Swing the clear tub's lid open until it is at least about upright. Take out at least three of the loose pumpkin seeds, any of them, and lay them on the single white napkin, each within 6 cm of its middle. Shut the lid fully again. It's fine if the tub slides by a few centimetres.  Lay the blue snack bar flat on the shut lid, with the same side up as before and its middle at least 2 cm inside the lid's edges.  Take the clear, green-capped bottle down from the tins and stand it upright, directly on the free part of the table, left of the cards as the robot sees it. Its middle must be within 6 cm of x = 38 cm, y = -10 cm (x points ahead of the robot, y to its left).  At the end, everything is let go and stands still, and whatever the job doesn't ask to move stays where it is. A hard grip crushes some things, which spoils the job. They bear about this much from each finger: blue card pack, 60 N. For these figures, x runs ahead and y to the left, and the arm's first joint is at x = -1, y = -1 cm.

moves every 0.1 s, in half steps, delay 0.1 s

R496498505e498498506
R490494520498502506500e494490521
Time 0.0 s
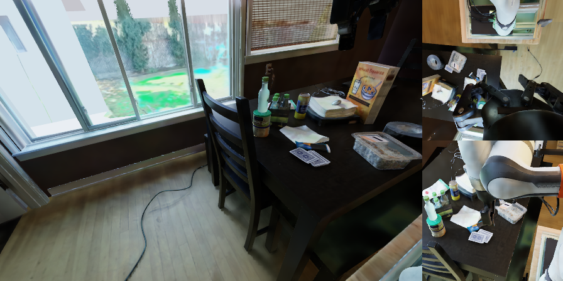C533 R569512340516598492413511452088e612452239

R479490542495506511500e488480547
R464482573493510517500e479470577
R452478605489514522500e466460613
R445480638486518525500e455456645
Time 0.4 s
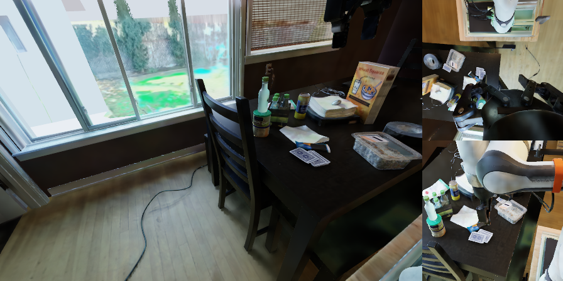C533 R567511345511599492411506454088e611451244

R442486668486524527500e442460675
R444498696484528525500e429470696
R452512719487532521500e419486712
R461528737489534516500e407506721
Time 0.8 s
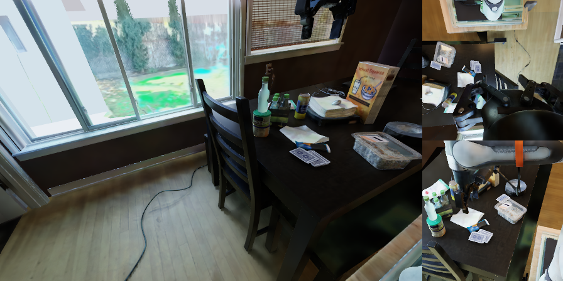C533 R562510364498599487408493462088e606446260

R471544746493536510500e401528723
R481560749499536504500e397552720
R490572745502534499500e398574710
R495578734507532492500e398592695
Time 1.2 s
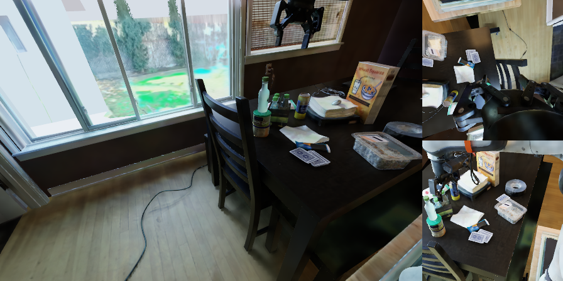C533 R559518400487598486403485480088e593448291

R494580717510526486500e402606677
R490580697511520483500e408616656
R486576675514516481500e418618636
R482570651514510481500e429616614
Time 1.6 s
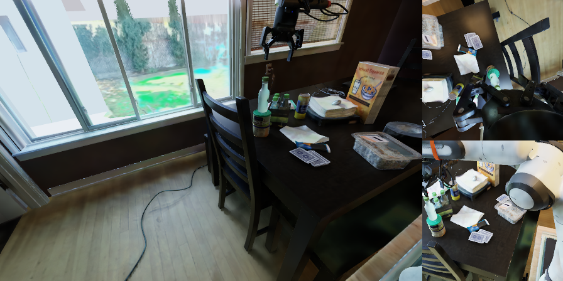C533 R560532429490599492401490493088e581460314

R482558624514508481500e442606591
R482544597511504484500e456588570
R486526569510502488500e471566550
R489508545506502493500e482544532
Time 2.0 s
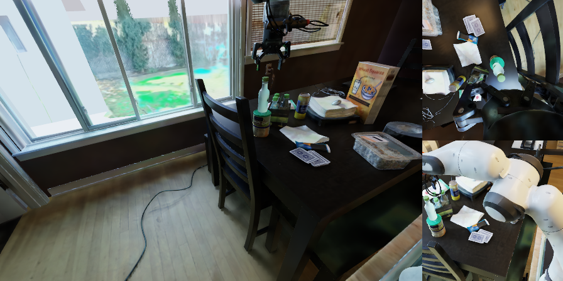C533 R559542444498600497400497495088e573472326

R494496527
R495490517
R497490510
R496492505
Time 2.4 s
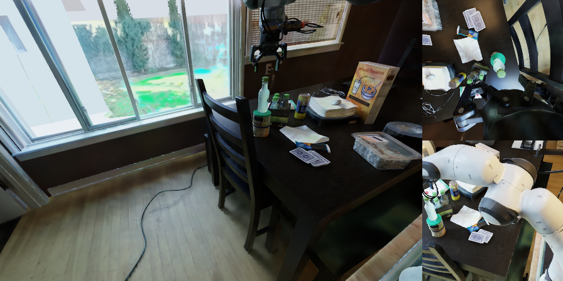C533 R558544449501600499400501495088e571476329

R496494505
R497496503
hold
hold
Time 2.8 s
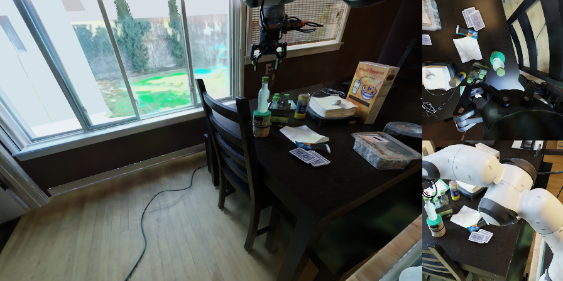C533 R558543450500600500400500496088e571477330

hold
hold
hold
hold
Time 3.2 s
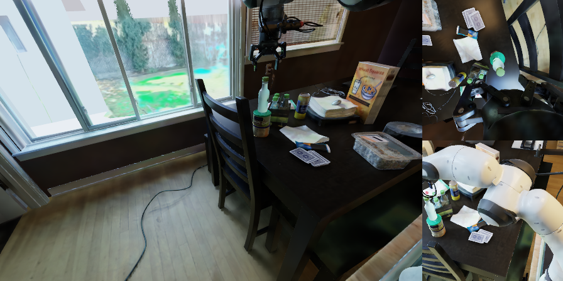C533 R557543450501600500400501496088e571478330

hold
R501522498499500502481
R501542498499500502481
R503564497500500500465
R502576499502500501474
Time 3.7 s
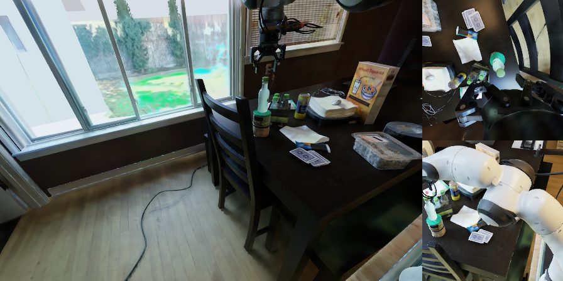C533 R558545449501600499400501497071e571478331

R500560500502498501483
R497538497504498501493
R494516498
R494504498
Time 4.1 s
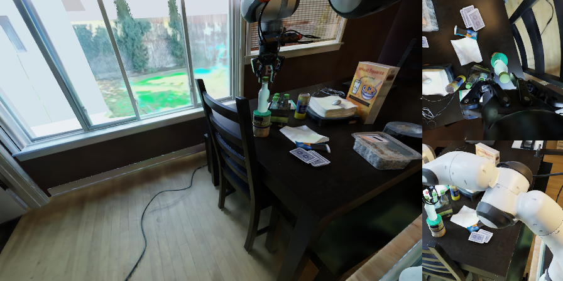C533 R559553450502600498400502498050e570480331

R495500496
R495500494
R496500493501496502460
R497500491499496502460
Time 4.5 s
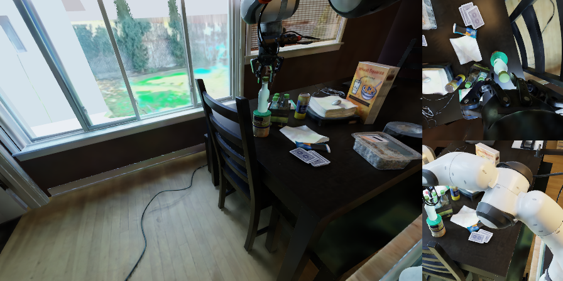C533 R558554450501600500400501498049e569479331

R500498492499498502460
R502498494499498502462
R501500496499498502471
R501500498500498500472
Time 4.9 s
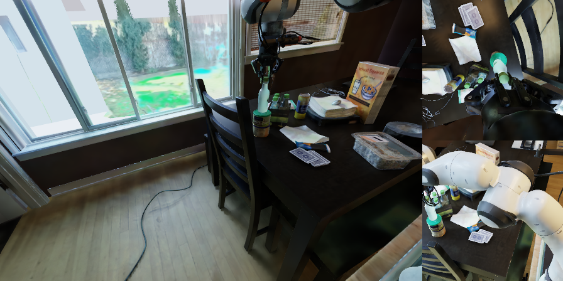C533 R558554450501600500400501497027e569478330

R500500500500500500472
R500500500500500500472
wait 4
R500482500
R500466500
R509458471
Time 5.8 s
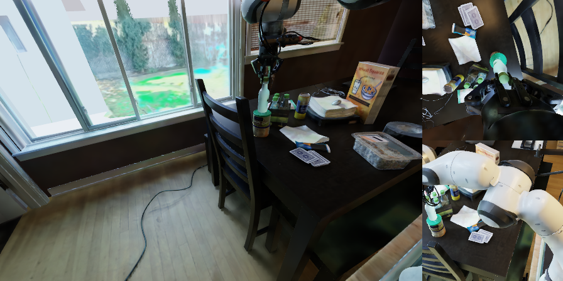C533 R558553449500600500400500496027e570477329

R517456442
R521460429
R526474412
R530486405
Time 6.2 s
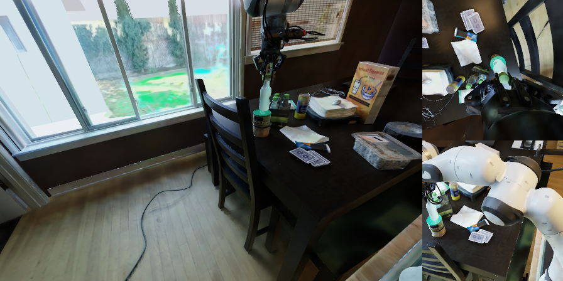C533 R559549444499600499400499496027e571471324

R535496398
R528498419
R527500416
R529502415
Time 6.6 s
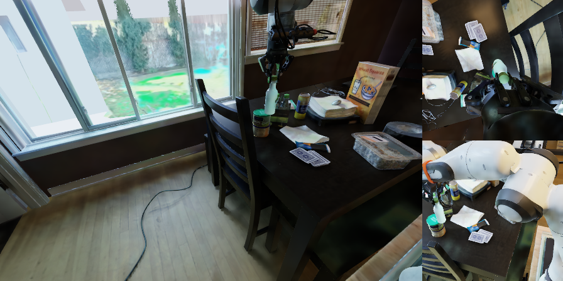C533 R561549431500600499400500494027e574462314

R534506408502506499490
R527500429502506499490
R526502426502506501490
R528506425504506501490
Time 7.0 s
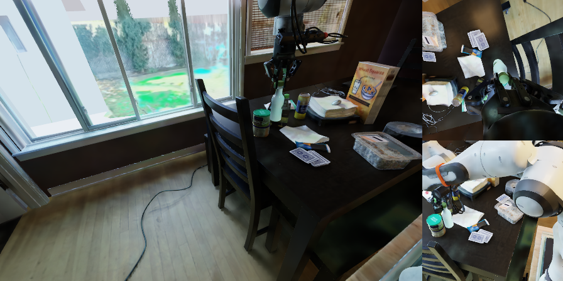C533 R564552419501600498400500493027e579455305

R533510418504506499490
R528506435504508501490
R526506433504508501490
R529506431506508502490
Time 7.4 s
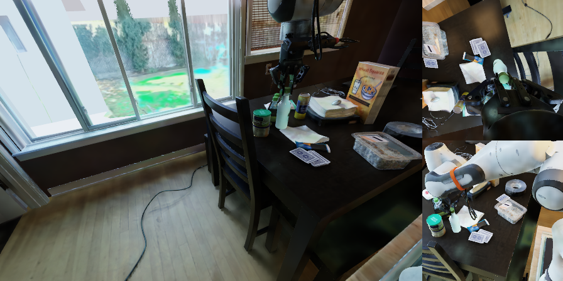C533 R567555408501600497400501493027e586450297

R533512422506508502490
R526506441505508504490
R525506437505506504490
R528506433505508504490
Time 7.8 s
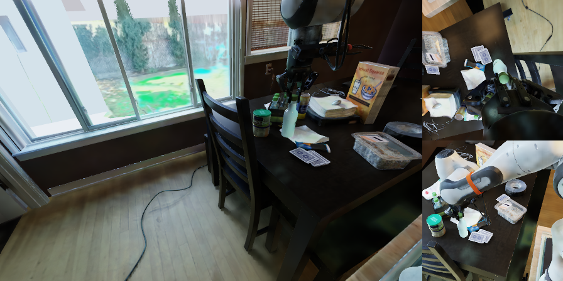C533 R570559397501600498400501493027e595447290

R530512426504508501490
R523506442503508503490
R523506442505508504490
R528508441505508504490
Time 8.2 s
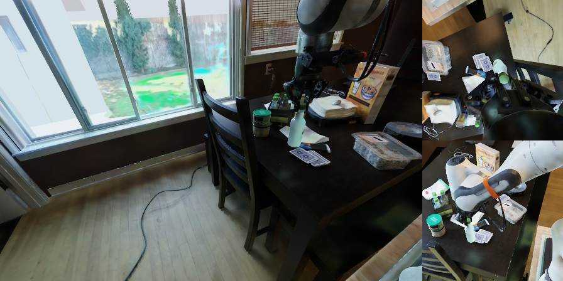C533 R573563386501600497400501493027e604446284

R533516431506508502490
R530508448504510501490
R526522454505510504490
R525534459505510504490
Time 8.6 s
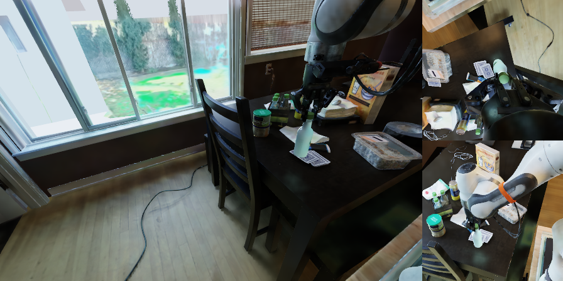C533 R575566377501600498400501492027e610446278

R528546460504510501490
R526538470504510499490
R522536488504510499490
R518532503504510499490
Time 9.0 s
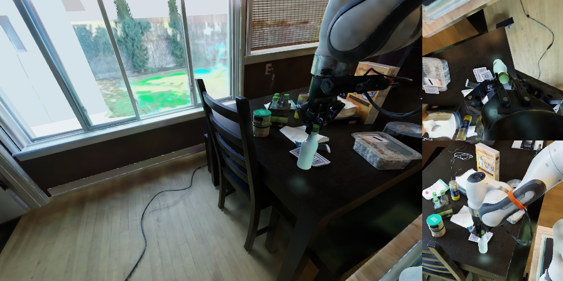C533 R577574368500600498400500492027e614447275

R517530511504510499490
R520530518502510499490
R523528521503510497490
R524524524501510496490
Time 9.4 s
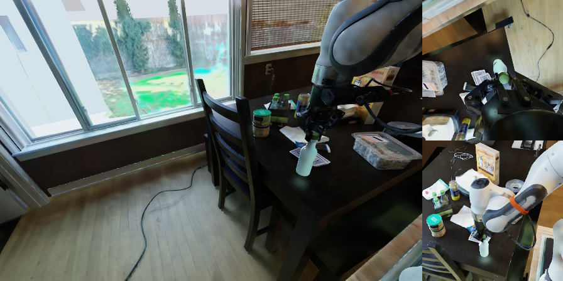C533 R576579365499600499400499492027e613446275

R522522523501510498490
R520520525501510498490
R518518524501510498490
R516518524500508500490
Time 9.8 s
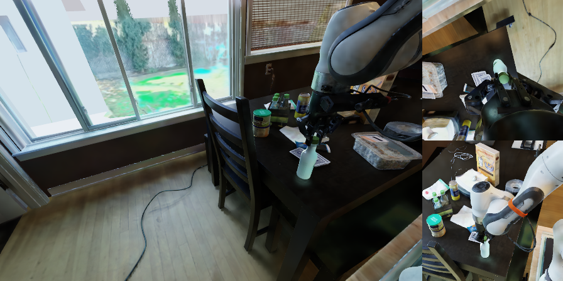C533 R577583365500600499400500493027e611446277

R514512523500508500490
R513506525500508500490
R513502525500508500490
R513502525500508500490
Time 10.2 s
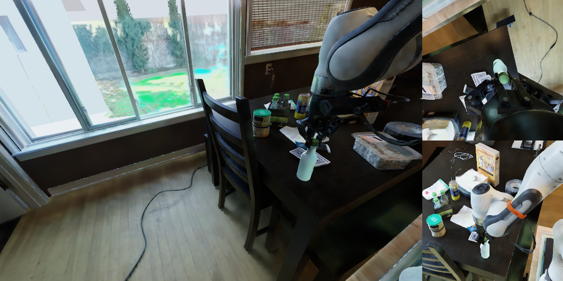C533 R577585365500600500400500493027e609446279

R513502525500508500490
R513502525500508500490
R514502523500506500490
R513502519
R510502515
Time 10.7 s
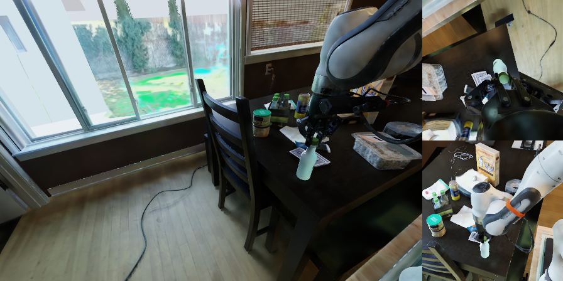C533 R578585366499600500400499496027e609446279

R509502511
R507502506
R504502501
hold
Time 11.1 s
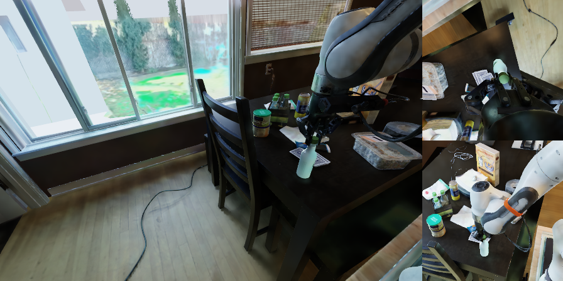C533 R579585368500600500400500496027e608446280

R501502496
R501502496498500499540
R501502496498500499540
R501502496498500499540
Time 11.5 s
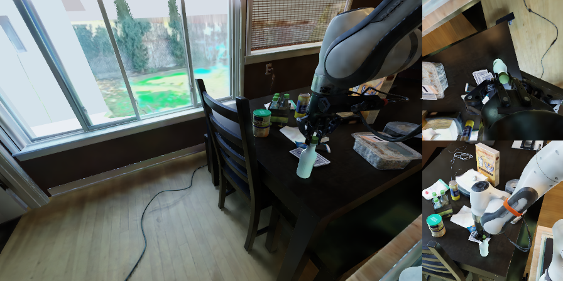C533 R579585368500600500400500496027e608446281

R499498498500500500540
R496494499500500500540
R496494501502500501535
R496494499502500501527
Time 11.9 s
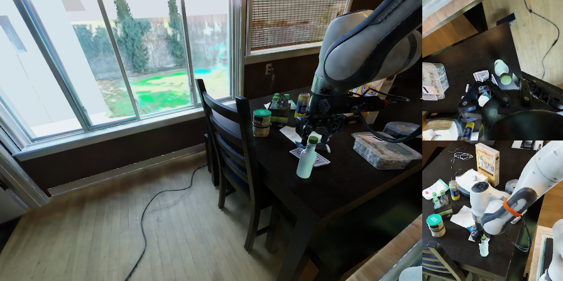C533 R580586368501600499400501496065e607446281

R496494499502500501518
R496494499502500501509
R496494499
R499496498
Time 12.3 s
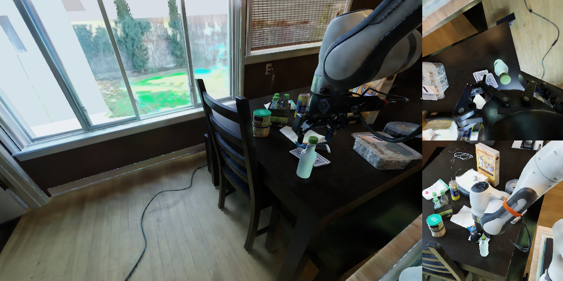C533 R579585368501600500400501496088e607446281

R501496498
R503498497
R503500497
R504502495
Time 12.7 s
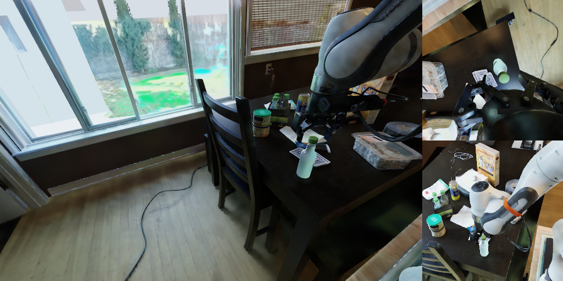C533 R579585369500600500400500496088e608446281

R504502495
R504476495
R503446497
R508408500
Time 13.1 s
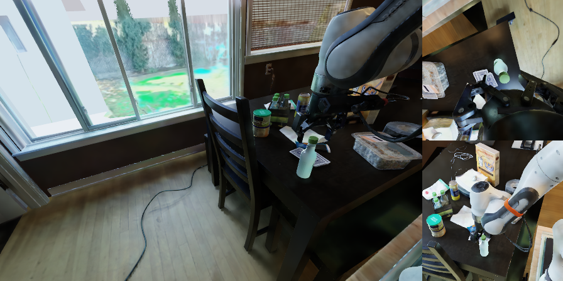C533 R579584368501600500400501496088e609446279

R515376505498500499500
R542400514498502485500
R567438522499502468500
R584484527500502458500
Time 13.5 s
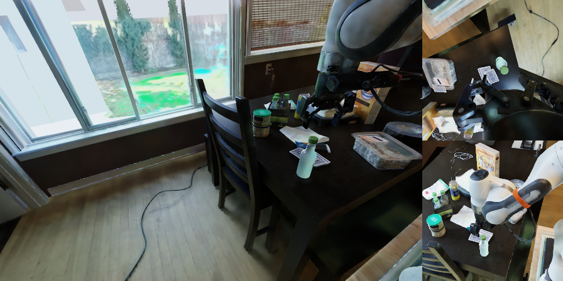C533 R583570369504600501400504496088e616447271

R588514532497502453500
R571524529495502461500
R573528534494502458500
R578528540494502457500
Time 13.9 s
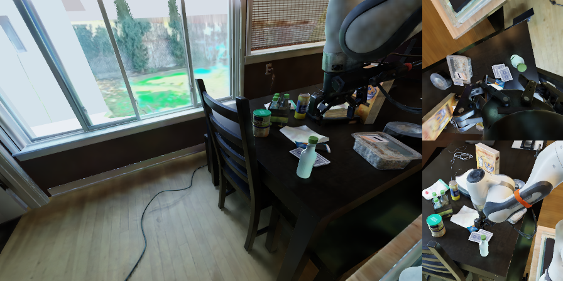C533 R595569372523597502403523498088e613446272

R568524537495502461500
R574526539495502459500
R578526540496502457500
R568524537496502463500
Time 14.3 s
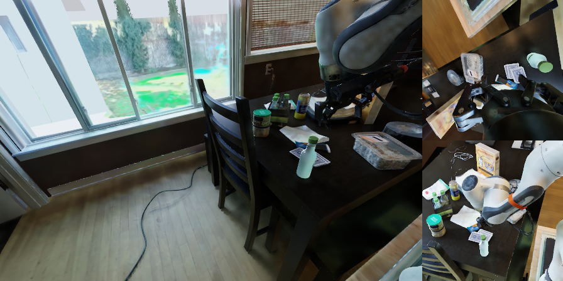C533 R606572375540592501408540499088e606446279

R572526538495502461500
R577526542496502457500
R568524537495502461500
R572526540495502459500
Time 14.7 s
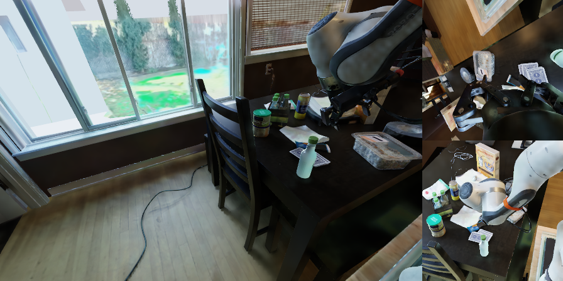C533 R617575379556583501417556500088e600447286

R577528542496502457500
R568524539497502462500
R574528541495502459500
R579528542496504457500
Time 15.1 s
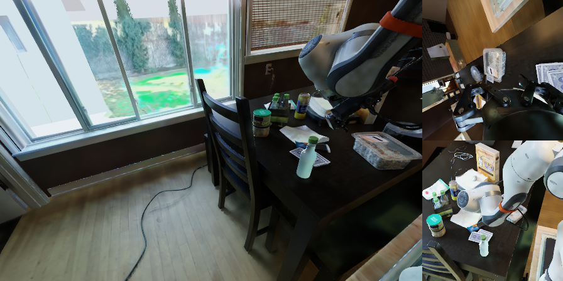C533 R627578383569572500428569501088e593449296

R570526539495502461500
R571538542496502463500
R569546541496502465500
R562546537497502468500
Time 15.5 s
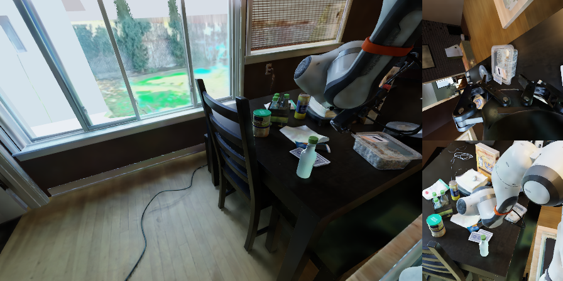C533 R637581386580560499440580502088e586454306

R550552534497500476500
R538554532496498484500
R528552531497498491500
R523548530
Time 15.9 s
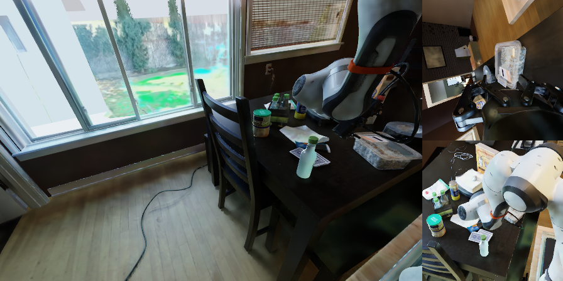C533 R644587388586551498449586502088e580461315

R519542527
R514536523
R513532520
R511532520
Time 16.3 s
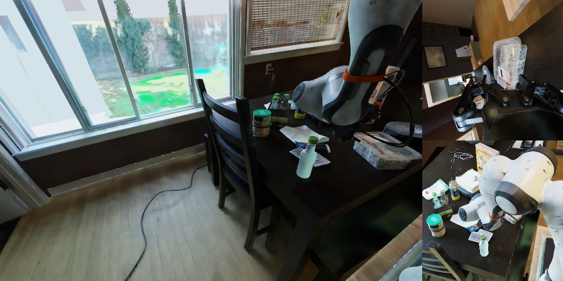C533 R646591390587550497450587502088e578464319

R511532520
R511532520
R508526517
R506522516
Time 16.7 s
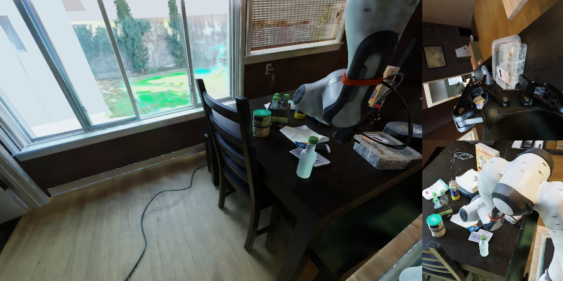C533 R648594391587550497450587502088e578466322

R504518516
R502516515
R502514513
R502514513
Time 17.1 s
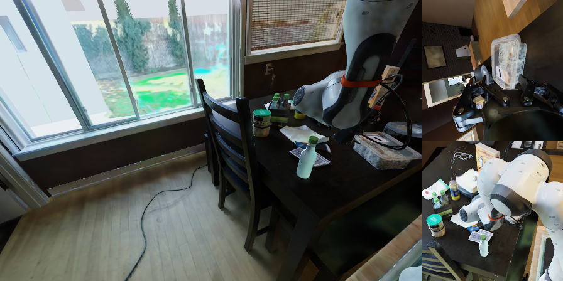C533 R648594391587549497451587502088e577467323

R503512511
R502508509
R503504505
hold
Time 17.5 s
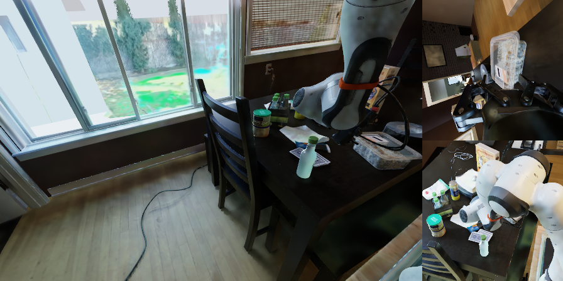C533 R648596393587549498451587501088e576469324

hold
R499498498
R497498497
R497498497
R497498497
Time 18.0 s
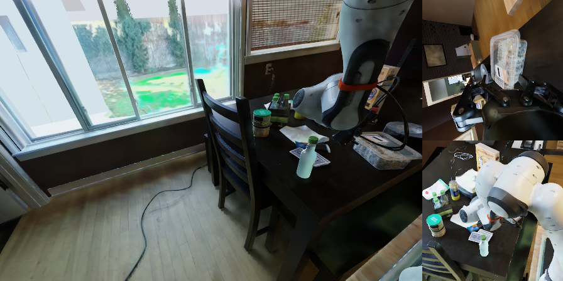C533 R649597393587549498451587501088e576469325

R497498497
R497498497
R497498497
R497498497
R497498497
R497498497
R497498497
R499498496
R499498496
R499498496
R499498496
R499500496
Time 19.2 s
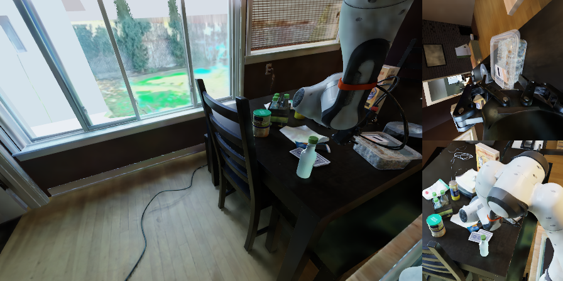C533 R648596393587549498451587501088e576469324

R499500496
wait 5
R507500490
R515502477
R527502479
R535502487
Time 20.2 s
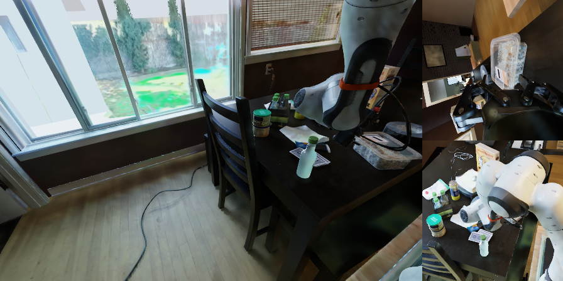C533 R649596391587549497451587500088e576469324

R532498499
R527494506
R519490508
R515486506
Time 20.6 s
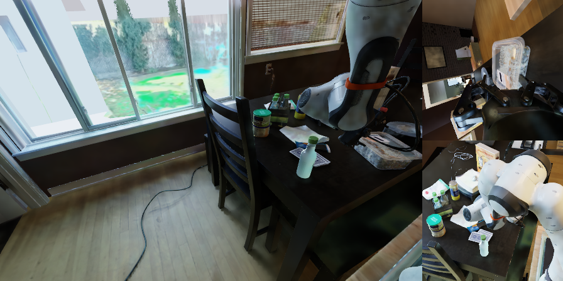C533 R653596389587549496451587501088e577468324

R513480506
R513472506
R515460506
R515448506
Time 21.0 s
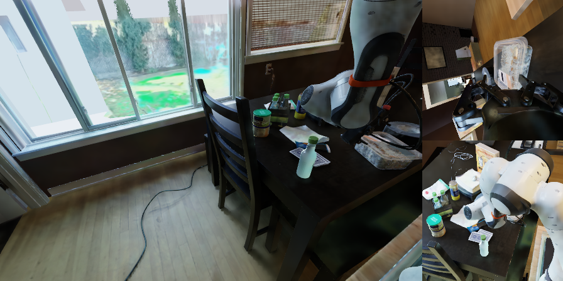C533 R654594389587550496450587502088e578467322

R517444505
R518444503
R512458501
R508472502
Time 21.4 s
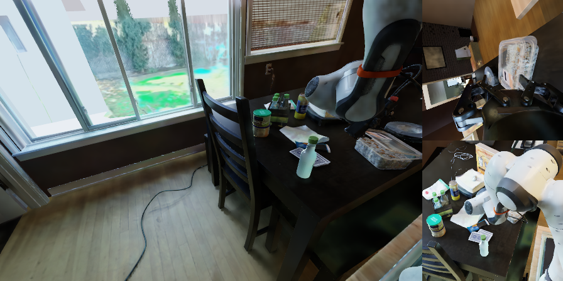C533 R656588389586551496449586502088e581463319

R508498502
R507516504499496496500
R521528506499496496500
R533534510499496496500
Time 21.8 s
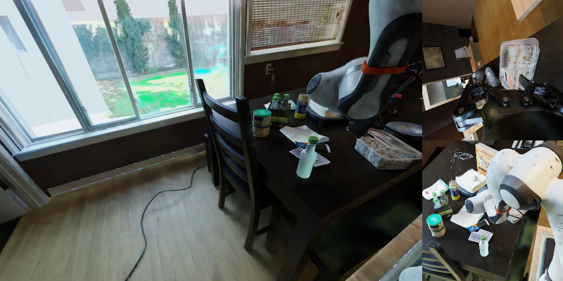C533 R656587388586551496449586502088e582462317

R540526512501496496500
R545512516502496494500
R542466519504496495500
R537428523506494495500
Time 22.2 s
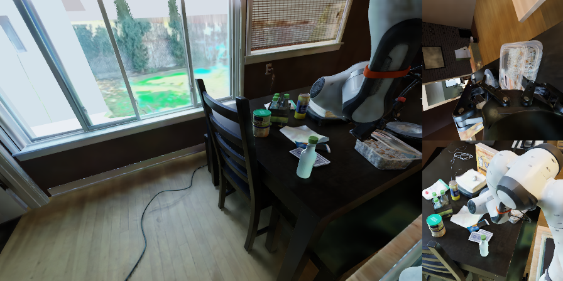C533 R659589387586551495449586500088e582463319

R539408522505494497500
R542398519503494497500
R553402510
R562412504
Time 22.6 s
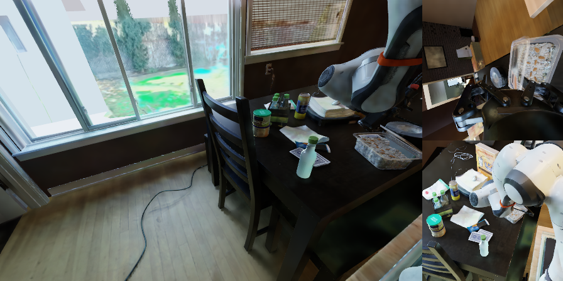C533 R666579389586550496450586501088e586459314

R571426500
R582436499
R592450500
R597460504
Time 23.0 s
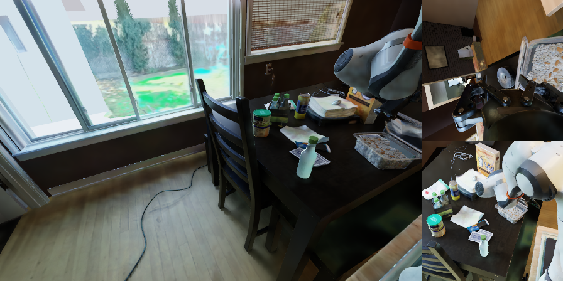C533 R676568388586550496450586501088e592455309

R597476510
R595488516
R569492520501494496500
R545496524499494496500
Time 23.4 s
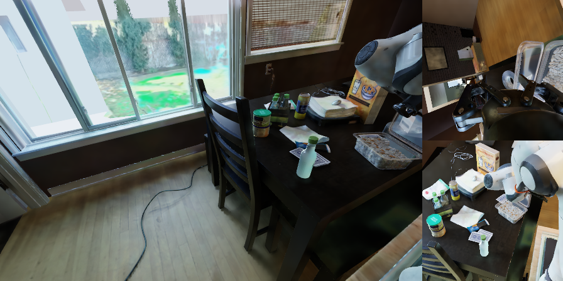C533 R689566386586552496449586502088e596454307

R502504528499494504491
R470512531500494513491
R441522529501496525479
R423524527502496534486
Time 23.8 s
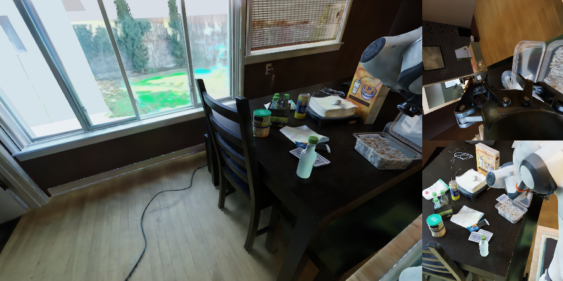C533 R689567386583555496445583501078e597454308

R423520521503496532488
R420524516502496536484
R417530513503498540486
R428528512502498536489
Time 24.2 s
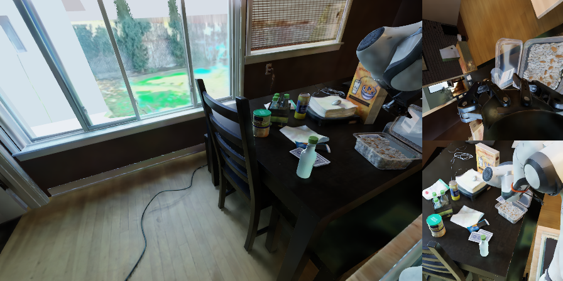C533 R677571389573569497431573502057e598453305

R439534515503500538489
R446542520506502543491
R456546522507508548488
R467548526507510548495
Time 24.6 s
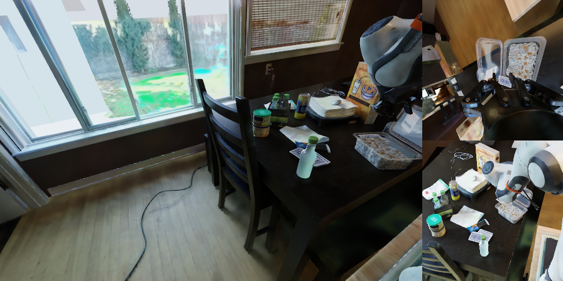C533 R666577391555583497417556504041e599452304

R478550531507512548489
R487556536507514546494
R496558541506514542489
R502558542504512535495
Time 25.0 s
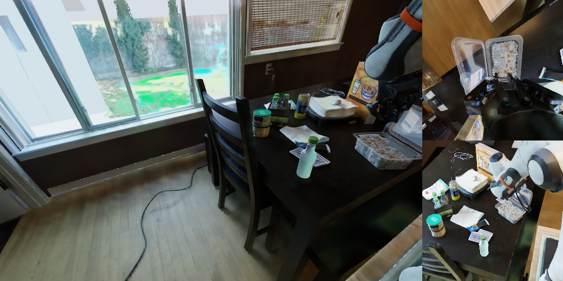C533 R659583392530595497405530512030e602453306

R505554541504510528495
R509542534501506517500
R508538529500504515495
R507534527500504515495
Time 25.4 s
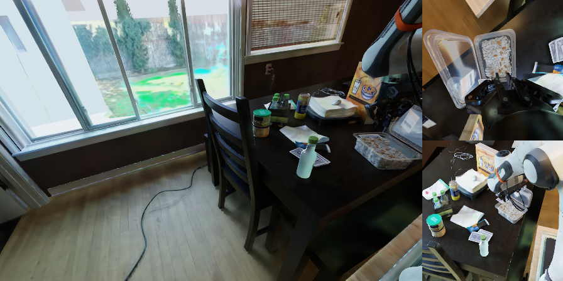C533 R658589395514599499402514517025e604456310

R505534525500506515500
R508534521498506514500
R507534519496506513500
R506534521495506515500
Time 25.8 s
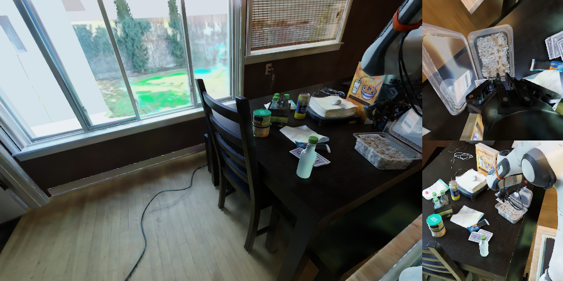C533 R657591397507600501402507519020e606457313

R507530519497504512500
R508526515496502507500
R509522513496502505500
R507520511
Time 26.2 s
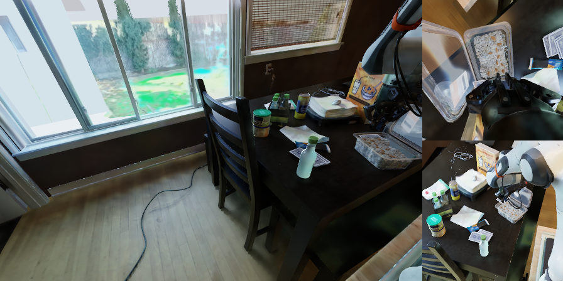C533 R657593398501600501402501521020e607459315

R508518509
R508518509
R508518507
R507514506
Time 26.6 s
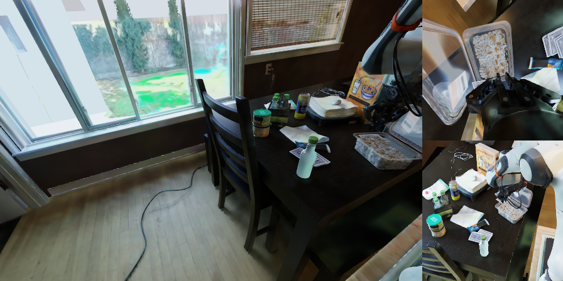C533 R657594399500600501402500521020e608459316

R503508505
hold
hold
R499494498
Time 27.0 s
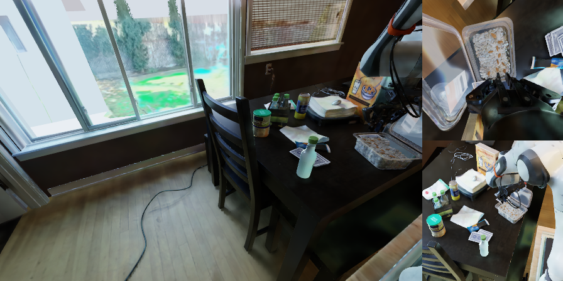C533 R658596400500600499402500522020e608461318

R499496498
R499496496
R499496496
R499496496
R499496496
R499496496
R497496497
R497496497
R497498495
R497498495
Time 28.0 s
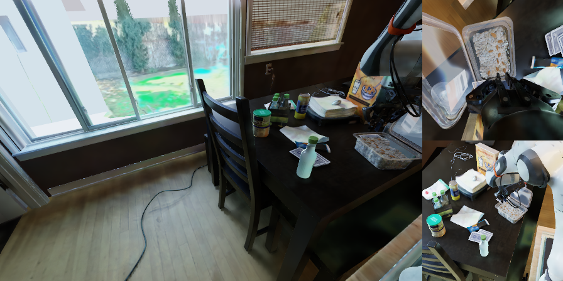C533 R658596400500600500402500522020e608461318

R497500495
hold
hold
hold
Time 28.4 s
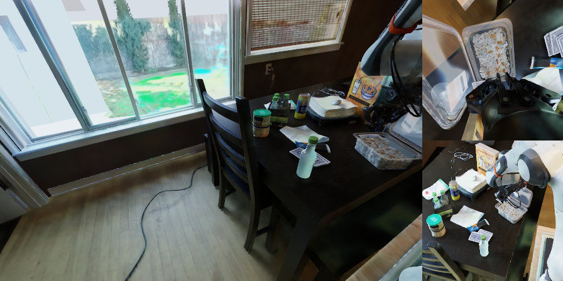C533 R658595400500600500402500522020e608461318

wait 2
R502502501501504498500e498500501
R501504496501514498500e495502503
R503510490500528500500e493502504
R503514484500546500500e490502505
R502520478498562499500e489504507
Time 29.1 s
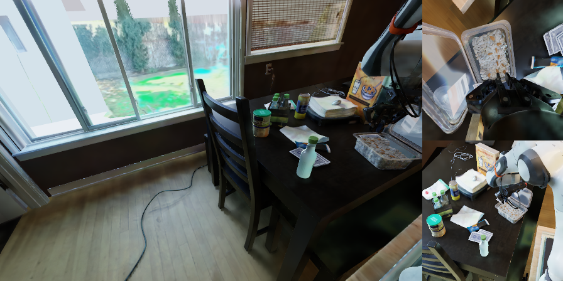C533 R658596398499600499404499529020e608460317

R506524473498576499500e487504509
R507528469499586498500e485506510
R512530468499594498500e482506511
R514530467499598496500e481508513
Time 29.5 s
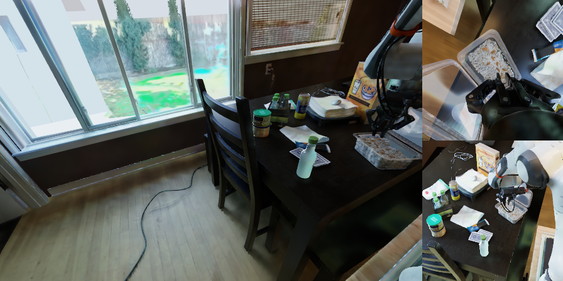C533 R658598393497600498421498561020e607460317

R518530468500600494500e479508515
R520528468500598494500e478510517
R521526471498594493500e478510517
R523524473498584491500e480510517
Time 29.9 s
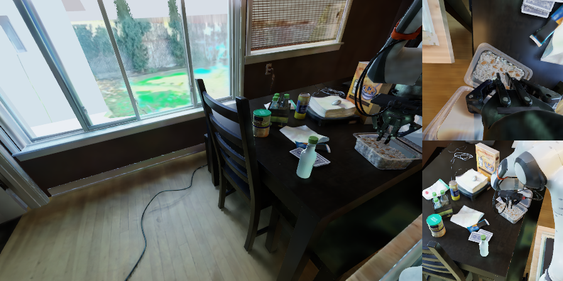C533 R659601387496600499454499589020e605460317

R523520480498574491500e483510516
R521518485500560492500e485510514
R519514493500542492500e487510515
R517512499500526492500e490510514
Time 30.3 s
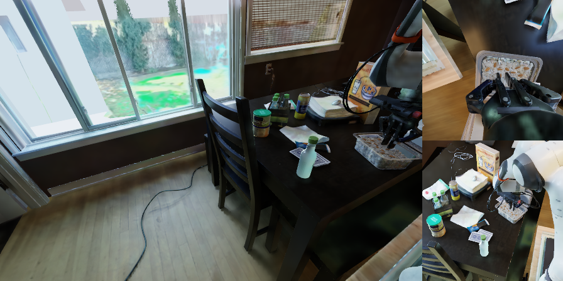C533 R660603382497600499492500600020e603460318

R515510505500516494500
R512508508500510494500
R512508508500506494500
R512508508500504494500
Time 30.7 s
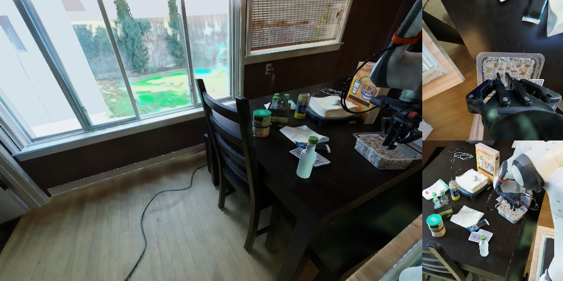C533 R661603381497600500500500600020e602460318

R512508508500504494500
R509506505
R507504506
R505500506
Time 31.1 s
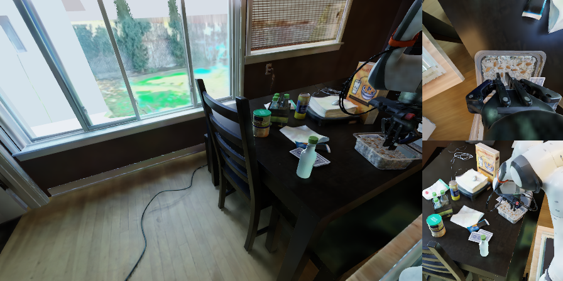C533 R662604382500600500502500600020e601461319

R503498505
R501496502
hold
hold
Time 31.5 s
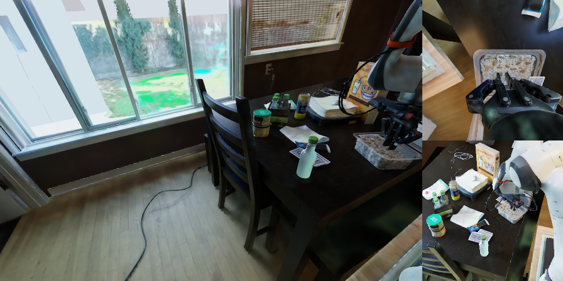C533 R663604382501600500502500600020e601462320

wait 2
R499500498
hold
R499508498
R499516498
R499522498
R501528498
R502532499
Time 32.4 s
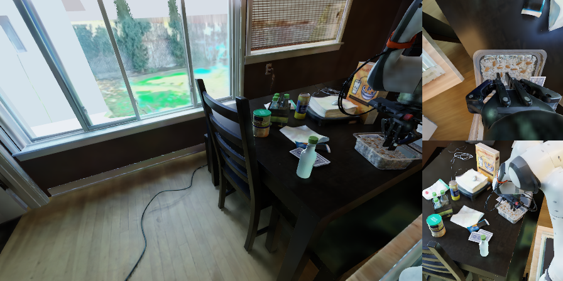C533 R662605382500600500503500600020e601462320

R506532502
R508526502
R506526500
R506526500500494500480
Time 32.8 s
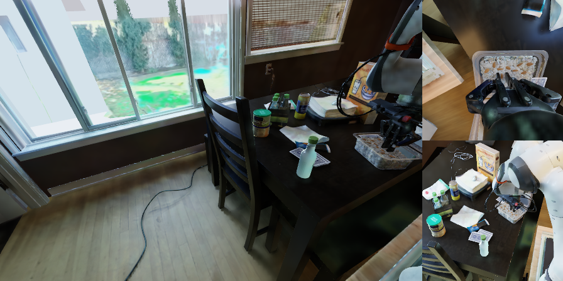C533 R662607382499600500504500600020e601463321

R504526499498494499480
R505526497498496499483
R503526497498496499492
R503522497498496499495e504512514
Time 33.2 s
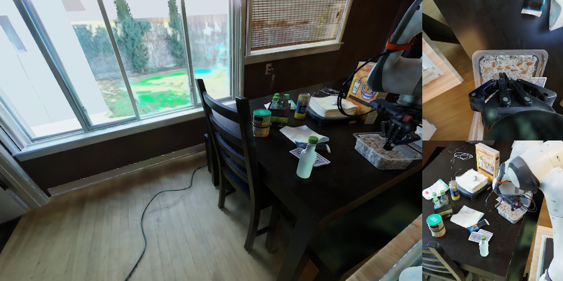C533 R662607382499600500503500600005e602463321

R503522497498496499495
R503522497498496499495
R503522497
R503522497
R503522497
R503522497
R503494497
R503468497
R498426501498494499495
R488386507498494499495
R459398525499488502495
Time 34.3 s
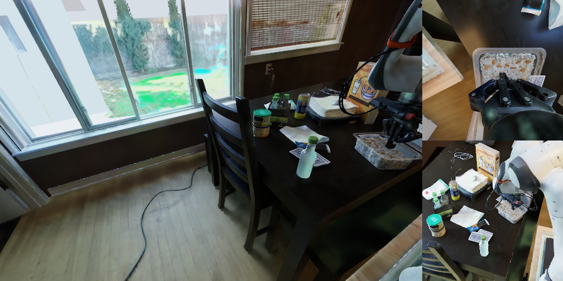C533 R664603383501600499502501600005e601461320

R434428541501482504495
R421464548501476504495
R423492550498474501495
R424504553496474499495
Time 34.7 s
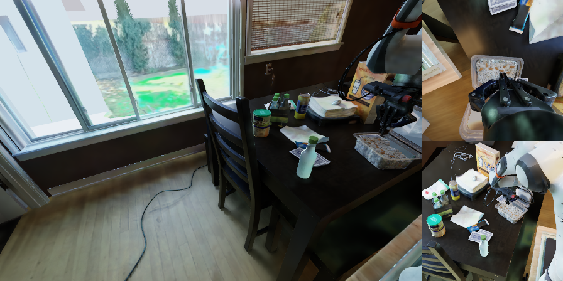C533 R655592390499600502494498600005e599457313

R429508556496472499495
R455508539494480498495
R458510542494478498495
R457512546494476498495
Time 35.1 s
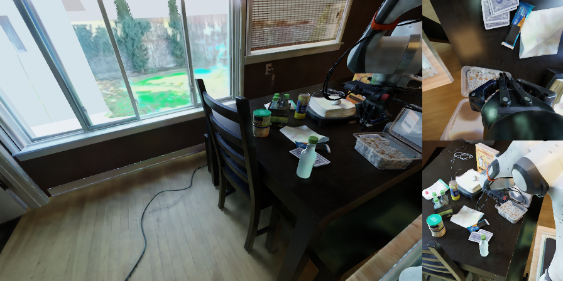C533 R644593398499600502484498599005e596458315

R446512557495472496495
R458510544497478497495
R455512545497476497495
R452514548496476499495
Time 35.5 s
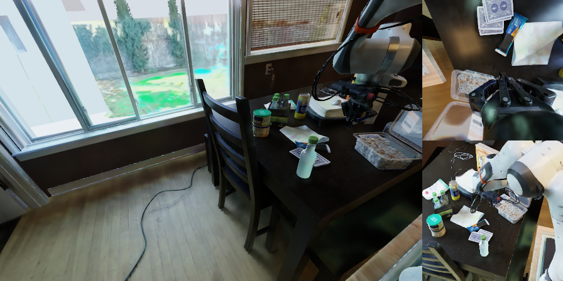C533 R636593406499600502475498597005e593460318

R446514557496472499495
R460512544496478499495
R457514548496478499495
R452514550496476499495
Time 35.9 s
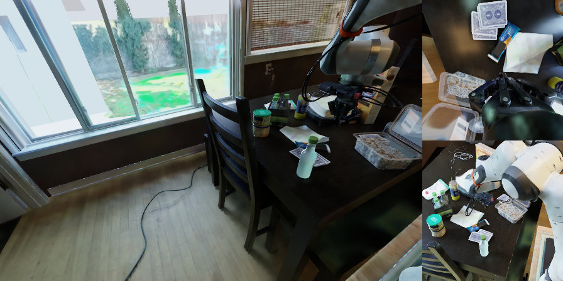C533 R628594413500600502466498594005e591463321

R441514560496472499495
R455512547496478499495
R454514549496476499495
R453516553496476499495
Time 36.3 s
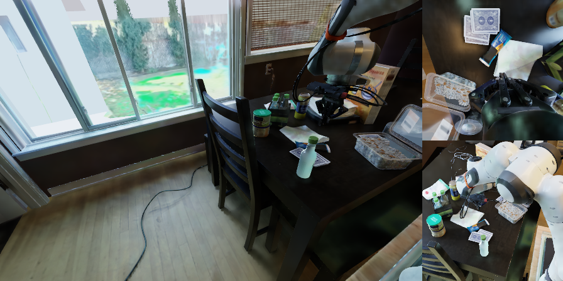C533 R620595419499600501458498591005e588466324

R444516561496472499495
R459514548496478499495
R456524550496476499495
R456534550496474499495
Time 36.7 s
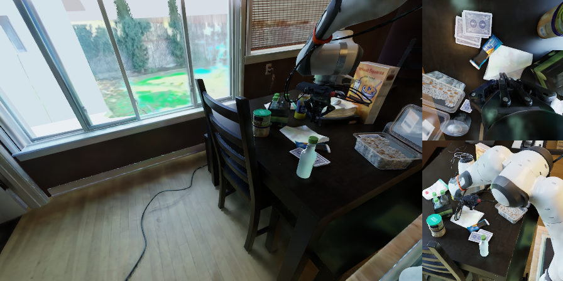C533 R611597428499600501448498585005e585470328

R453538553496472499495
R464534544496476499495
R480544532496484499495
R494548521496490499495
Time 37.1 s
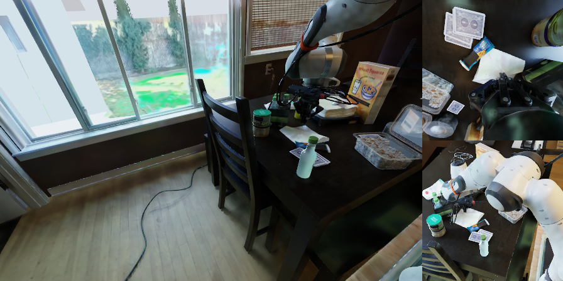C533 R604600433500600501440499580005e583475332

R500550515496492501495
R500546513498494501495
R500540513
R500532513
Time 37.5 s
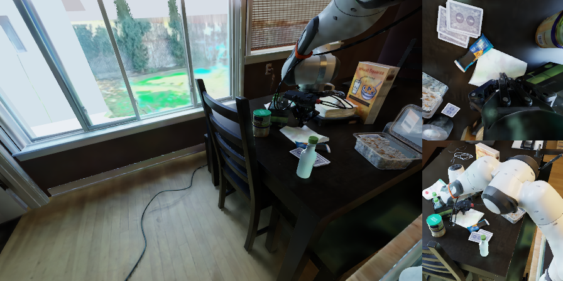C533 R603606435501600499438501579005e582479335

R498528514
R498526514
R498528514
R498528514
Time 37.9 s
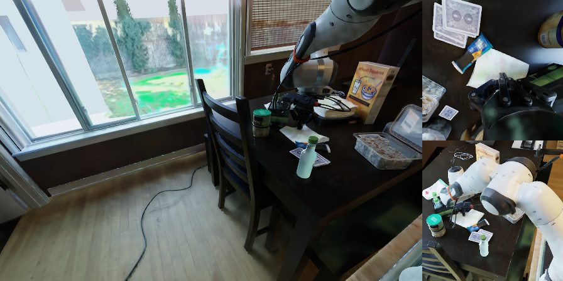C533 R603609435501600498438502579005e582481337

R500522513
R500516513
R503512511
R501508511
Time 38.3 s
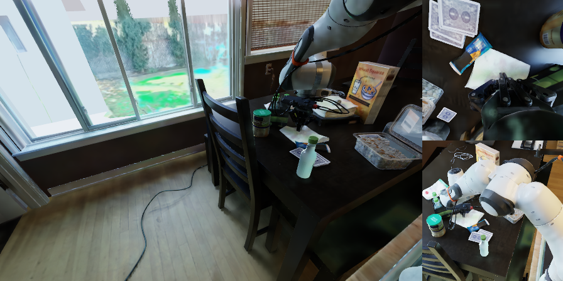C533 R602612435501600498438502579005e582483338

R501508511
R501508511
R502508509
R503506505
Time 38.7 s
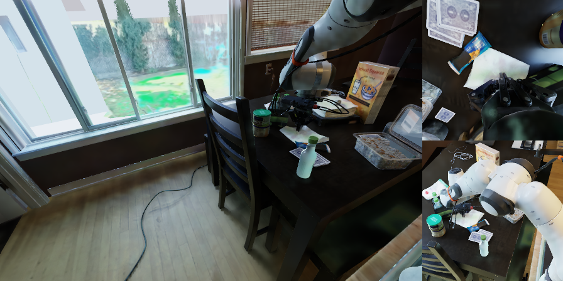C533 R602612436500600499437501578005e582483338

R501504502
hold
hold
hold
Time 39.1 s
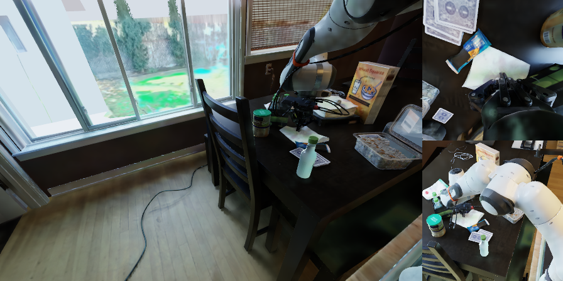C533 R603613437500600499437500577005e583484339

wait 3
R501498498500500500514
R501498498500500500513
R501498498500500500513
hold
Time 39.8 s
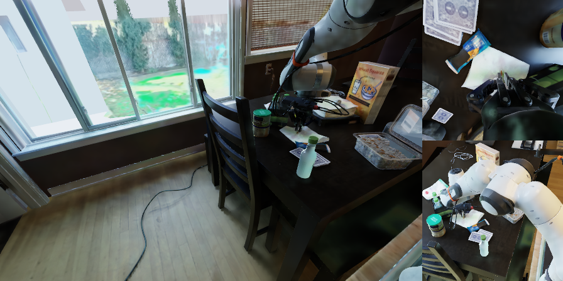C533 R602613437500600499437500577016e583484339

hold
hold
hold
hold
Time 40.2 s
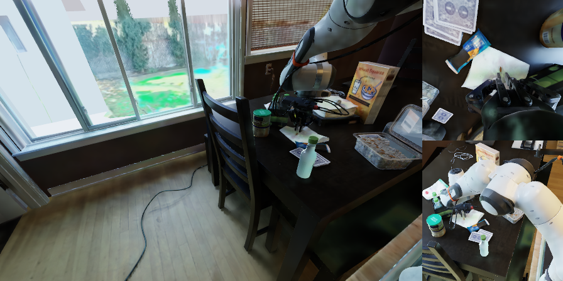C533 R602613437500600500437500577018e583484338

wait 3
R501472498
R501444498
R513410483500494500500
R525384464498490499500
R542404435496480499500
R557434413494474498500
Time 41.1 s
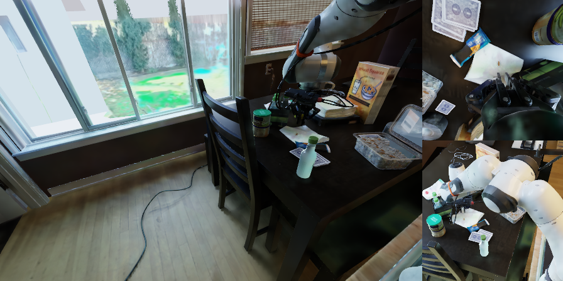C533 R605602438499600502435498576018e584479335

R563466400492468498500
R548486416492476498500
R550492423497476497500
R553492426499472498500
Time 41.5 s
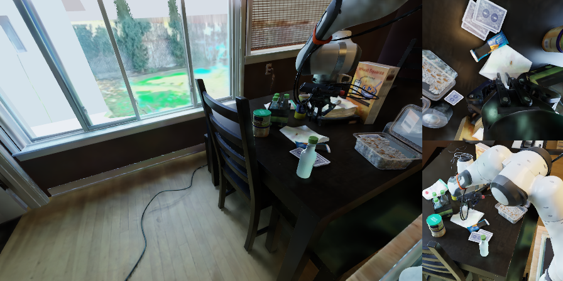C533 R613597428499600500426499567018e588470329

R561492420499468498500
R549490433499476498500
R551486432499476498500
R554486430501472498500
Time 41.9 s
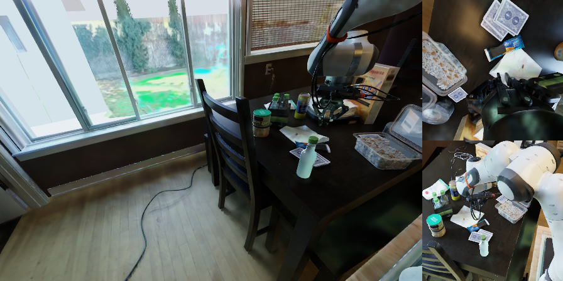C533 R621597420499600500418499557018e591466325

R561486422501468498500
R550488436501476498500
R551486432499476498500
R552486430499472498500
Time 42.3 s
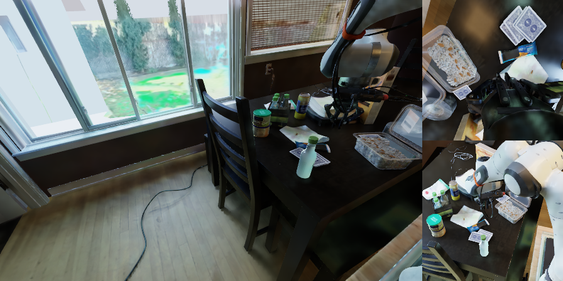C533 R630597411499600500412499547018e595463321

R560486424501468498500
R547486439501476498500
R552486436501476498500
R553486434501472498500
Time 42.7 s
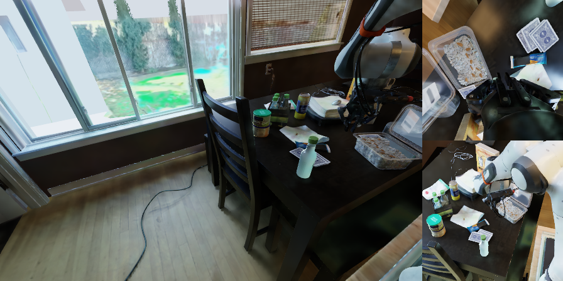C533 R638596403499600499406499535018e599460317

R561486426501468498500
R549488439501476498500
R550488438501474496500
R550490436501472496500
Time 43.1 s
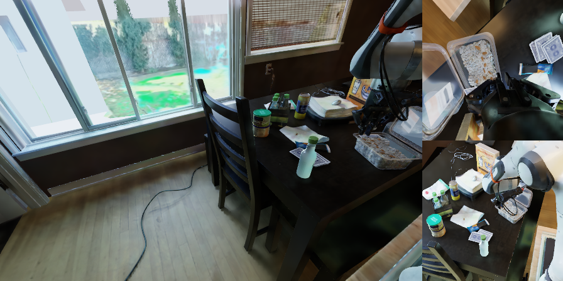C533 R646596394499600499403499523018e603457313

R553492434501470496500
R546492443501474498500
R533504458501482498500
R521516473501488498500
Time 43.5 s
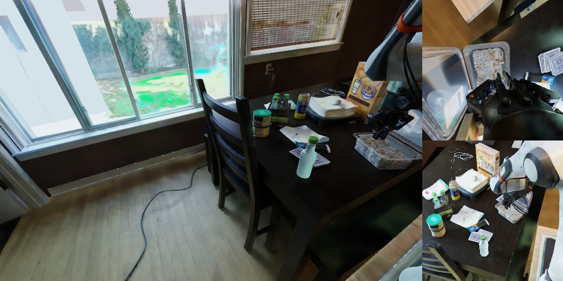C533 R652596387499600499401499512018e605456310

R511524483501490498500
R508528488501492498500
R506530493
R507530496
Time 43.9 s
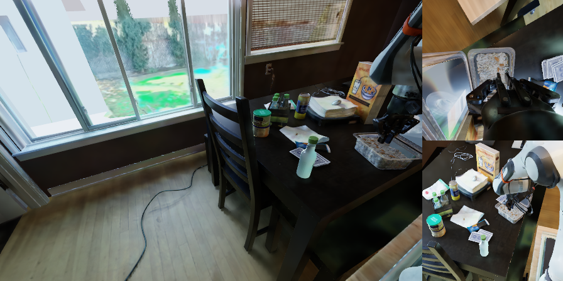C533 R655599383500600499400500507018e606456310

R507528498
R509526498
R509524498
R508520500501498498500
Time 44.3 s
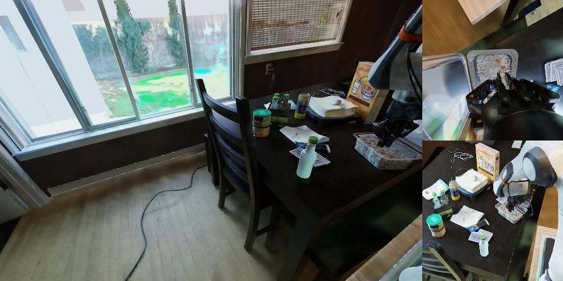C533 R656602382500600499400500506018e607457312

R506516502
R503510503
R503506503
R503504503
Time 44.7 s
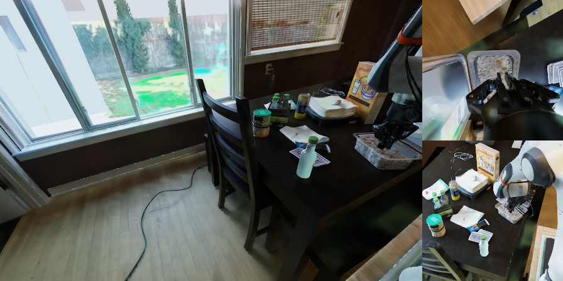C533 R656604381500600499400500505018e607458313

R503504503
R503504503
R501504502
hold
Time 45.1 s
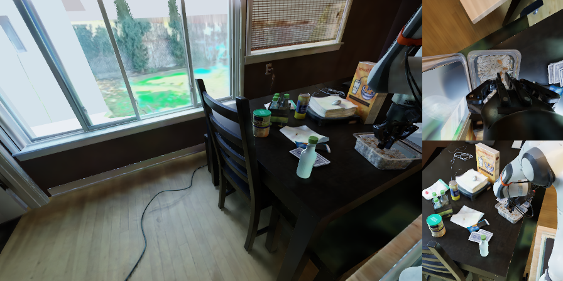C533 R656604382501600500400501505018e607458313

hold
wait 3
R501506502
R501514502
R502520501
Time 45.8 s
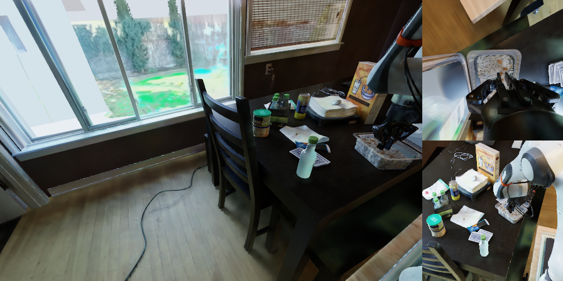C533 R656605382501600500400501505018e607458314

R502524501
R502526501
R503524503
R501522502
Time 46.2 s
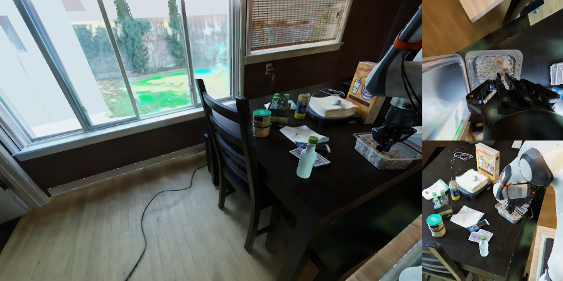C533 R656607382500600500400500505018e608459315

R502522501
R502522499498498499482
R501522498496498499482
R501522498496500501484
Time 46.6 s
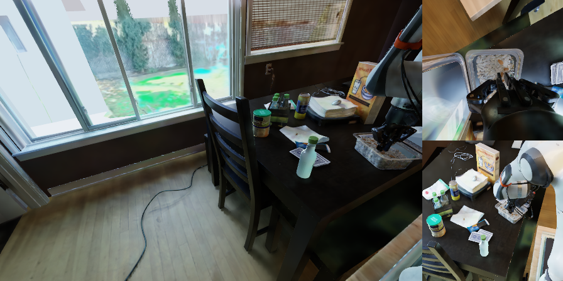C533 R657607382500600501400500505015e608459315

R499522496496500501494
R499522496496500501495
R499522496496500501495
R499522496496500501495
R499522496
R499522496
R499522496
R499522496
R499496496
R499470496
R494428498
R491386503
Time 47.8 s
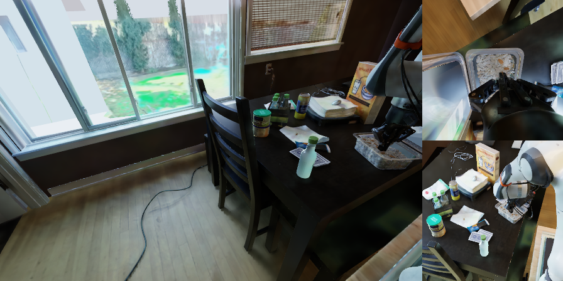C533 R657606382500600501400500505005e608459315

R466392523
R441414539
R429448544
R425478549
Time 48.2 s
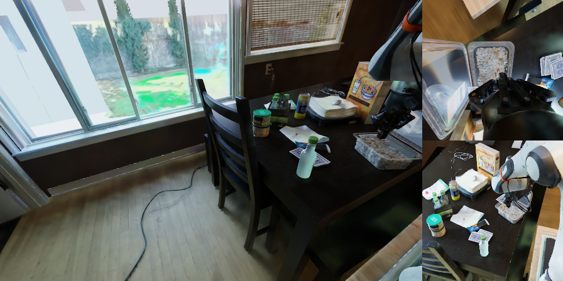C533 R655595387500600502400500504005e606455309

R426494551494502498495
R432500555494504498495
R434504560494504498495
R436504562494504498495
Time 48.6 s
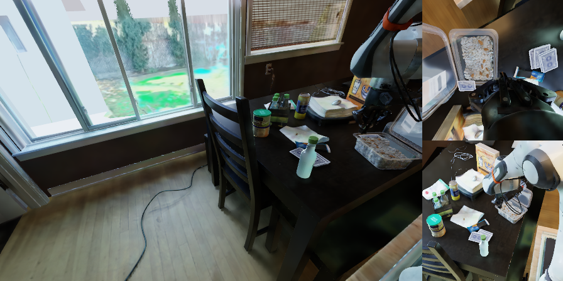C533 R641594396499600502400499503005e603456311

R438504563494504498495
R436504567494504498495
R434504568494506498495
R435504566494506498495
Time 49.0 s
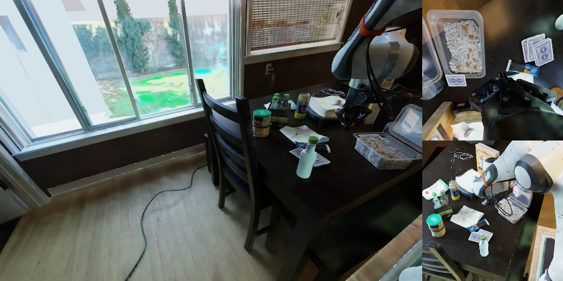C533 R631596406500600502400500502005e599459316

R434504568496506499495
R432504567496506499495
R434504568496506501495
R436512567496506501495
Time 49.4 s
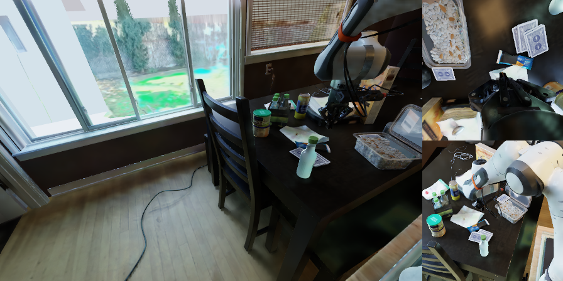C533 R621598416500600502400500502005e595463322

R439522565496506499495
R444526561494506498495
R460520544494504498495
R476526531494504498495
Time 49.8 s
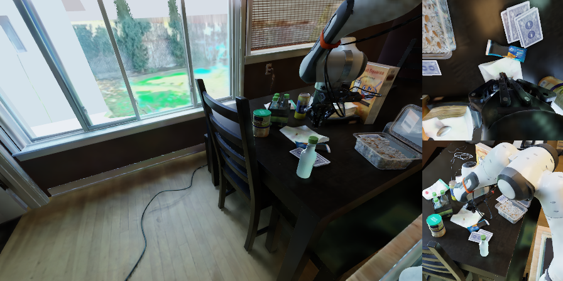C533 R612602424500600501400500503005e592469328

R488528519496506499495
R495528511496506499495
R495524509498506499495
R497518512
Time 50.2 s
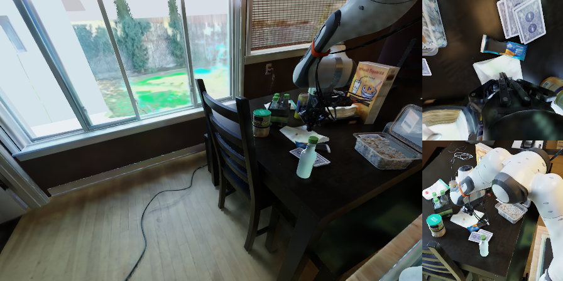C533 R609608427500600500400500503005e591473332

R498512514
R498510514
R499508512
R499508512
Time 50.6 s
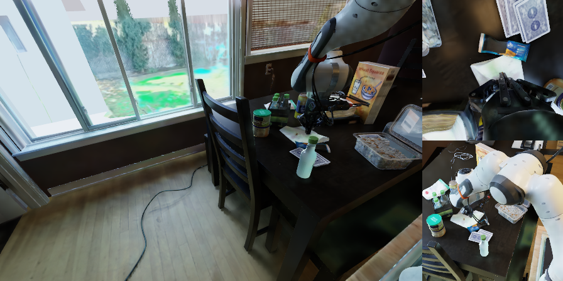C533 R609612427499600499400499503005e590476334

R499506512
R500500513
R501494511
R501490511
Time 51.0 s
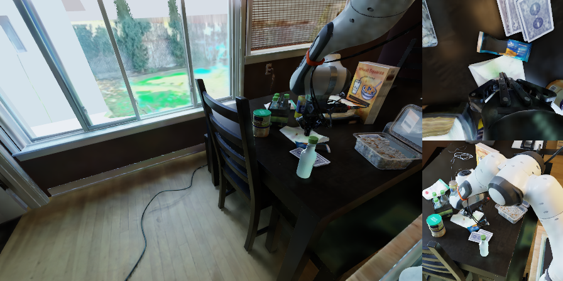C533 R608614427499600499400500503005e590477335

R502488509
R502488509
R502488509
R500488506
R499492502
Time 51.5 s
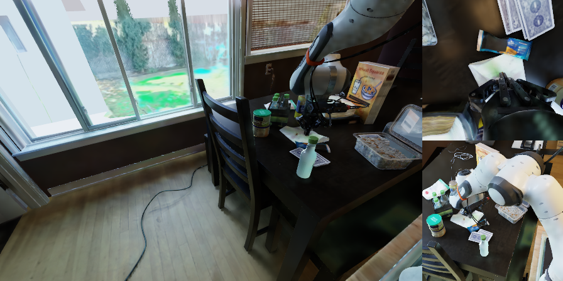C533 R608614428500600500400500504005e590478335

R501494498
R501496496
R501496496
R501496496
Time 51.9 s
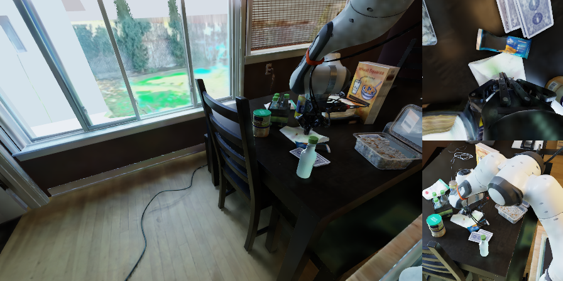C533 R608613429500600500400500505005e590478335

R501496496
R501496496
R501496496
R501496496
R501496496
R499496496
R501498496
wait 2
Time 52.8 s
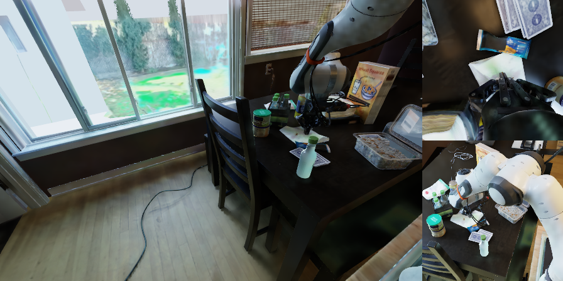C533 R608613429500600500400500505005e590477335

hold
hold
R501500498498500499514
R501500498498500499514
R501500498500500500514
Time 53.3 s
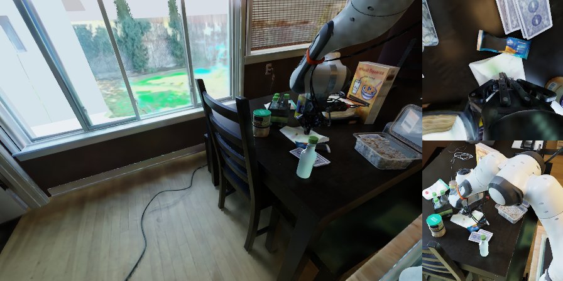C533 R608613429500600500400500505005e590477335

R499500502501500498505
hold
hold
hold
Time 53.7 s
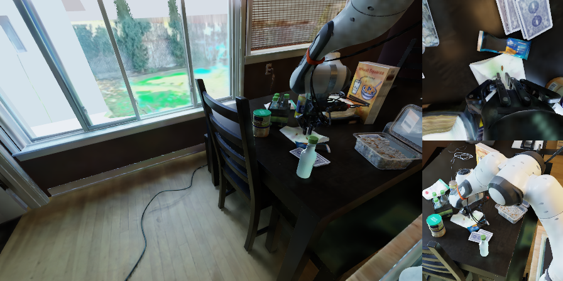C533 R609613428500600499400500505019e590477335

hold
hold
hold
hold
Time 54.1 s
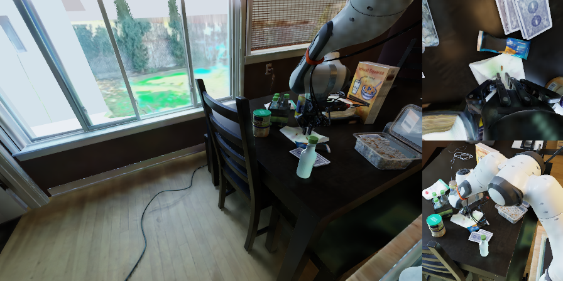C533 R608613428500600499400500505019e590477335

R502474501
R502448501
R514414487499504502500
R526388470499508502500
R543406448499514504500
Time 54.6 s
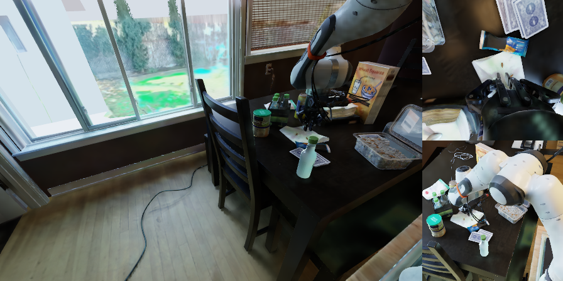C533 R610606429502600500400502506019e590474333

R556436429499518504500
R560468416497520503500
R563490412498522501500
R564496417499522502500
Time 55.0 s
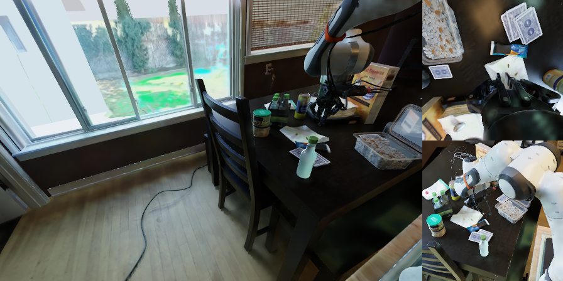C533 R619596422501600500401501515019e593466325

R564496423501522502500
R565494428503522503500
R567492428504522501500
R567490430504522501500
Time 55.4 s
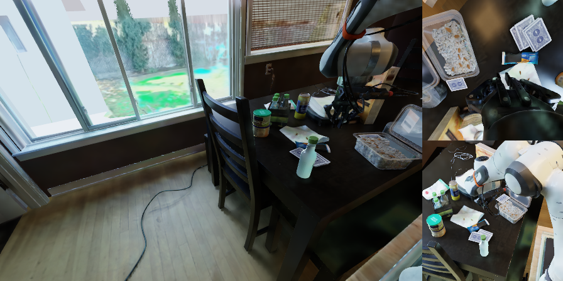C533 R630596411501600498403502526019e596462321

R564490431504522501500
R566490432504522501500
R565490434504522501500
R568492433506524502500
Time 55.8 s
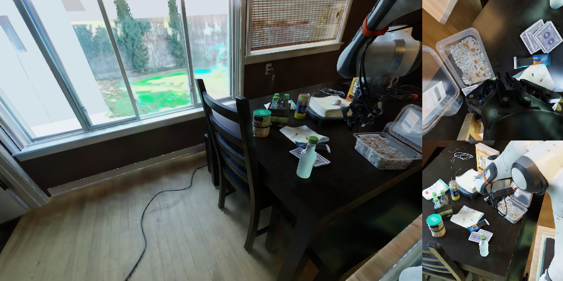C533 R641595401501600497407502537019e599459317

R567494434506524502500
R562496439506522502500
R545496455504516501500
R527510473504512501500
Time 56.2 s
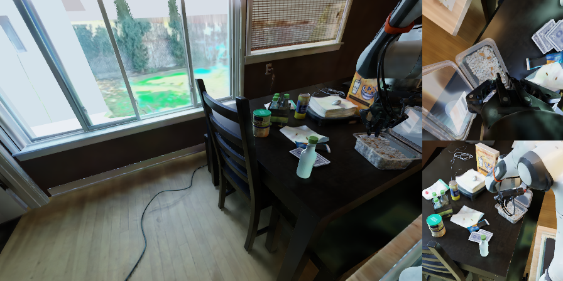C533 R651595392500600497412502547019e602457314

R512522487506506500500
R508530494506504500500
R505534497506504502500
R506534500
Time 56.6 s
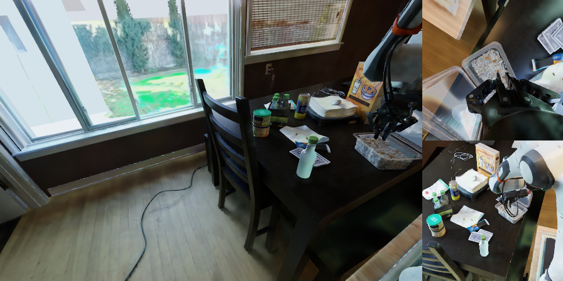C533 R654597387501600498414502551019e603457313

R510534503
R511532505
R511530505504500501500
R511528505
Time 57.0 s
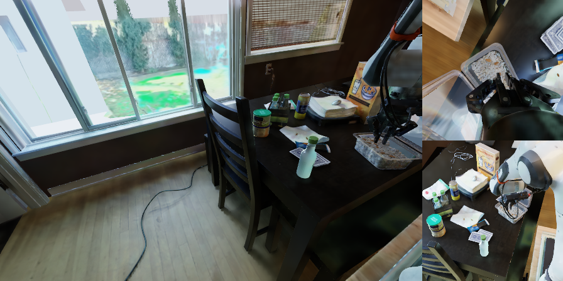C533 R655600386500600498415501552019e604458314

R510526507
R508520509
R507516511506498502500
R507512512506498502500
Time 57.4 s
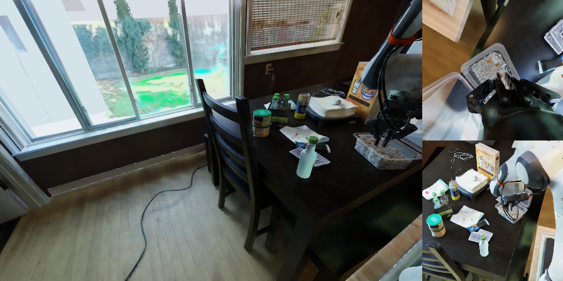C533 R655603385500600497415502553019e604459316

R505510512506498502500
R505508512506498502500
R505508512506498502500
R506508508
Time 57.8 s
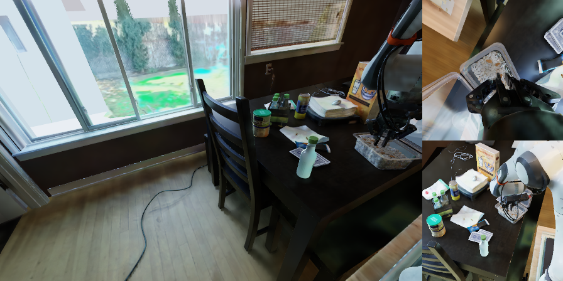C533 R655603385500600498415501553019e604459316

R507506506
R505504506
R501500504
R501498504
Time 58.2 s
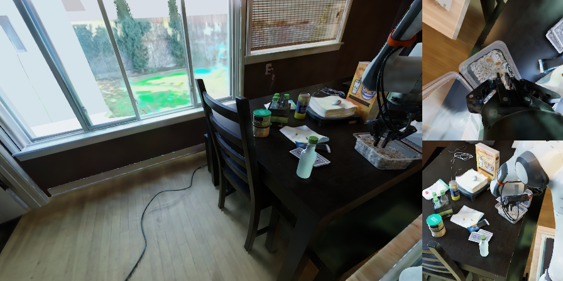C533 R656604386500600500415500553019e605460317

hold
hold
hold
hold
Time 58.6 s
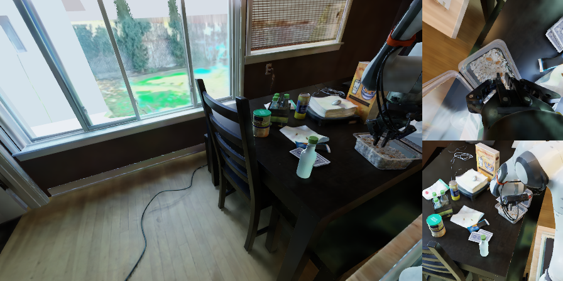C533 R656604387500600500415500553019e605460317

hold
R498508499
R498516499
R498522499
R500526500
R504524501
R503524503
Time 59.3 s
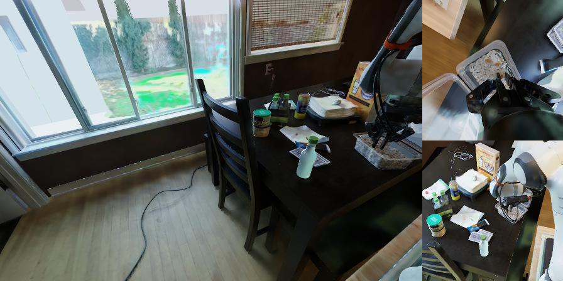C533 R656606386499600499415500553019e605461319

R500500500
hold
hold
hold
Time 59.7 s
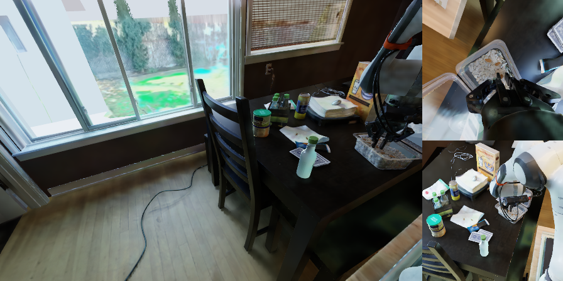C533 R656607386499600500415499553019e605461319

R499504498
R499510498
R501514498
R501518498
R501522498
R499526498
R499526498
R499526498
R499526496498500499481
R499526496498500499481
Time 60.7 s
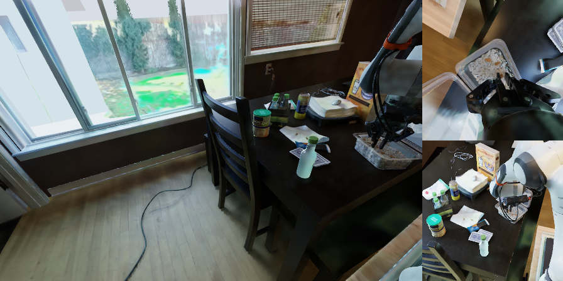C533 R656607387499600500415499553018e605461319

R497526495498500499484
R497520495498500499493e500510513
R497520495498500499493
R497520495498500499493
R497520495
R497520495
R497520495
R497520495
R497494495
R497466495
R492424498
R485384502
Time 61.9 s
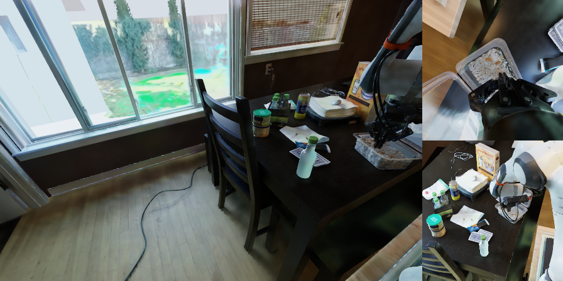C533 R656606387500600500415500552007e605460318

R457394519497506503493
R432422532499510504493
R420458539499512504493
R419488543496514501493
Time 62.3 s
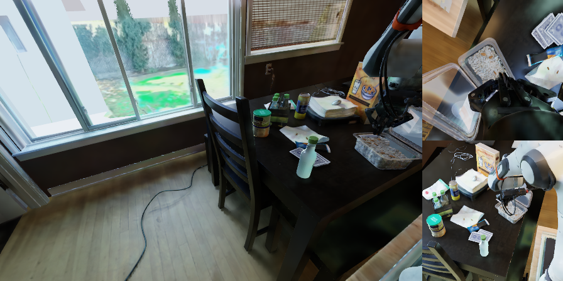C533 R653594391500600501415499553007e603456312

R420504545494514498493
R425508551494514498493
R427512556494514498493
R429514558494514498493
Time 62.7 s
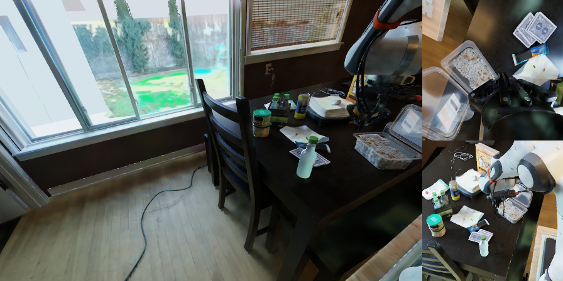C533 R639593400499600502418498558007e599457313

R429514558494514498493
R426514559494516500493
R426514561494516500493
R426514561496516501493
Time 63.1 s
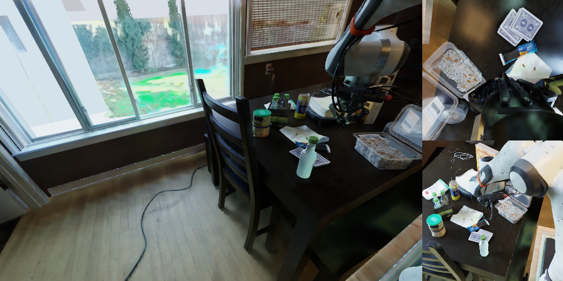C533 R630594407500600501421499561007e595459317

R425514563496516501493
R425514563496516501493
R425514563496516501493
R427522562496516499493
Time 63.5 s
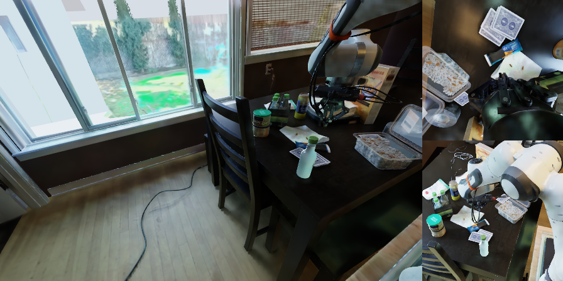C533 R617596418500600501424499565007e590464323

R430532559496516499493
R436536554494516498493
R455532541494512498493
R471536527496510499493
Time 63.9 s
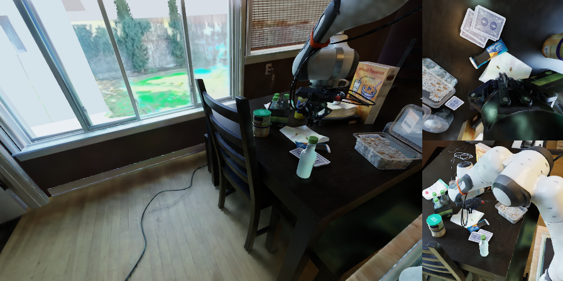C533 R607600426500600501428499569007e586470328

R485540516496508501493
R491540510496506501493
R493536508498506501493
R493532510
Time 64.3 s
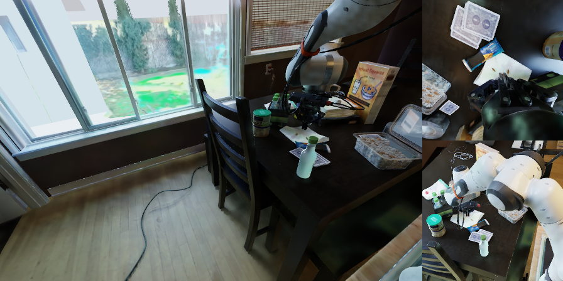C533 R604606428500600499429501570007e584474331

R493526510
R495522511
R495520511
R495518509
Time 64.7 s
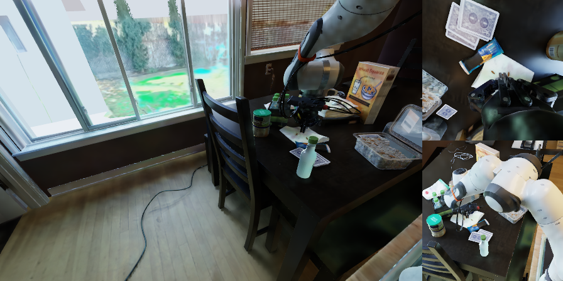C533 R603610428500600499429501571007e583477334

R495518509
R497512510
R498508508
R500502508
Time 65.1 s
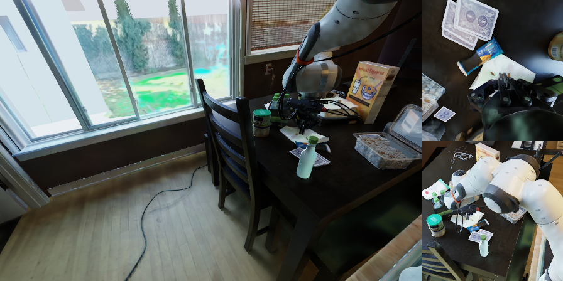C533 R603612429500600499429501571007e583478335

R498500508
R498500508
R498500506
R499500504
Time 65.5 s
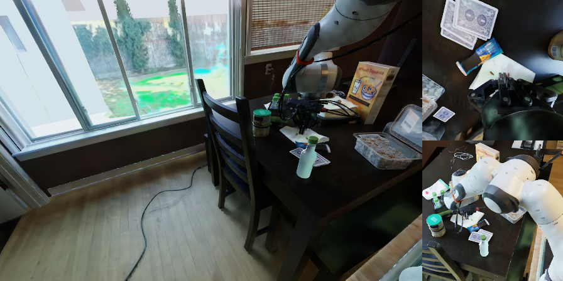C533 R603612429500600499430501571007e583479335

hold
hold
hold
hold
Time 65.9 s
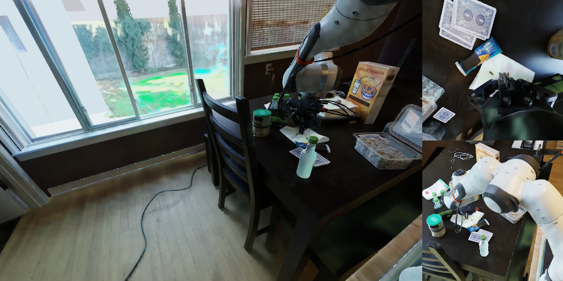C533 R603612429500600499430500572007e583479335

hold
hold
R500500500500500500514
R500500500500500500513
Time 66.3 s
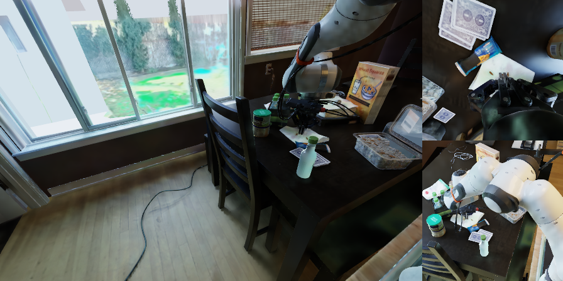C533 R603612429500600499431500572007e583479335

R500500500500500500512
hold
hold
hold
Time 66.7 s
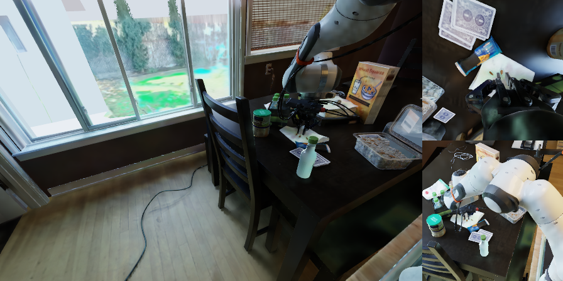C533 R603612429500600499431500572020e583479335

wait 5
R500472500
R500444500
R508400494
R518362482
R550354458496512493500
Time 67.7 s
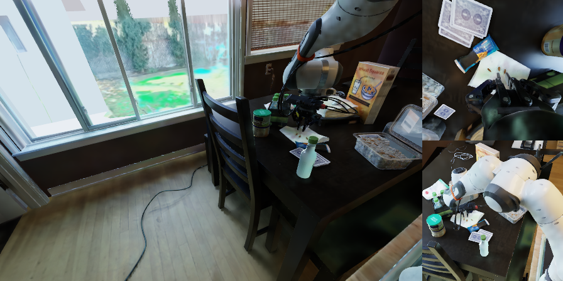C533 R603609432499600501431499572020e583478334

R579360438496526486500
R590394422494532484500
R588426415494530484500
R579446417494528486500
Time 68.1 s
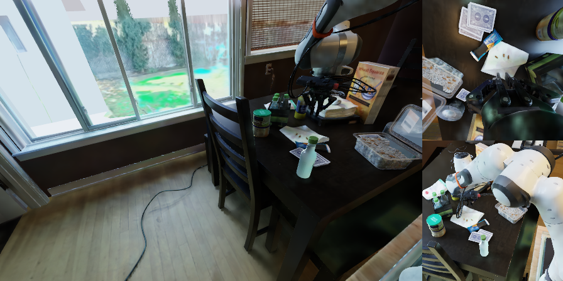C533 R615588430505600502440501580020e586468326

R554464430495520490500
R551464434495520490500
R555460435495522490500
R566454432495524488500
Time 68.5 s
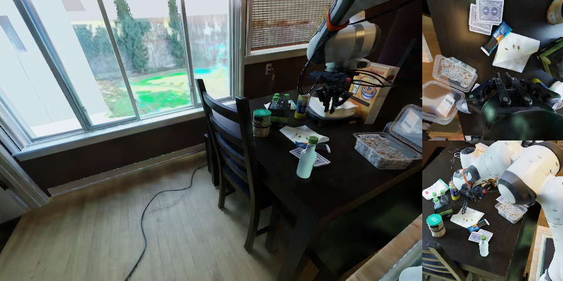C533 R625583424511599501451505587020e587463321

R552460438497518491500
R552458436496518493500
R555456435496520493500
R564452431495524490500
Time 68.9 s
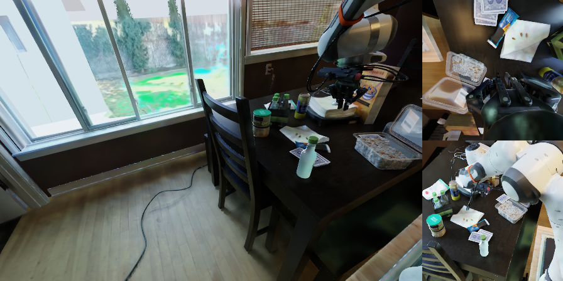C533 R636578419517599500461507592020e588461318

R547460439496518493500
R549460439496520493500
R552460436496522493500
R562456433495524490500
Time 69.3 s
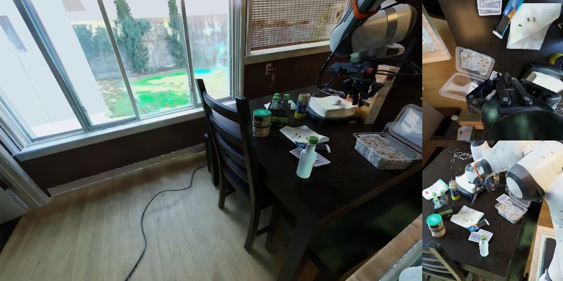C533 R645573415522598499471508595020e590459315

R547464441496518493500
R547462441496518493500
R549462439496520493500
R559458434497524491500
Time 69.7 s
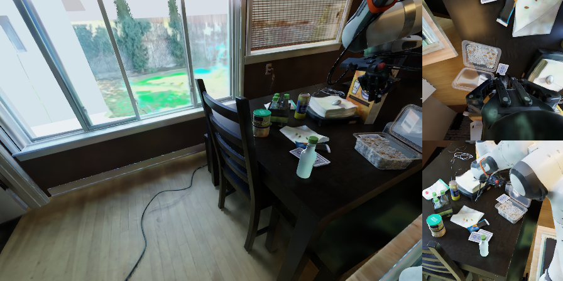C533 R656567409527596496483509598020e592457313

R544464442495518494500
R550466444497518495500
R554468445497520495500
R566466445496522493500
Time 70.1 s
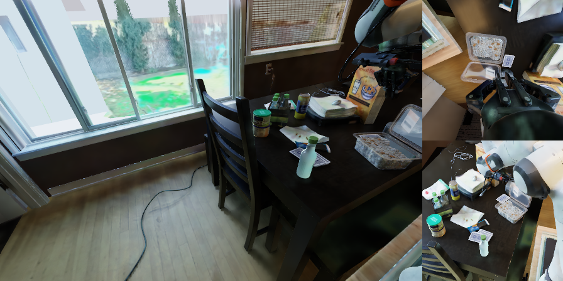C533 R666563404531595493495509599020e593456311

R547474453495516494500
R555480462495510496500
R565484471496504499500
R571488473
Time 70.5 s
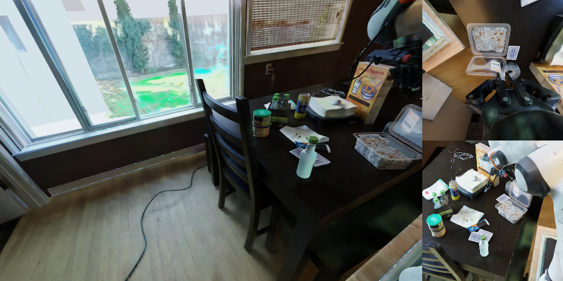C533 R675560400533594491503508600020e595455310

R585492479
R590498485494498500500
R581504493496496501500
R563522498496496501500
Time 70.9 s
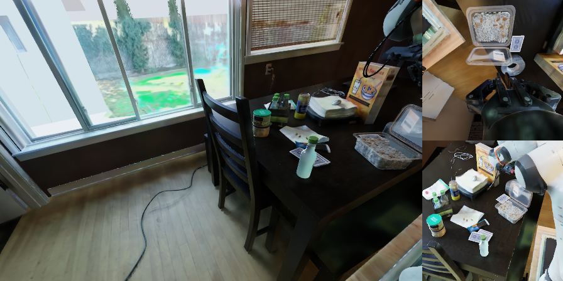C533 R687558397534594490506509599020e598457313

R543538502496494501500
R520550504496494501500
R507552504496494501500
R499546502498494501500
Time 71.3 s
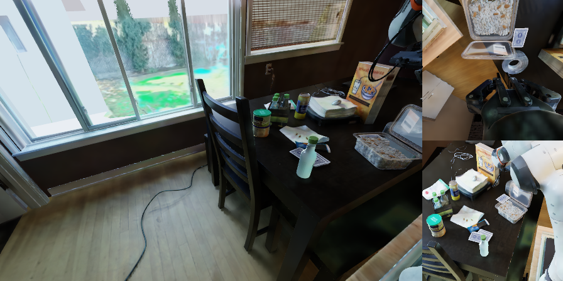C533 R694563396534593489506510599020e599460318

R498530501
R497524497
R495520494
R493520494499496504500
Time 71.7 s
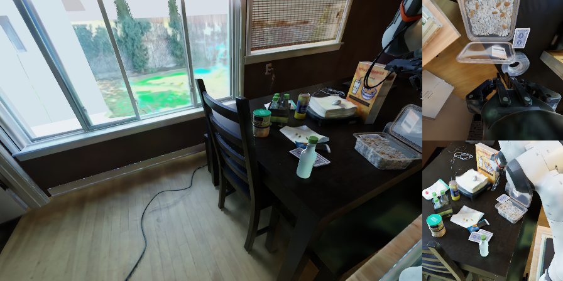C533 R694568397535593488506510599020e599462321

R493522494499496504500
R493524494499496504500
R494526492
R494520492
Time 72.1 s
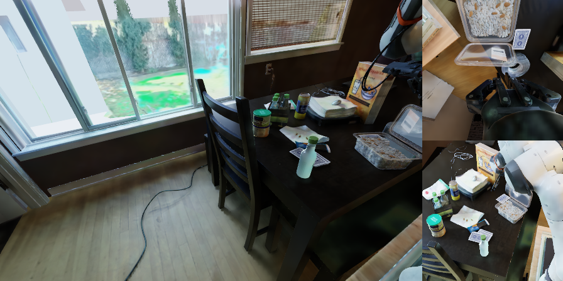C533 R693570398535593488506510599020e598463322

R496514493
R496508493
R496504493
R496504493
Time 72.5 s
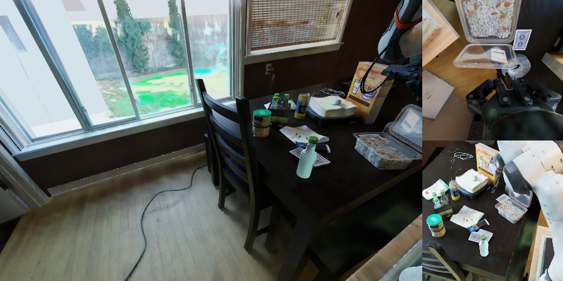C533 R693572398535593488506511599020e598464323

R496504493501496504500
R496502493
R495500494
R495498496
R494498498
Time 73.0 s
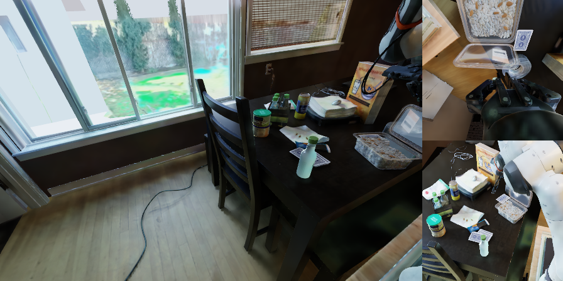C533 R693573397534593488504511599020e598464323

R494496498
R494496498
R496496499
hold
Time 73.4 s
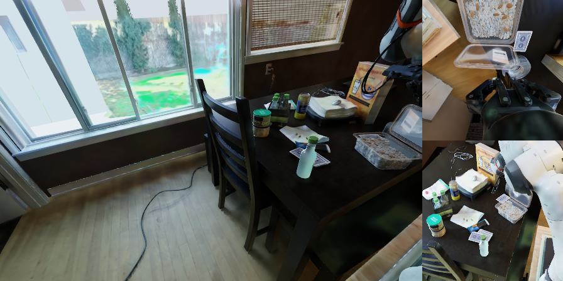C533 R693573397533594489504511599020e599463322

hold
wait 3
R482496499
R459490498499500502500
R430490496502500507500
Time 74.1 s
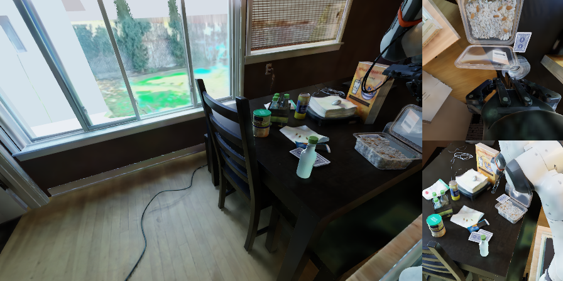C533 R692573397533594489503510599020e599463321

R409490490503502511500
R415490485503504511500
R413500476502506513500
R412510472502508515500
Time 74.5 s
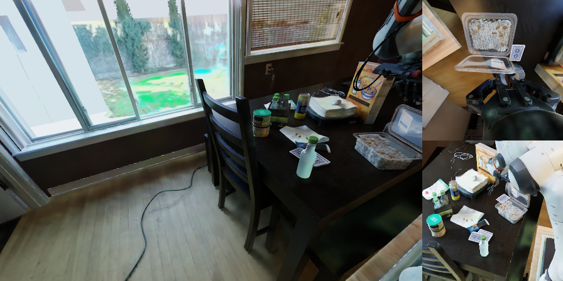C533 R680572398528596492501508600020e597459317

R421514470502508515500
R421528472502508515500
R419538476503508518500
R428540483506508516500
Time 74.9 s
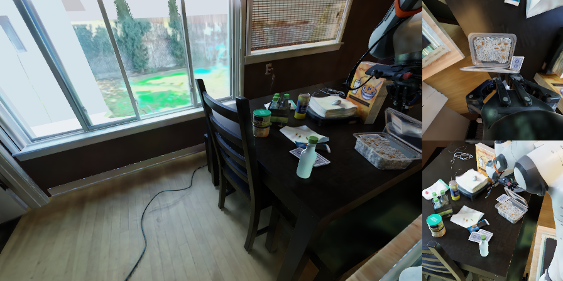C533 R669575395521598493501507600020e597456312

R434554485506508516500
R439564486508506517500
R451562488506504514500
R467568486504504514500
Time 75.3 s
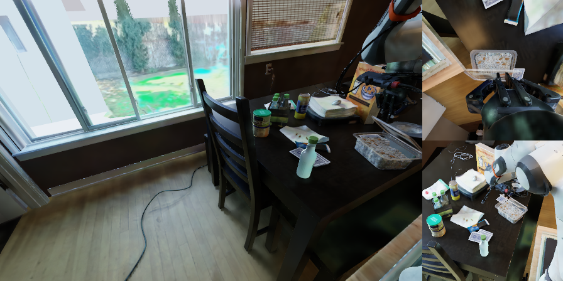C533 R658583393512599495502505600020e597456311

R481566486505504512500
R493566489503504509500
R500556492502502507500
R506552493
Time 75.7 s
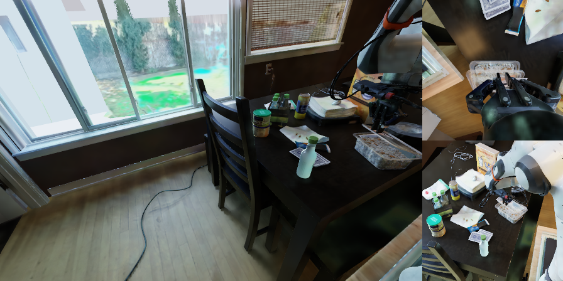C533 R653591392505600498502502600020e597456312

R510546495499502502500
R514542496499502502500
R514538496
R516536496499502502500
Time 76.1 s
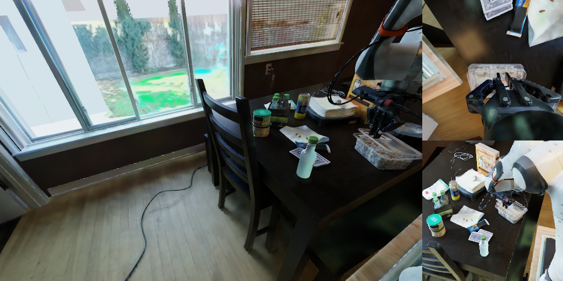C533 R652597391501600499502501600020e598458315

R516534496
R516534496499504502500
R516534496
R513530498
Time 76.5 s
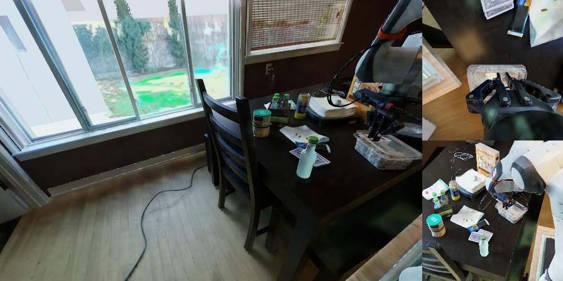C533 R652599390499600500502500600020e599459317

R513524500
R513518500
R515516500
R515514500
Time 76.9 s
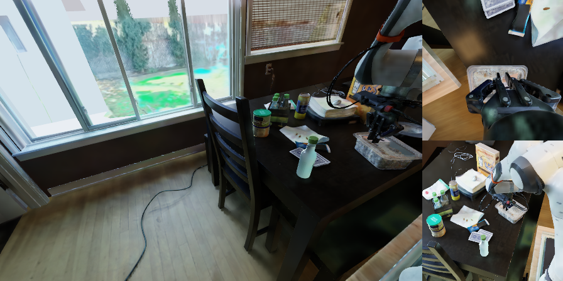C533 R652601390499600500503500600020e599460318

R514512502
R512510503
R507506504
R506506500
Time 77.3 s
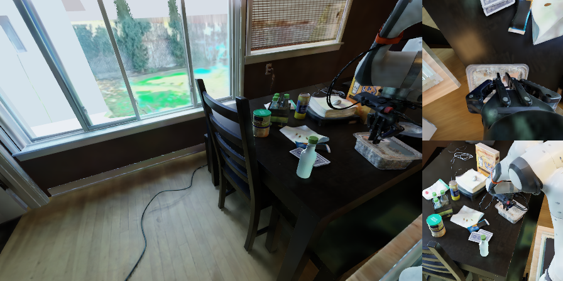C533 R653602390499600500504500600020e599461319

R502506499
R501506496
R501506496
R501506496
R501480496
R499454496
R471446506498502501508
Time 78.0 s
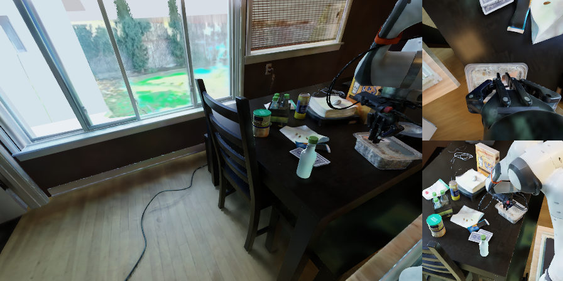C533 R654602391500600500504500600020e599461319

R439442515498506501508
R422446518497510503506
R406460520497512503508
R404472520497514503508
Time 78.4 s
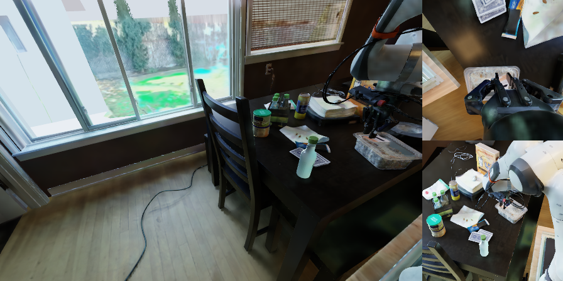C533 R648597395500600501505499600029e596460317

R407480518498516501507
R406484520496516501509
R404486522496516501509
R406488522496516501509
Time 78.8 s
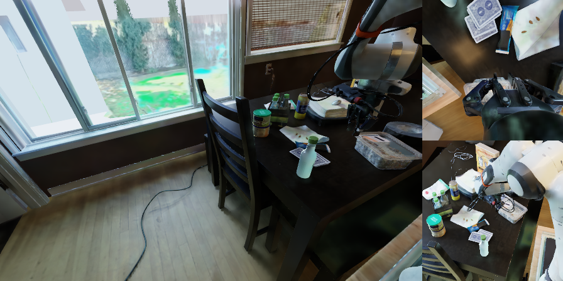C533 R637596399500600501511499599036e592459316

R410502523496518501511
R416516523496518501509
R425526522496518501507
R445522515496514501500
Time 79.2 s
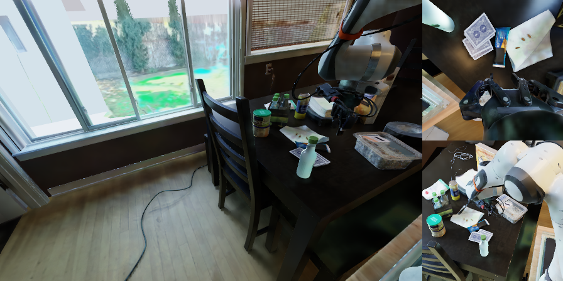C533 R623597403499600501517499599055e588460316

R466528511496510499500
R481530507498508499500
R488530505500506500500
R490528505
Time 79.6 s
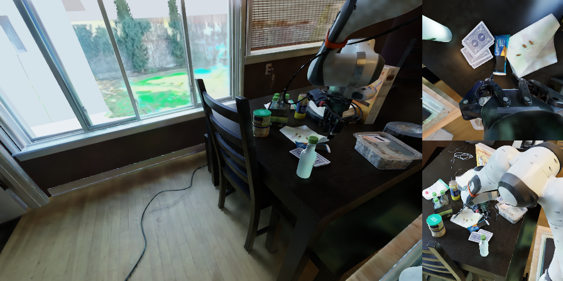C533 R617603405499600499521501598054e584463320

R492524506
R491518508
R493514508
R493510508
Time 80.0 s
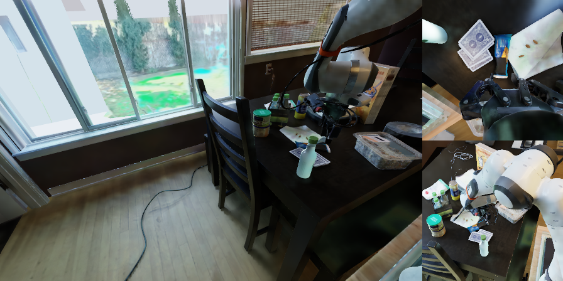C533 R616607405500600499523501597054e583466323

R492510506
R492508506
R494502507
R494496507
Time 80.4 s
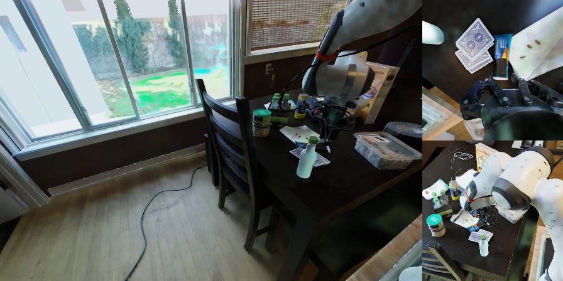C533 R616611405500600499523501597054e583468325

R494492507
R494490505
R494490505
R494490505
R495490503
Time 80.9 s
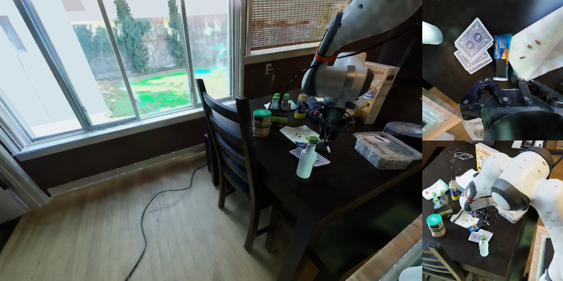C533 R616611406500600499523501597054e582468325

R496492501
R496492499
R495494496
R497494497
R497494497
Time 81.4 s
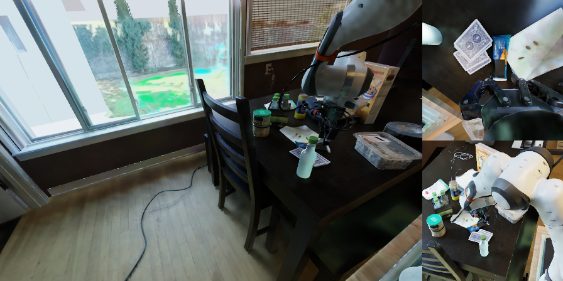C533 R615611406500600500523500597054e583468325

R497496495
R498498493
R498500491
R500502492
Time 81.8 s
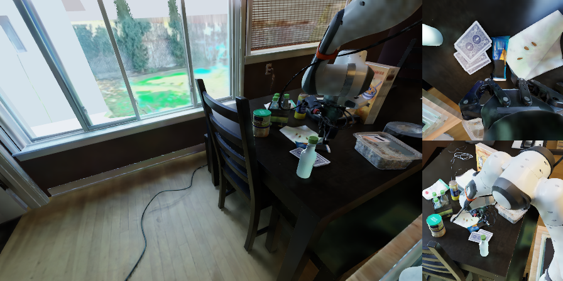C533 R615610407499600500523500597054e583467325

R499502496
hold
hold
hold
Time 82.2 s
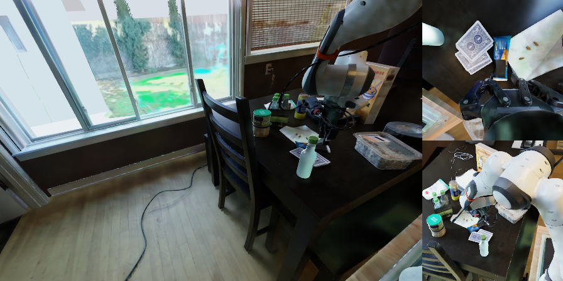C533 R615610406499600500523501597054e583467325

hold
R502518501
R502538499
R502558499
R508572500
R512562503
R512546508
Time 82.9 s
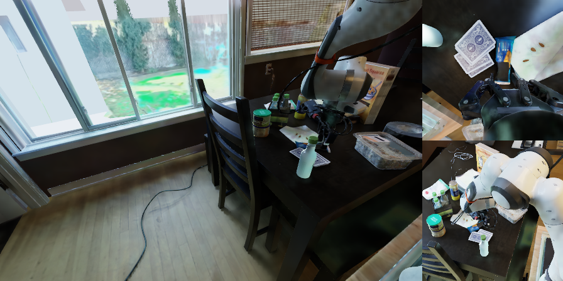C533 R614615404498600500523501597054e583469327

R509528511
R508516515
R508512517501500498460
R508512517501500498460
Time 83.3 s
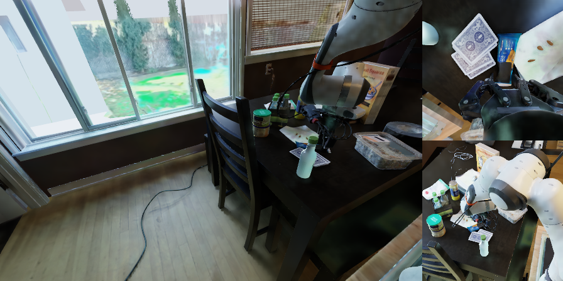C533 R614618404498600499523501597053e583471328

R507512512501500498460
R506512508499500498460
R505512504499500498460
R504512501499500498460
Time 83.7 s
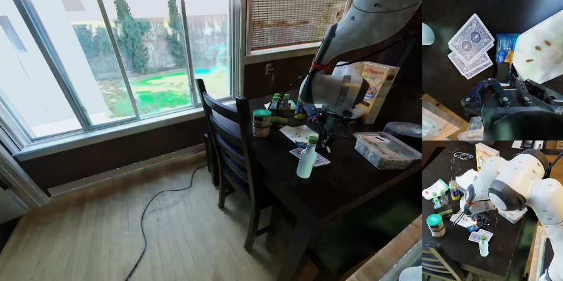C533 R615618406499600500523500597041e583472329

R504512499499500498460
R503512497
R503512497
R503512497
R503512497
R503496497
R503480497
R503440497
R504400495
R503362490
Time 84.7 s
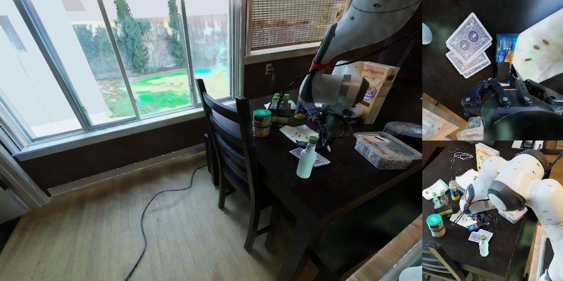C533 R616616407500600501522499597041e583471328

R499338483
R522358469496502505490
R543390454494498505490
R558424444494496505490
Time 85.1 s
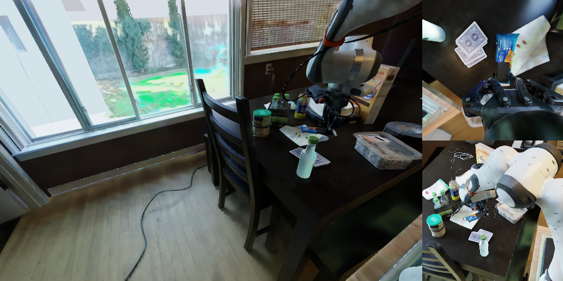C533 R618600410501600502521498598041e584464321

R572456440493494502490
R576474441495492503490
R579484444495490503490
R581488445495488503490
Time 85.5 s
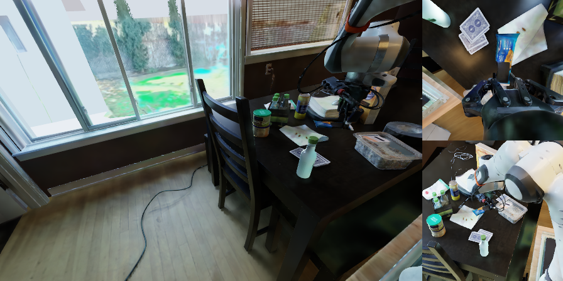C533 R630592406500600502519498598041e589460316

R582488449495488503490
R579486450495488503490
R581486453495488503463
R580488455495488503472
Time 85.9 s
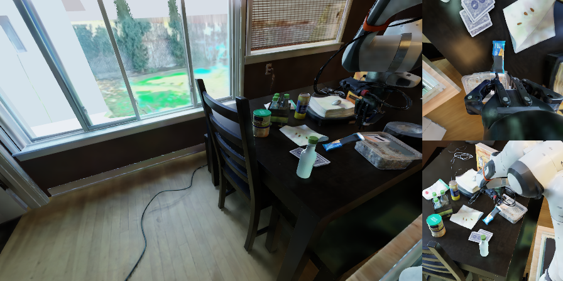C533 R646592401500600501514499599023e594459317

R579488459495488503481
R500500500500500500489
R500500500500500500500
R482502505
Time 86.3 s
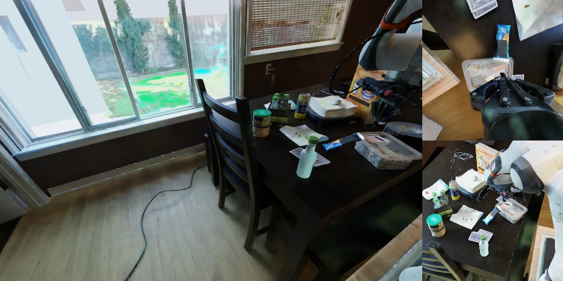C533 R656591397500600501510499599000e598459317

R492502500
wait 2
R497498497
R497498497
R485504502498506491514
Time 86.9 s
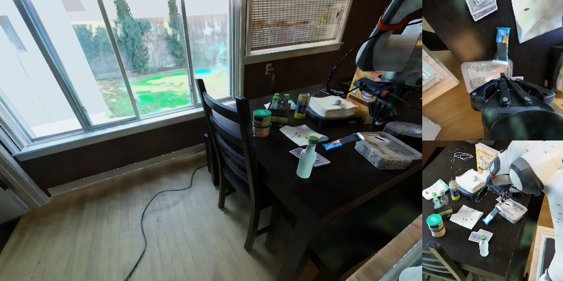C533 R654592398500600501509499600000e597460317

R472510504496508484509
R452522507494510471521
R438534505490510462512
R432540503488512455527
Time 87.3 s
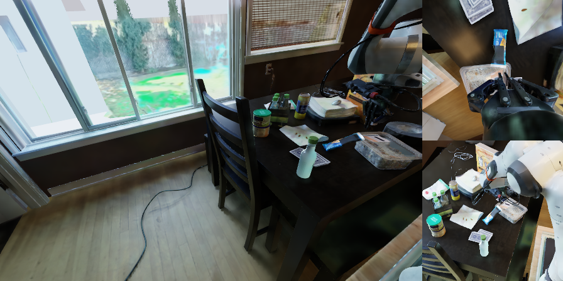C533 R650593400507600501513499599016e593461318

R432544503489512453518
R445540502489512453530
R460532503490512457524
R475524505492510462515
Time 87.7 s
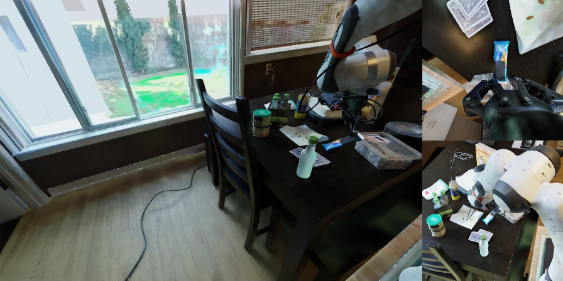C533 R638599401524597495518501598038e580465321

R494510505494508471506
R501504504495506475514
R501500502494506479515
R496498499493506481512
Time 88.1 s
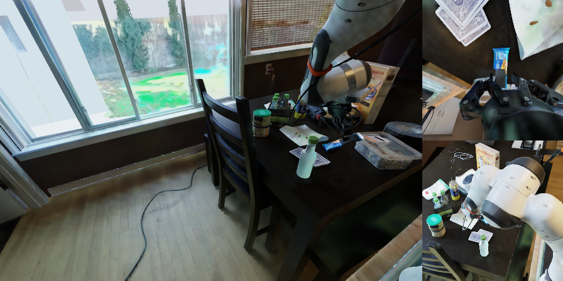C533 R632603402537593492522499598055e568472323

R492498498492506483500
R492496498492504483500
R492496498492504483500
R494496498494504484500
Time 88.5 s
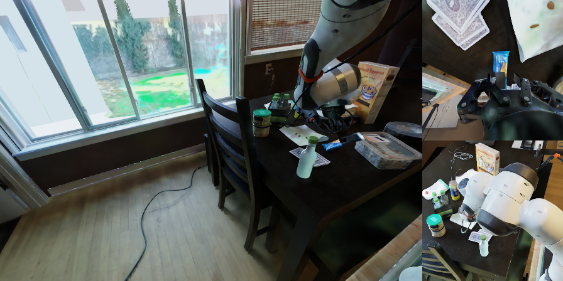C533 R630605403543590490524499597067e563476324

R496496499494504486500
R501492496495504488500
R506490495495502490500
R510486495496502493500
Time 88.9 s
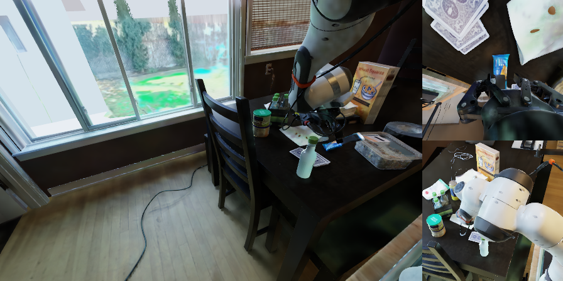C533 R628606404547588489525499597067e559479324

R508486494495502494500
R508486494495502494500
R506486493495502494500
R504488495
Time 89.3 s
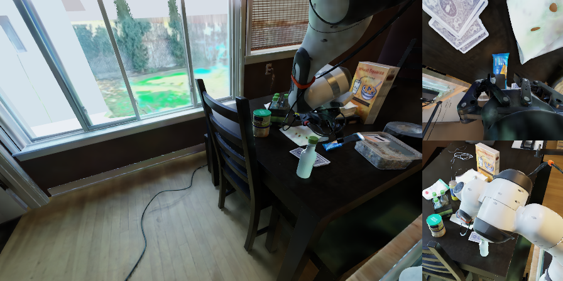C533 R629606404548587488525499597067e559479324

R501492496
R499496498
hold
hold
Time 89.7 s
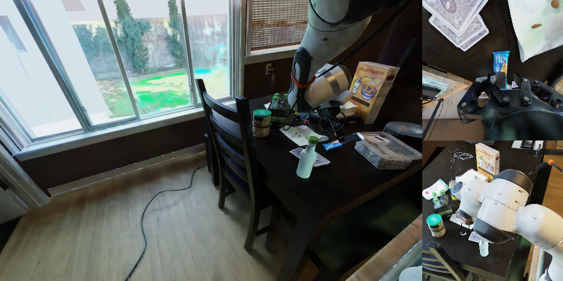C533 R629604403550586487526500597067e559479324

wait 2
R509516497
R521534494
R530550490499500502492
R536564490501500502492
R528554496503498503494
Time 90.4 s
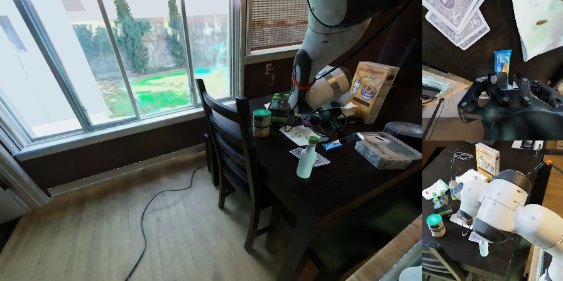C533 R632607402550585485527501596062e559480325

R517540499
R505526504503498505500
R496518505503498505500
R496516505505498506460
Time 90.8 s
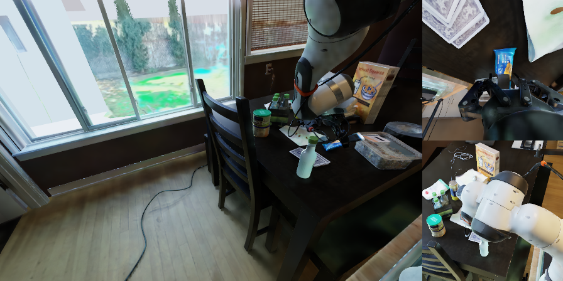C533 R635611401551585485527501596059e560483328

R496516505505498506460
R499514504503498505460
R502512501501498504460
R502510499499498502460
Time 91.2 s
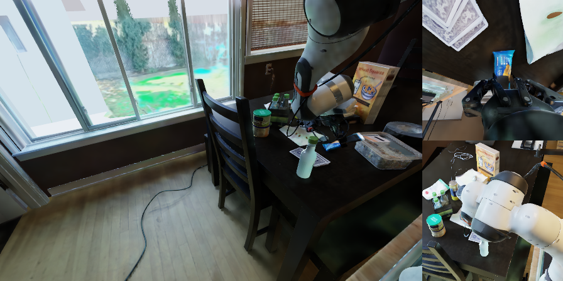C533 R634611402550586486527500596041e560483328

R502510499499498502460
R502508499499498502460
R502508499
R502508499
R502508499
R502508499
R502494499
R502482499
R501452498503498511490
R501424498504498520490
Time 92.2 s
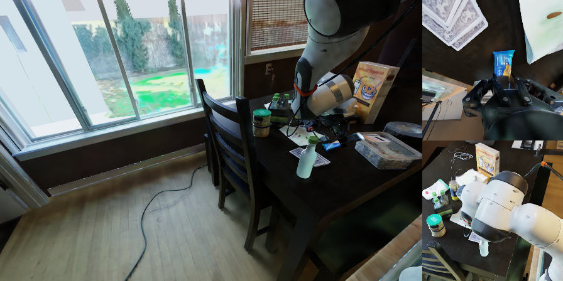C533 R634611402550586487526500597040e560482328

R500400494509500534490
R498388487511500547490
R514404467509500553490
R533424451509500555490
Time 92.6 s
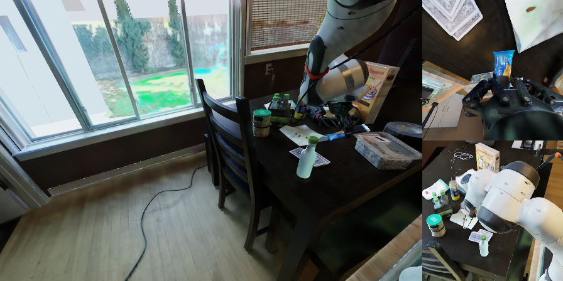C533 R637600404541591491525498597040e567474324

R551452440508500550490
R560474438506500543490
R535488452505498533490
R535496458506498529490
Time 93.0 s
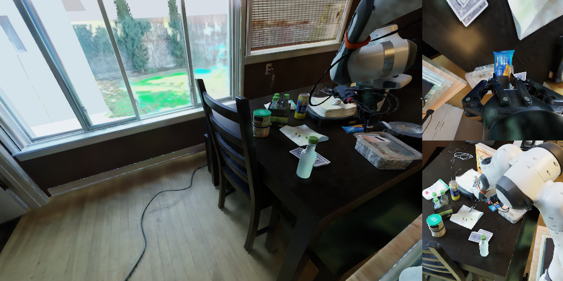C533 R649593398521598495527500596040e583462319

R534500462507498527490
R528500469505498525490
R530508469504498522490
R524516474504498520490
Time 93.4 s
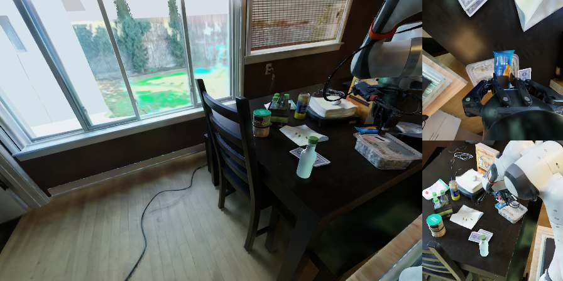C533 R657593393510599497527500596040e592460318

R517520478503498520490
R510518482502498515490
R503520490501498511490
R495520494500498508490
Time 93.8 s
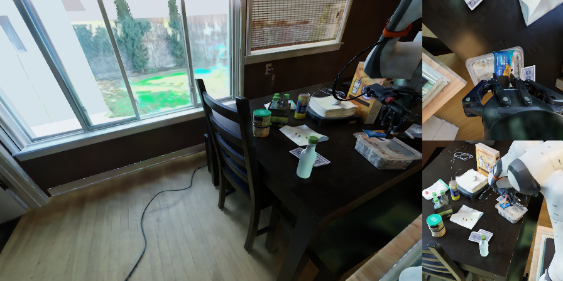C533 R662596389503600500527499596040e597461319

R492524498
R494526498
R499526498
R502526499
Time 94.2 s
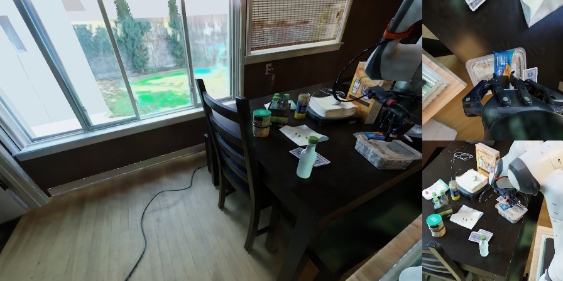C533 R661598389500600500526500596040e598461319

R506526502
R505520504
R505514504
R505508504
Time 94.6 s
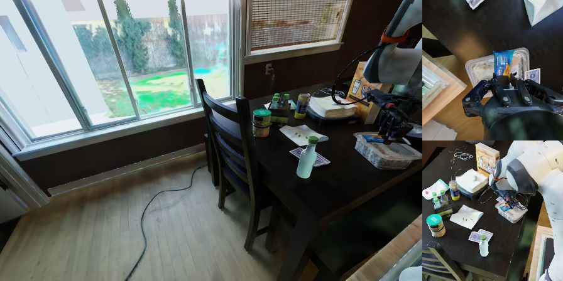C533 R661601388499600500526500597040e598462321

R505506504
R505504504
R503504503
R501504502
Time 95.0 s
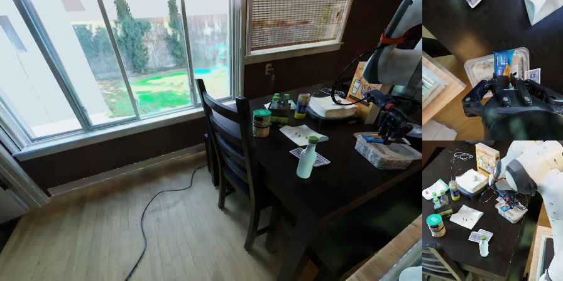C533 R661601389499600500526500597040e598463322

hold
hold
hold
hold
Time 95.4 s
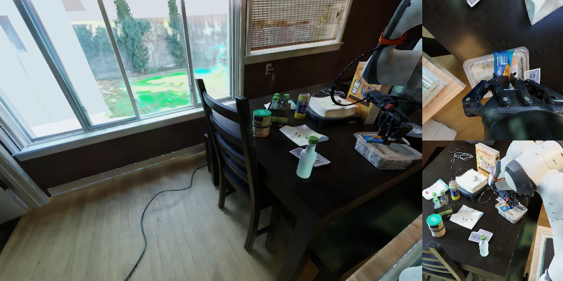C533 R661602389500600500526500597040e598463322

hold
R499500498500500500526
R499500498500500500526
R499500498500500500526
R499500498500500500520
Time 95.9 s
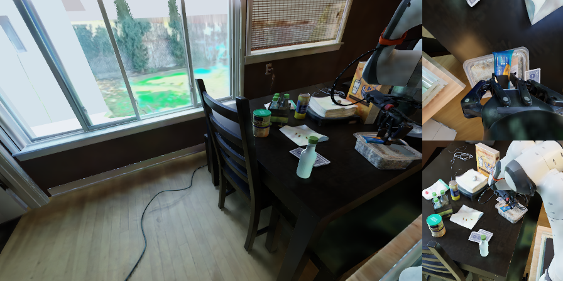C533 R661602389500600500526500597051e598463322

R499500498500500500511
hold
hold
hold
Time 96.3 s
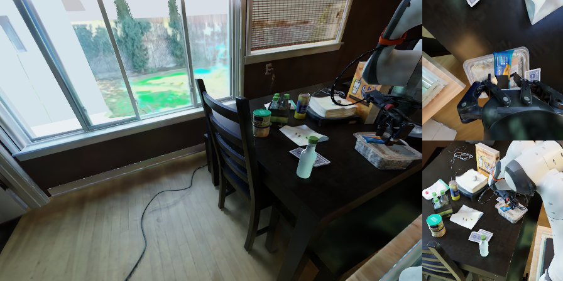C533 R661602389500600499526501597066e598463322

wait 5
R500472500
R500446500
R474418509
R444396513
R427410514
R424432509
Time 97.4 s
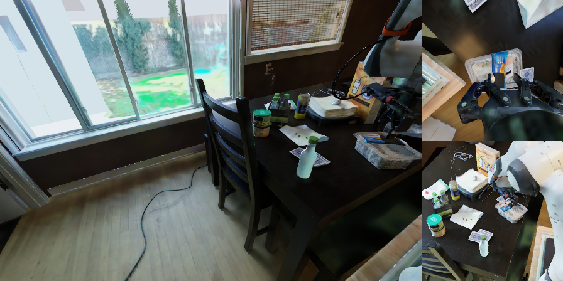C533 R659594392501600500524499597066e597460318

R440458499
R457472489496504501500
R470478489496504501500
R474480488496504501500
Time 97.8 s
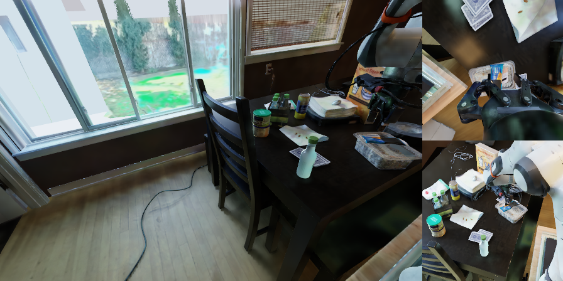C533 R650588394500600502524498597066e595456312

R476480491
R478480491
R478480491
R480480490
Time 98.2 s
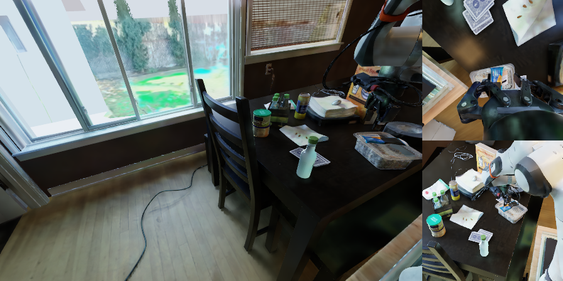C533 R648587395500600501524499597066e595456311

R484482489
R489484486
R494486486
R496486486
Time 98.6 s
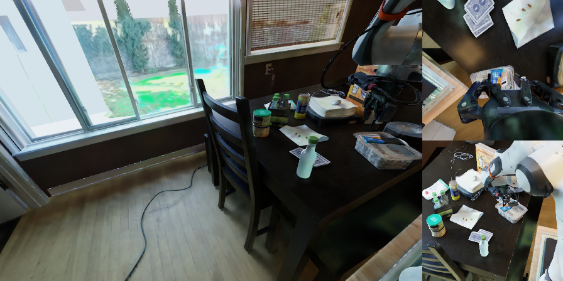C533 R646586396500600502524499597066e595455310

R496486486
R495486488
R495488490
R496490493
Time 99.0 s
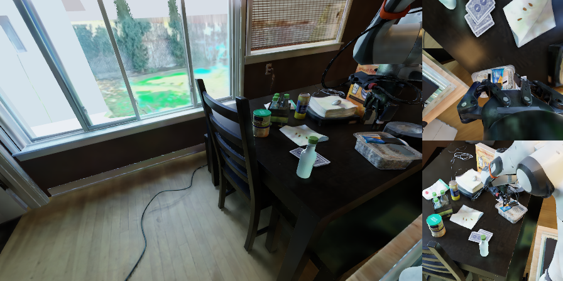C533 R646585394500600500525500597066e595455309

R497496495
hold
hold
hold
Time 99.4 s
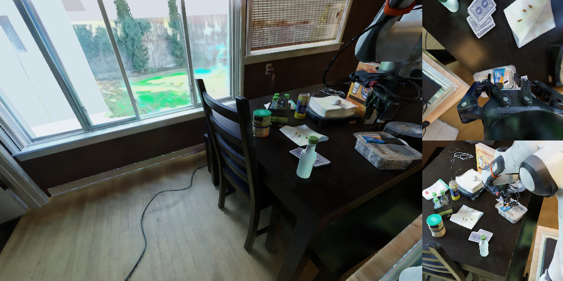C533 R645584394500600500526500597066e596454308

hold
hold
hold
hold
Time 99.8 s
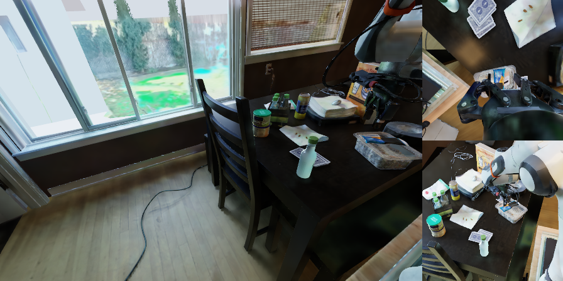C533 R645584393499600500526500597066e596454308

hold
hold
hold
hold
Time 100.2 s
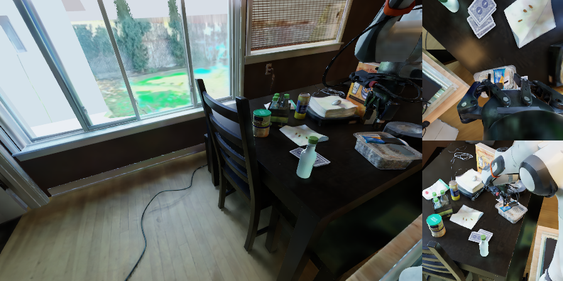C533 R645584393499600500526500597066e596454308

hold
hold
hold
hold
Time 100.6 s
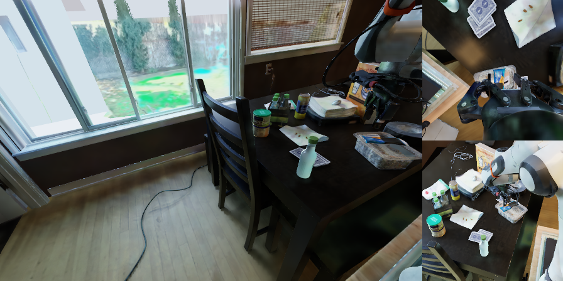C533 R645584393499600500526500597066e596454308

hold
R501500502
R501500504
R501498504
R501498504
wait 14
done
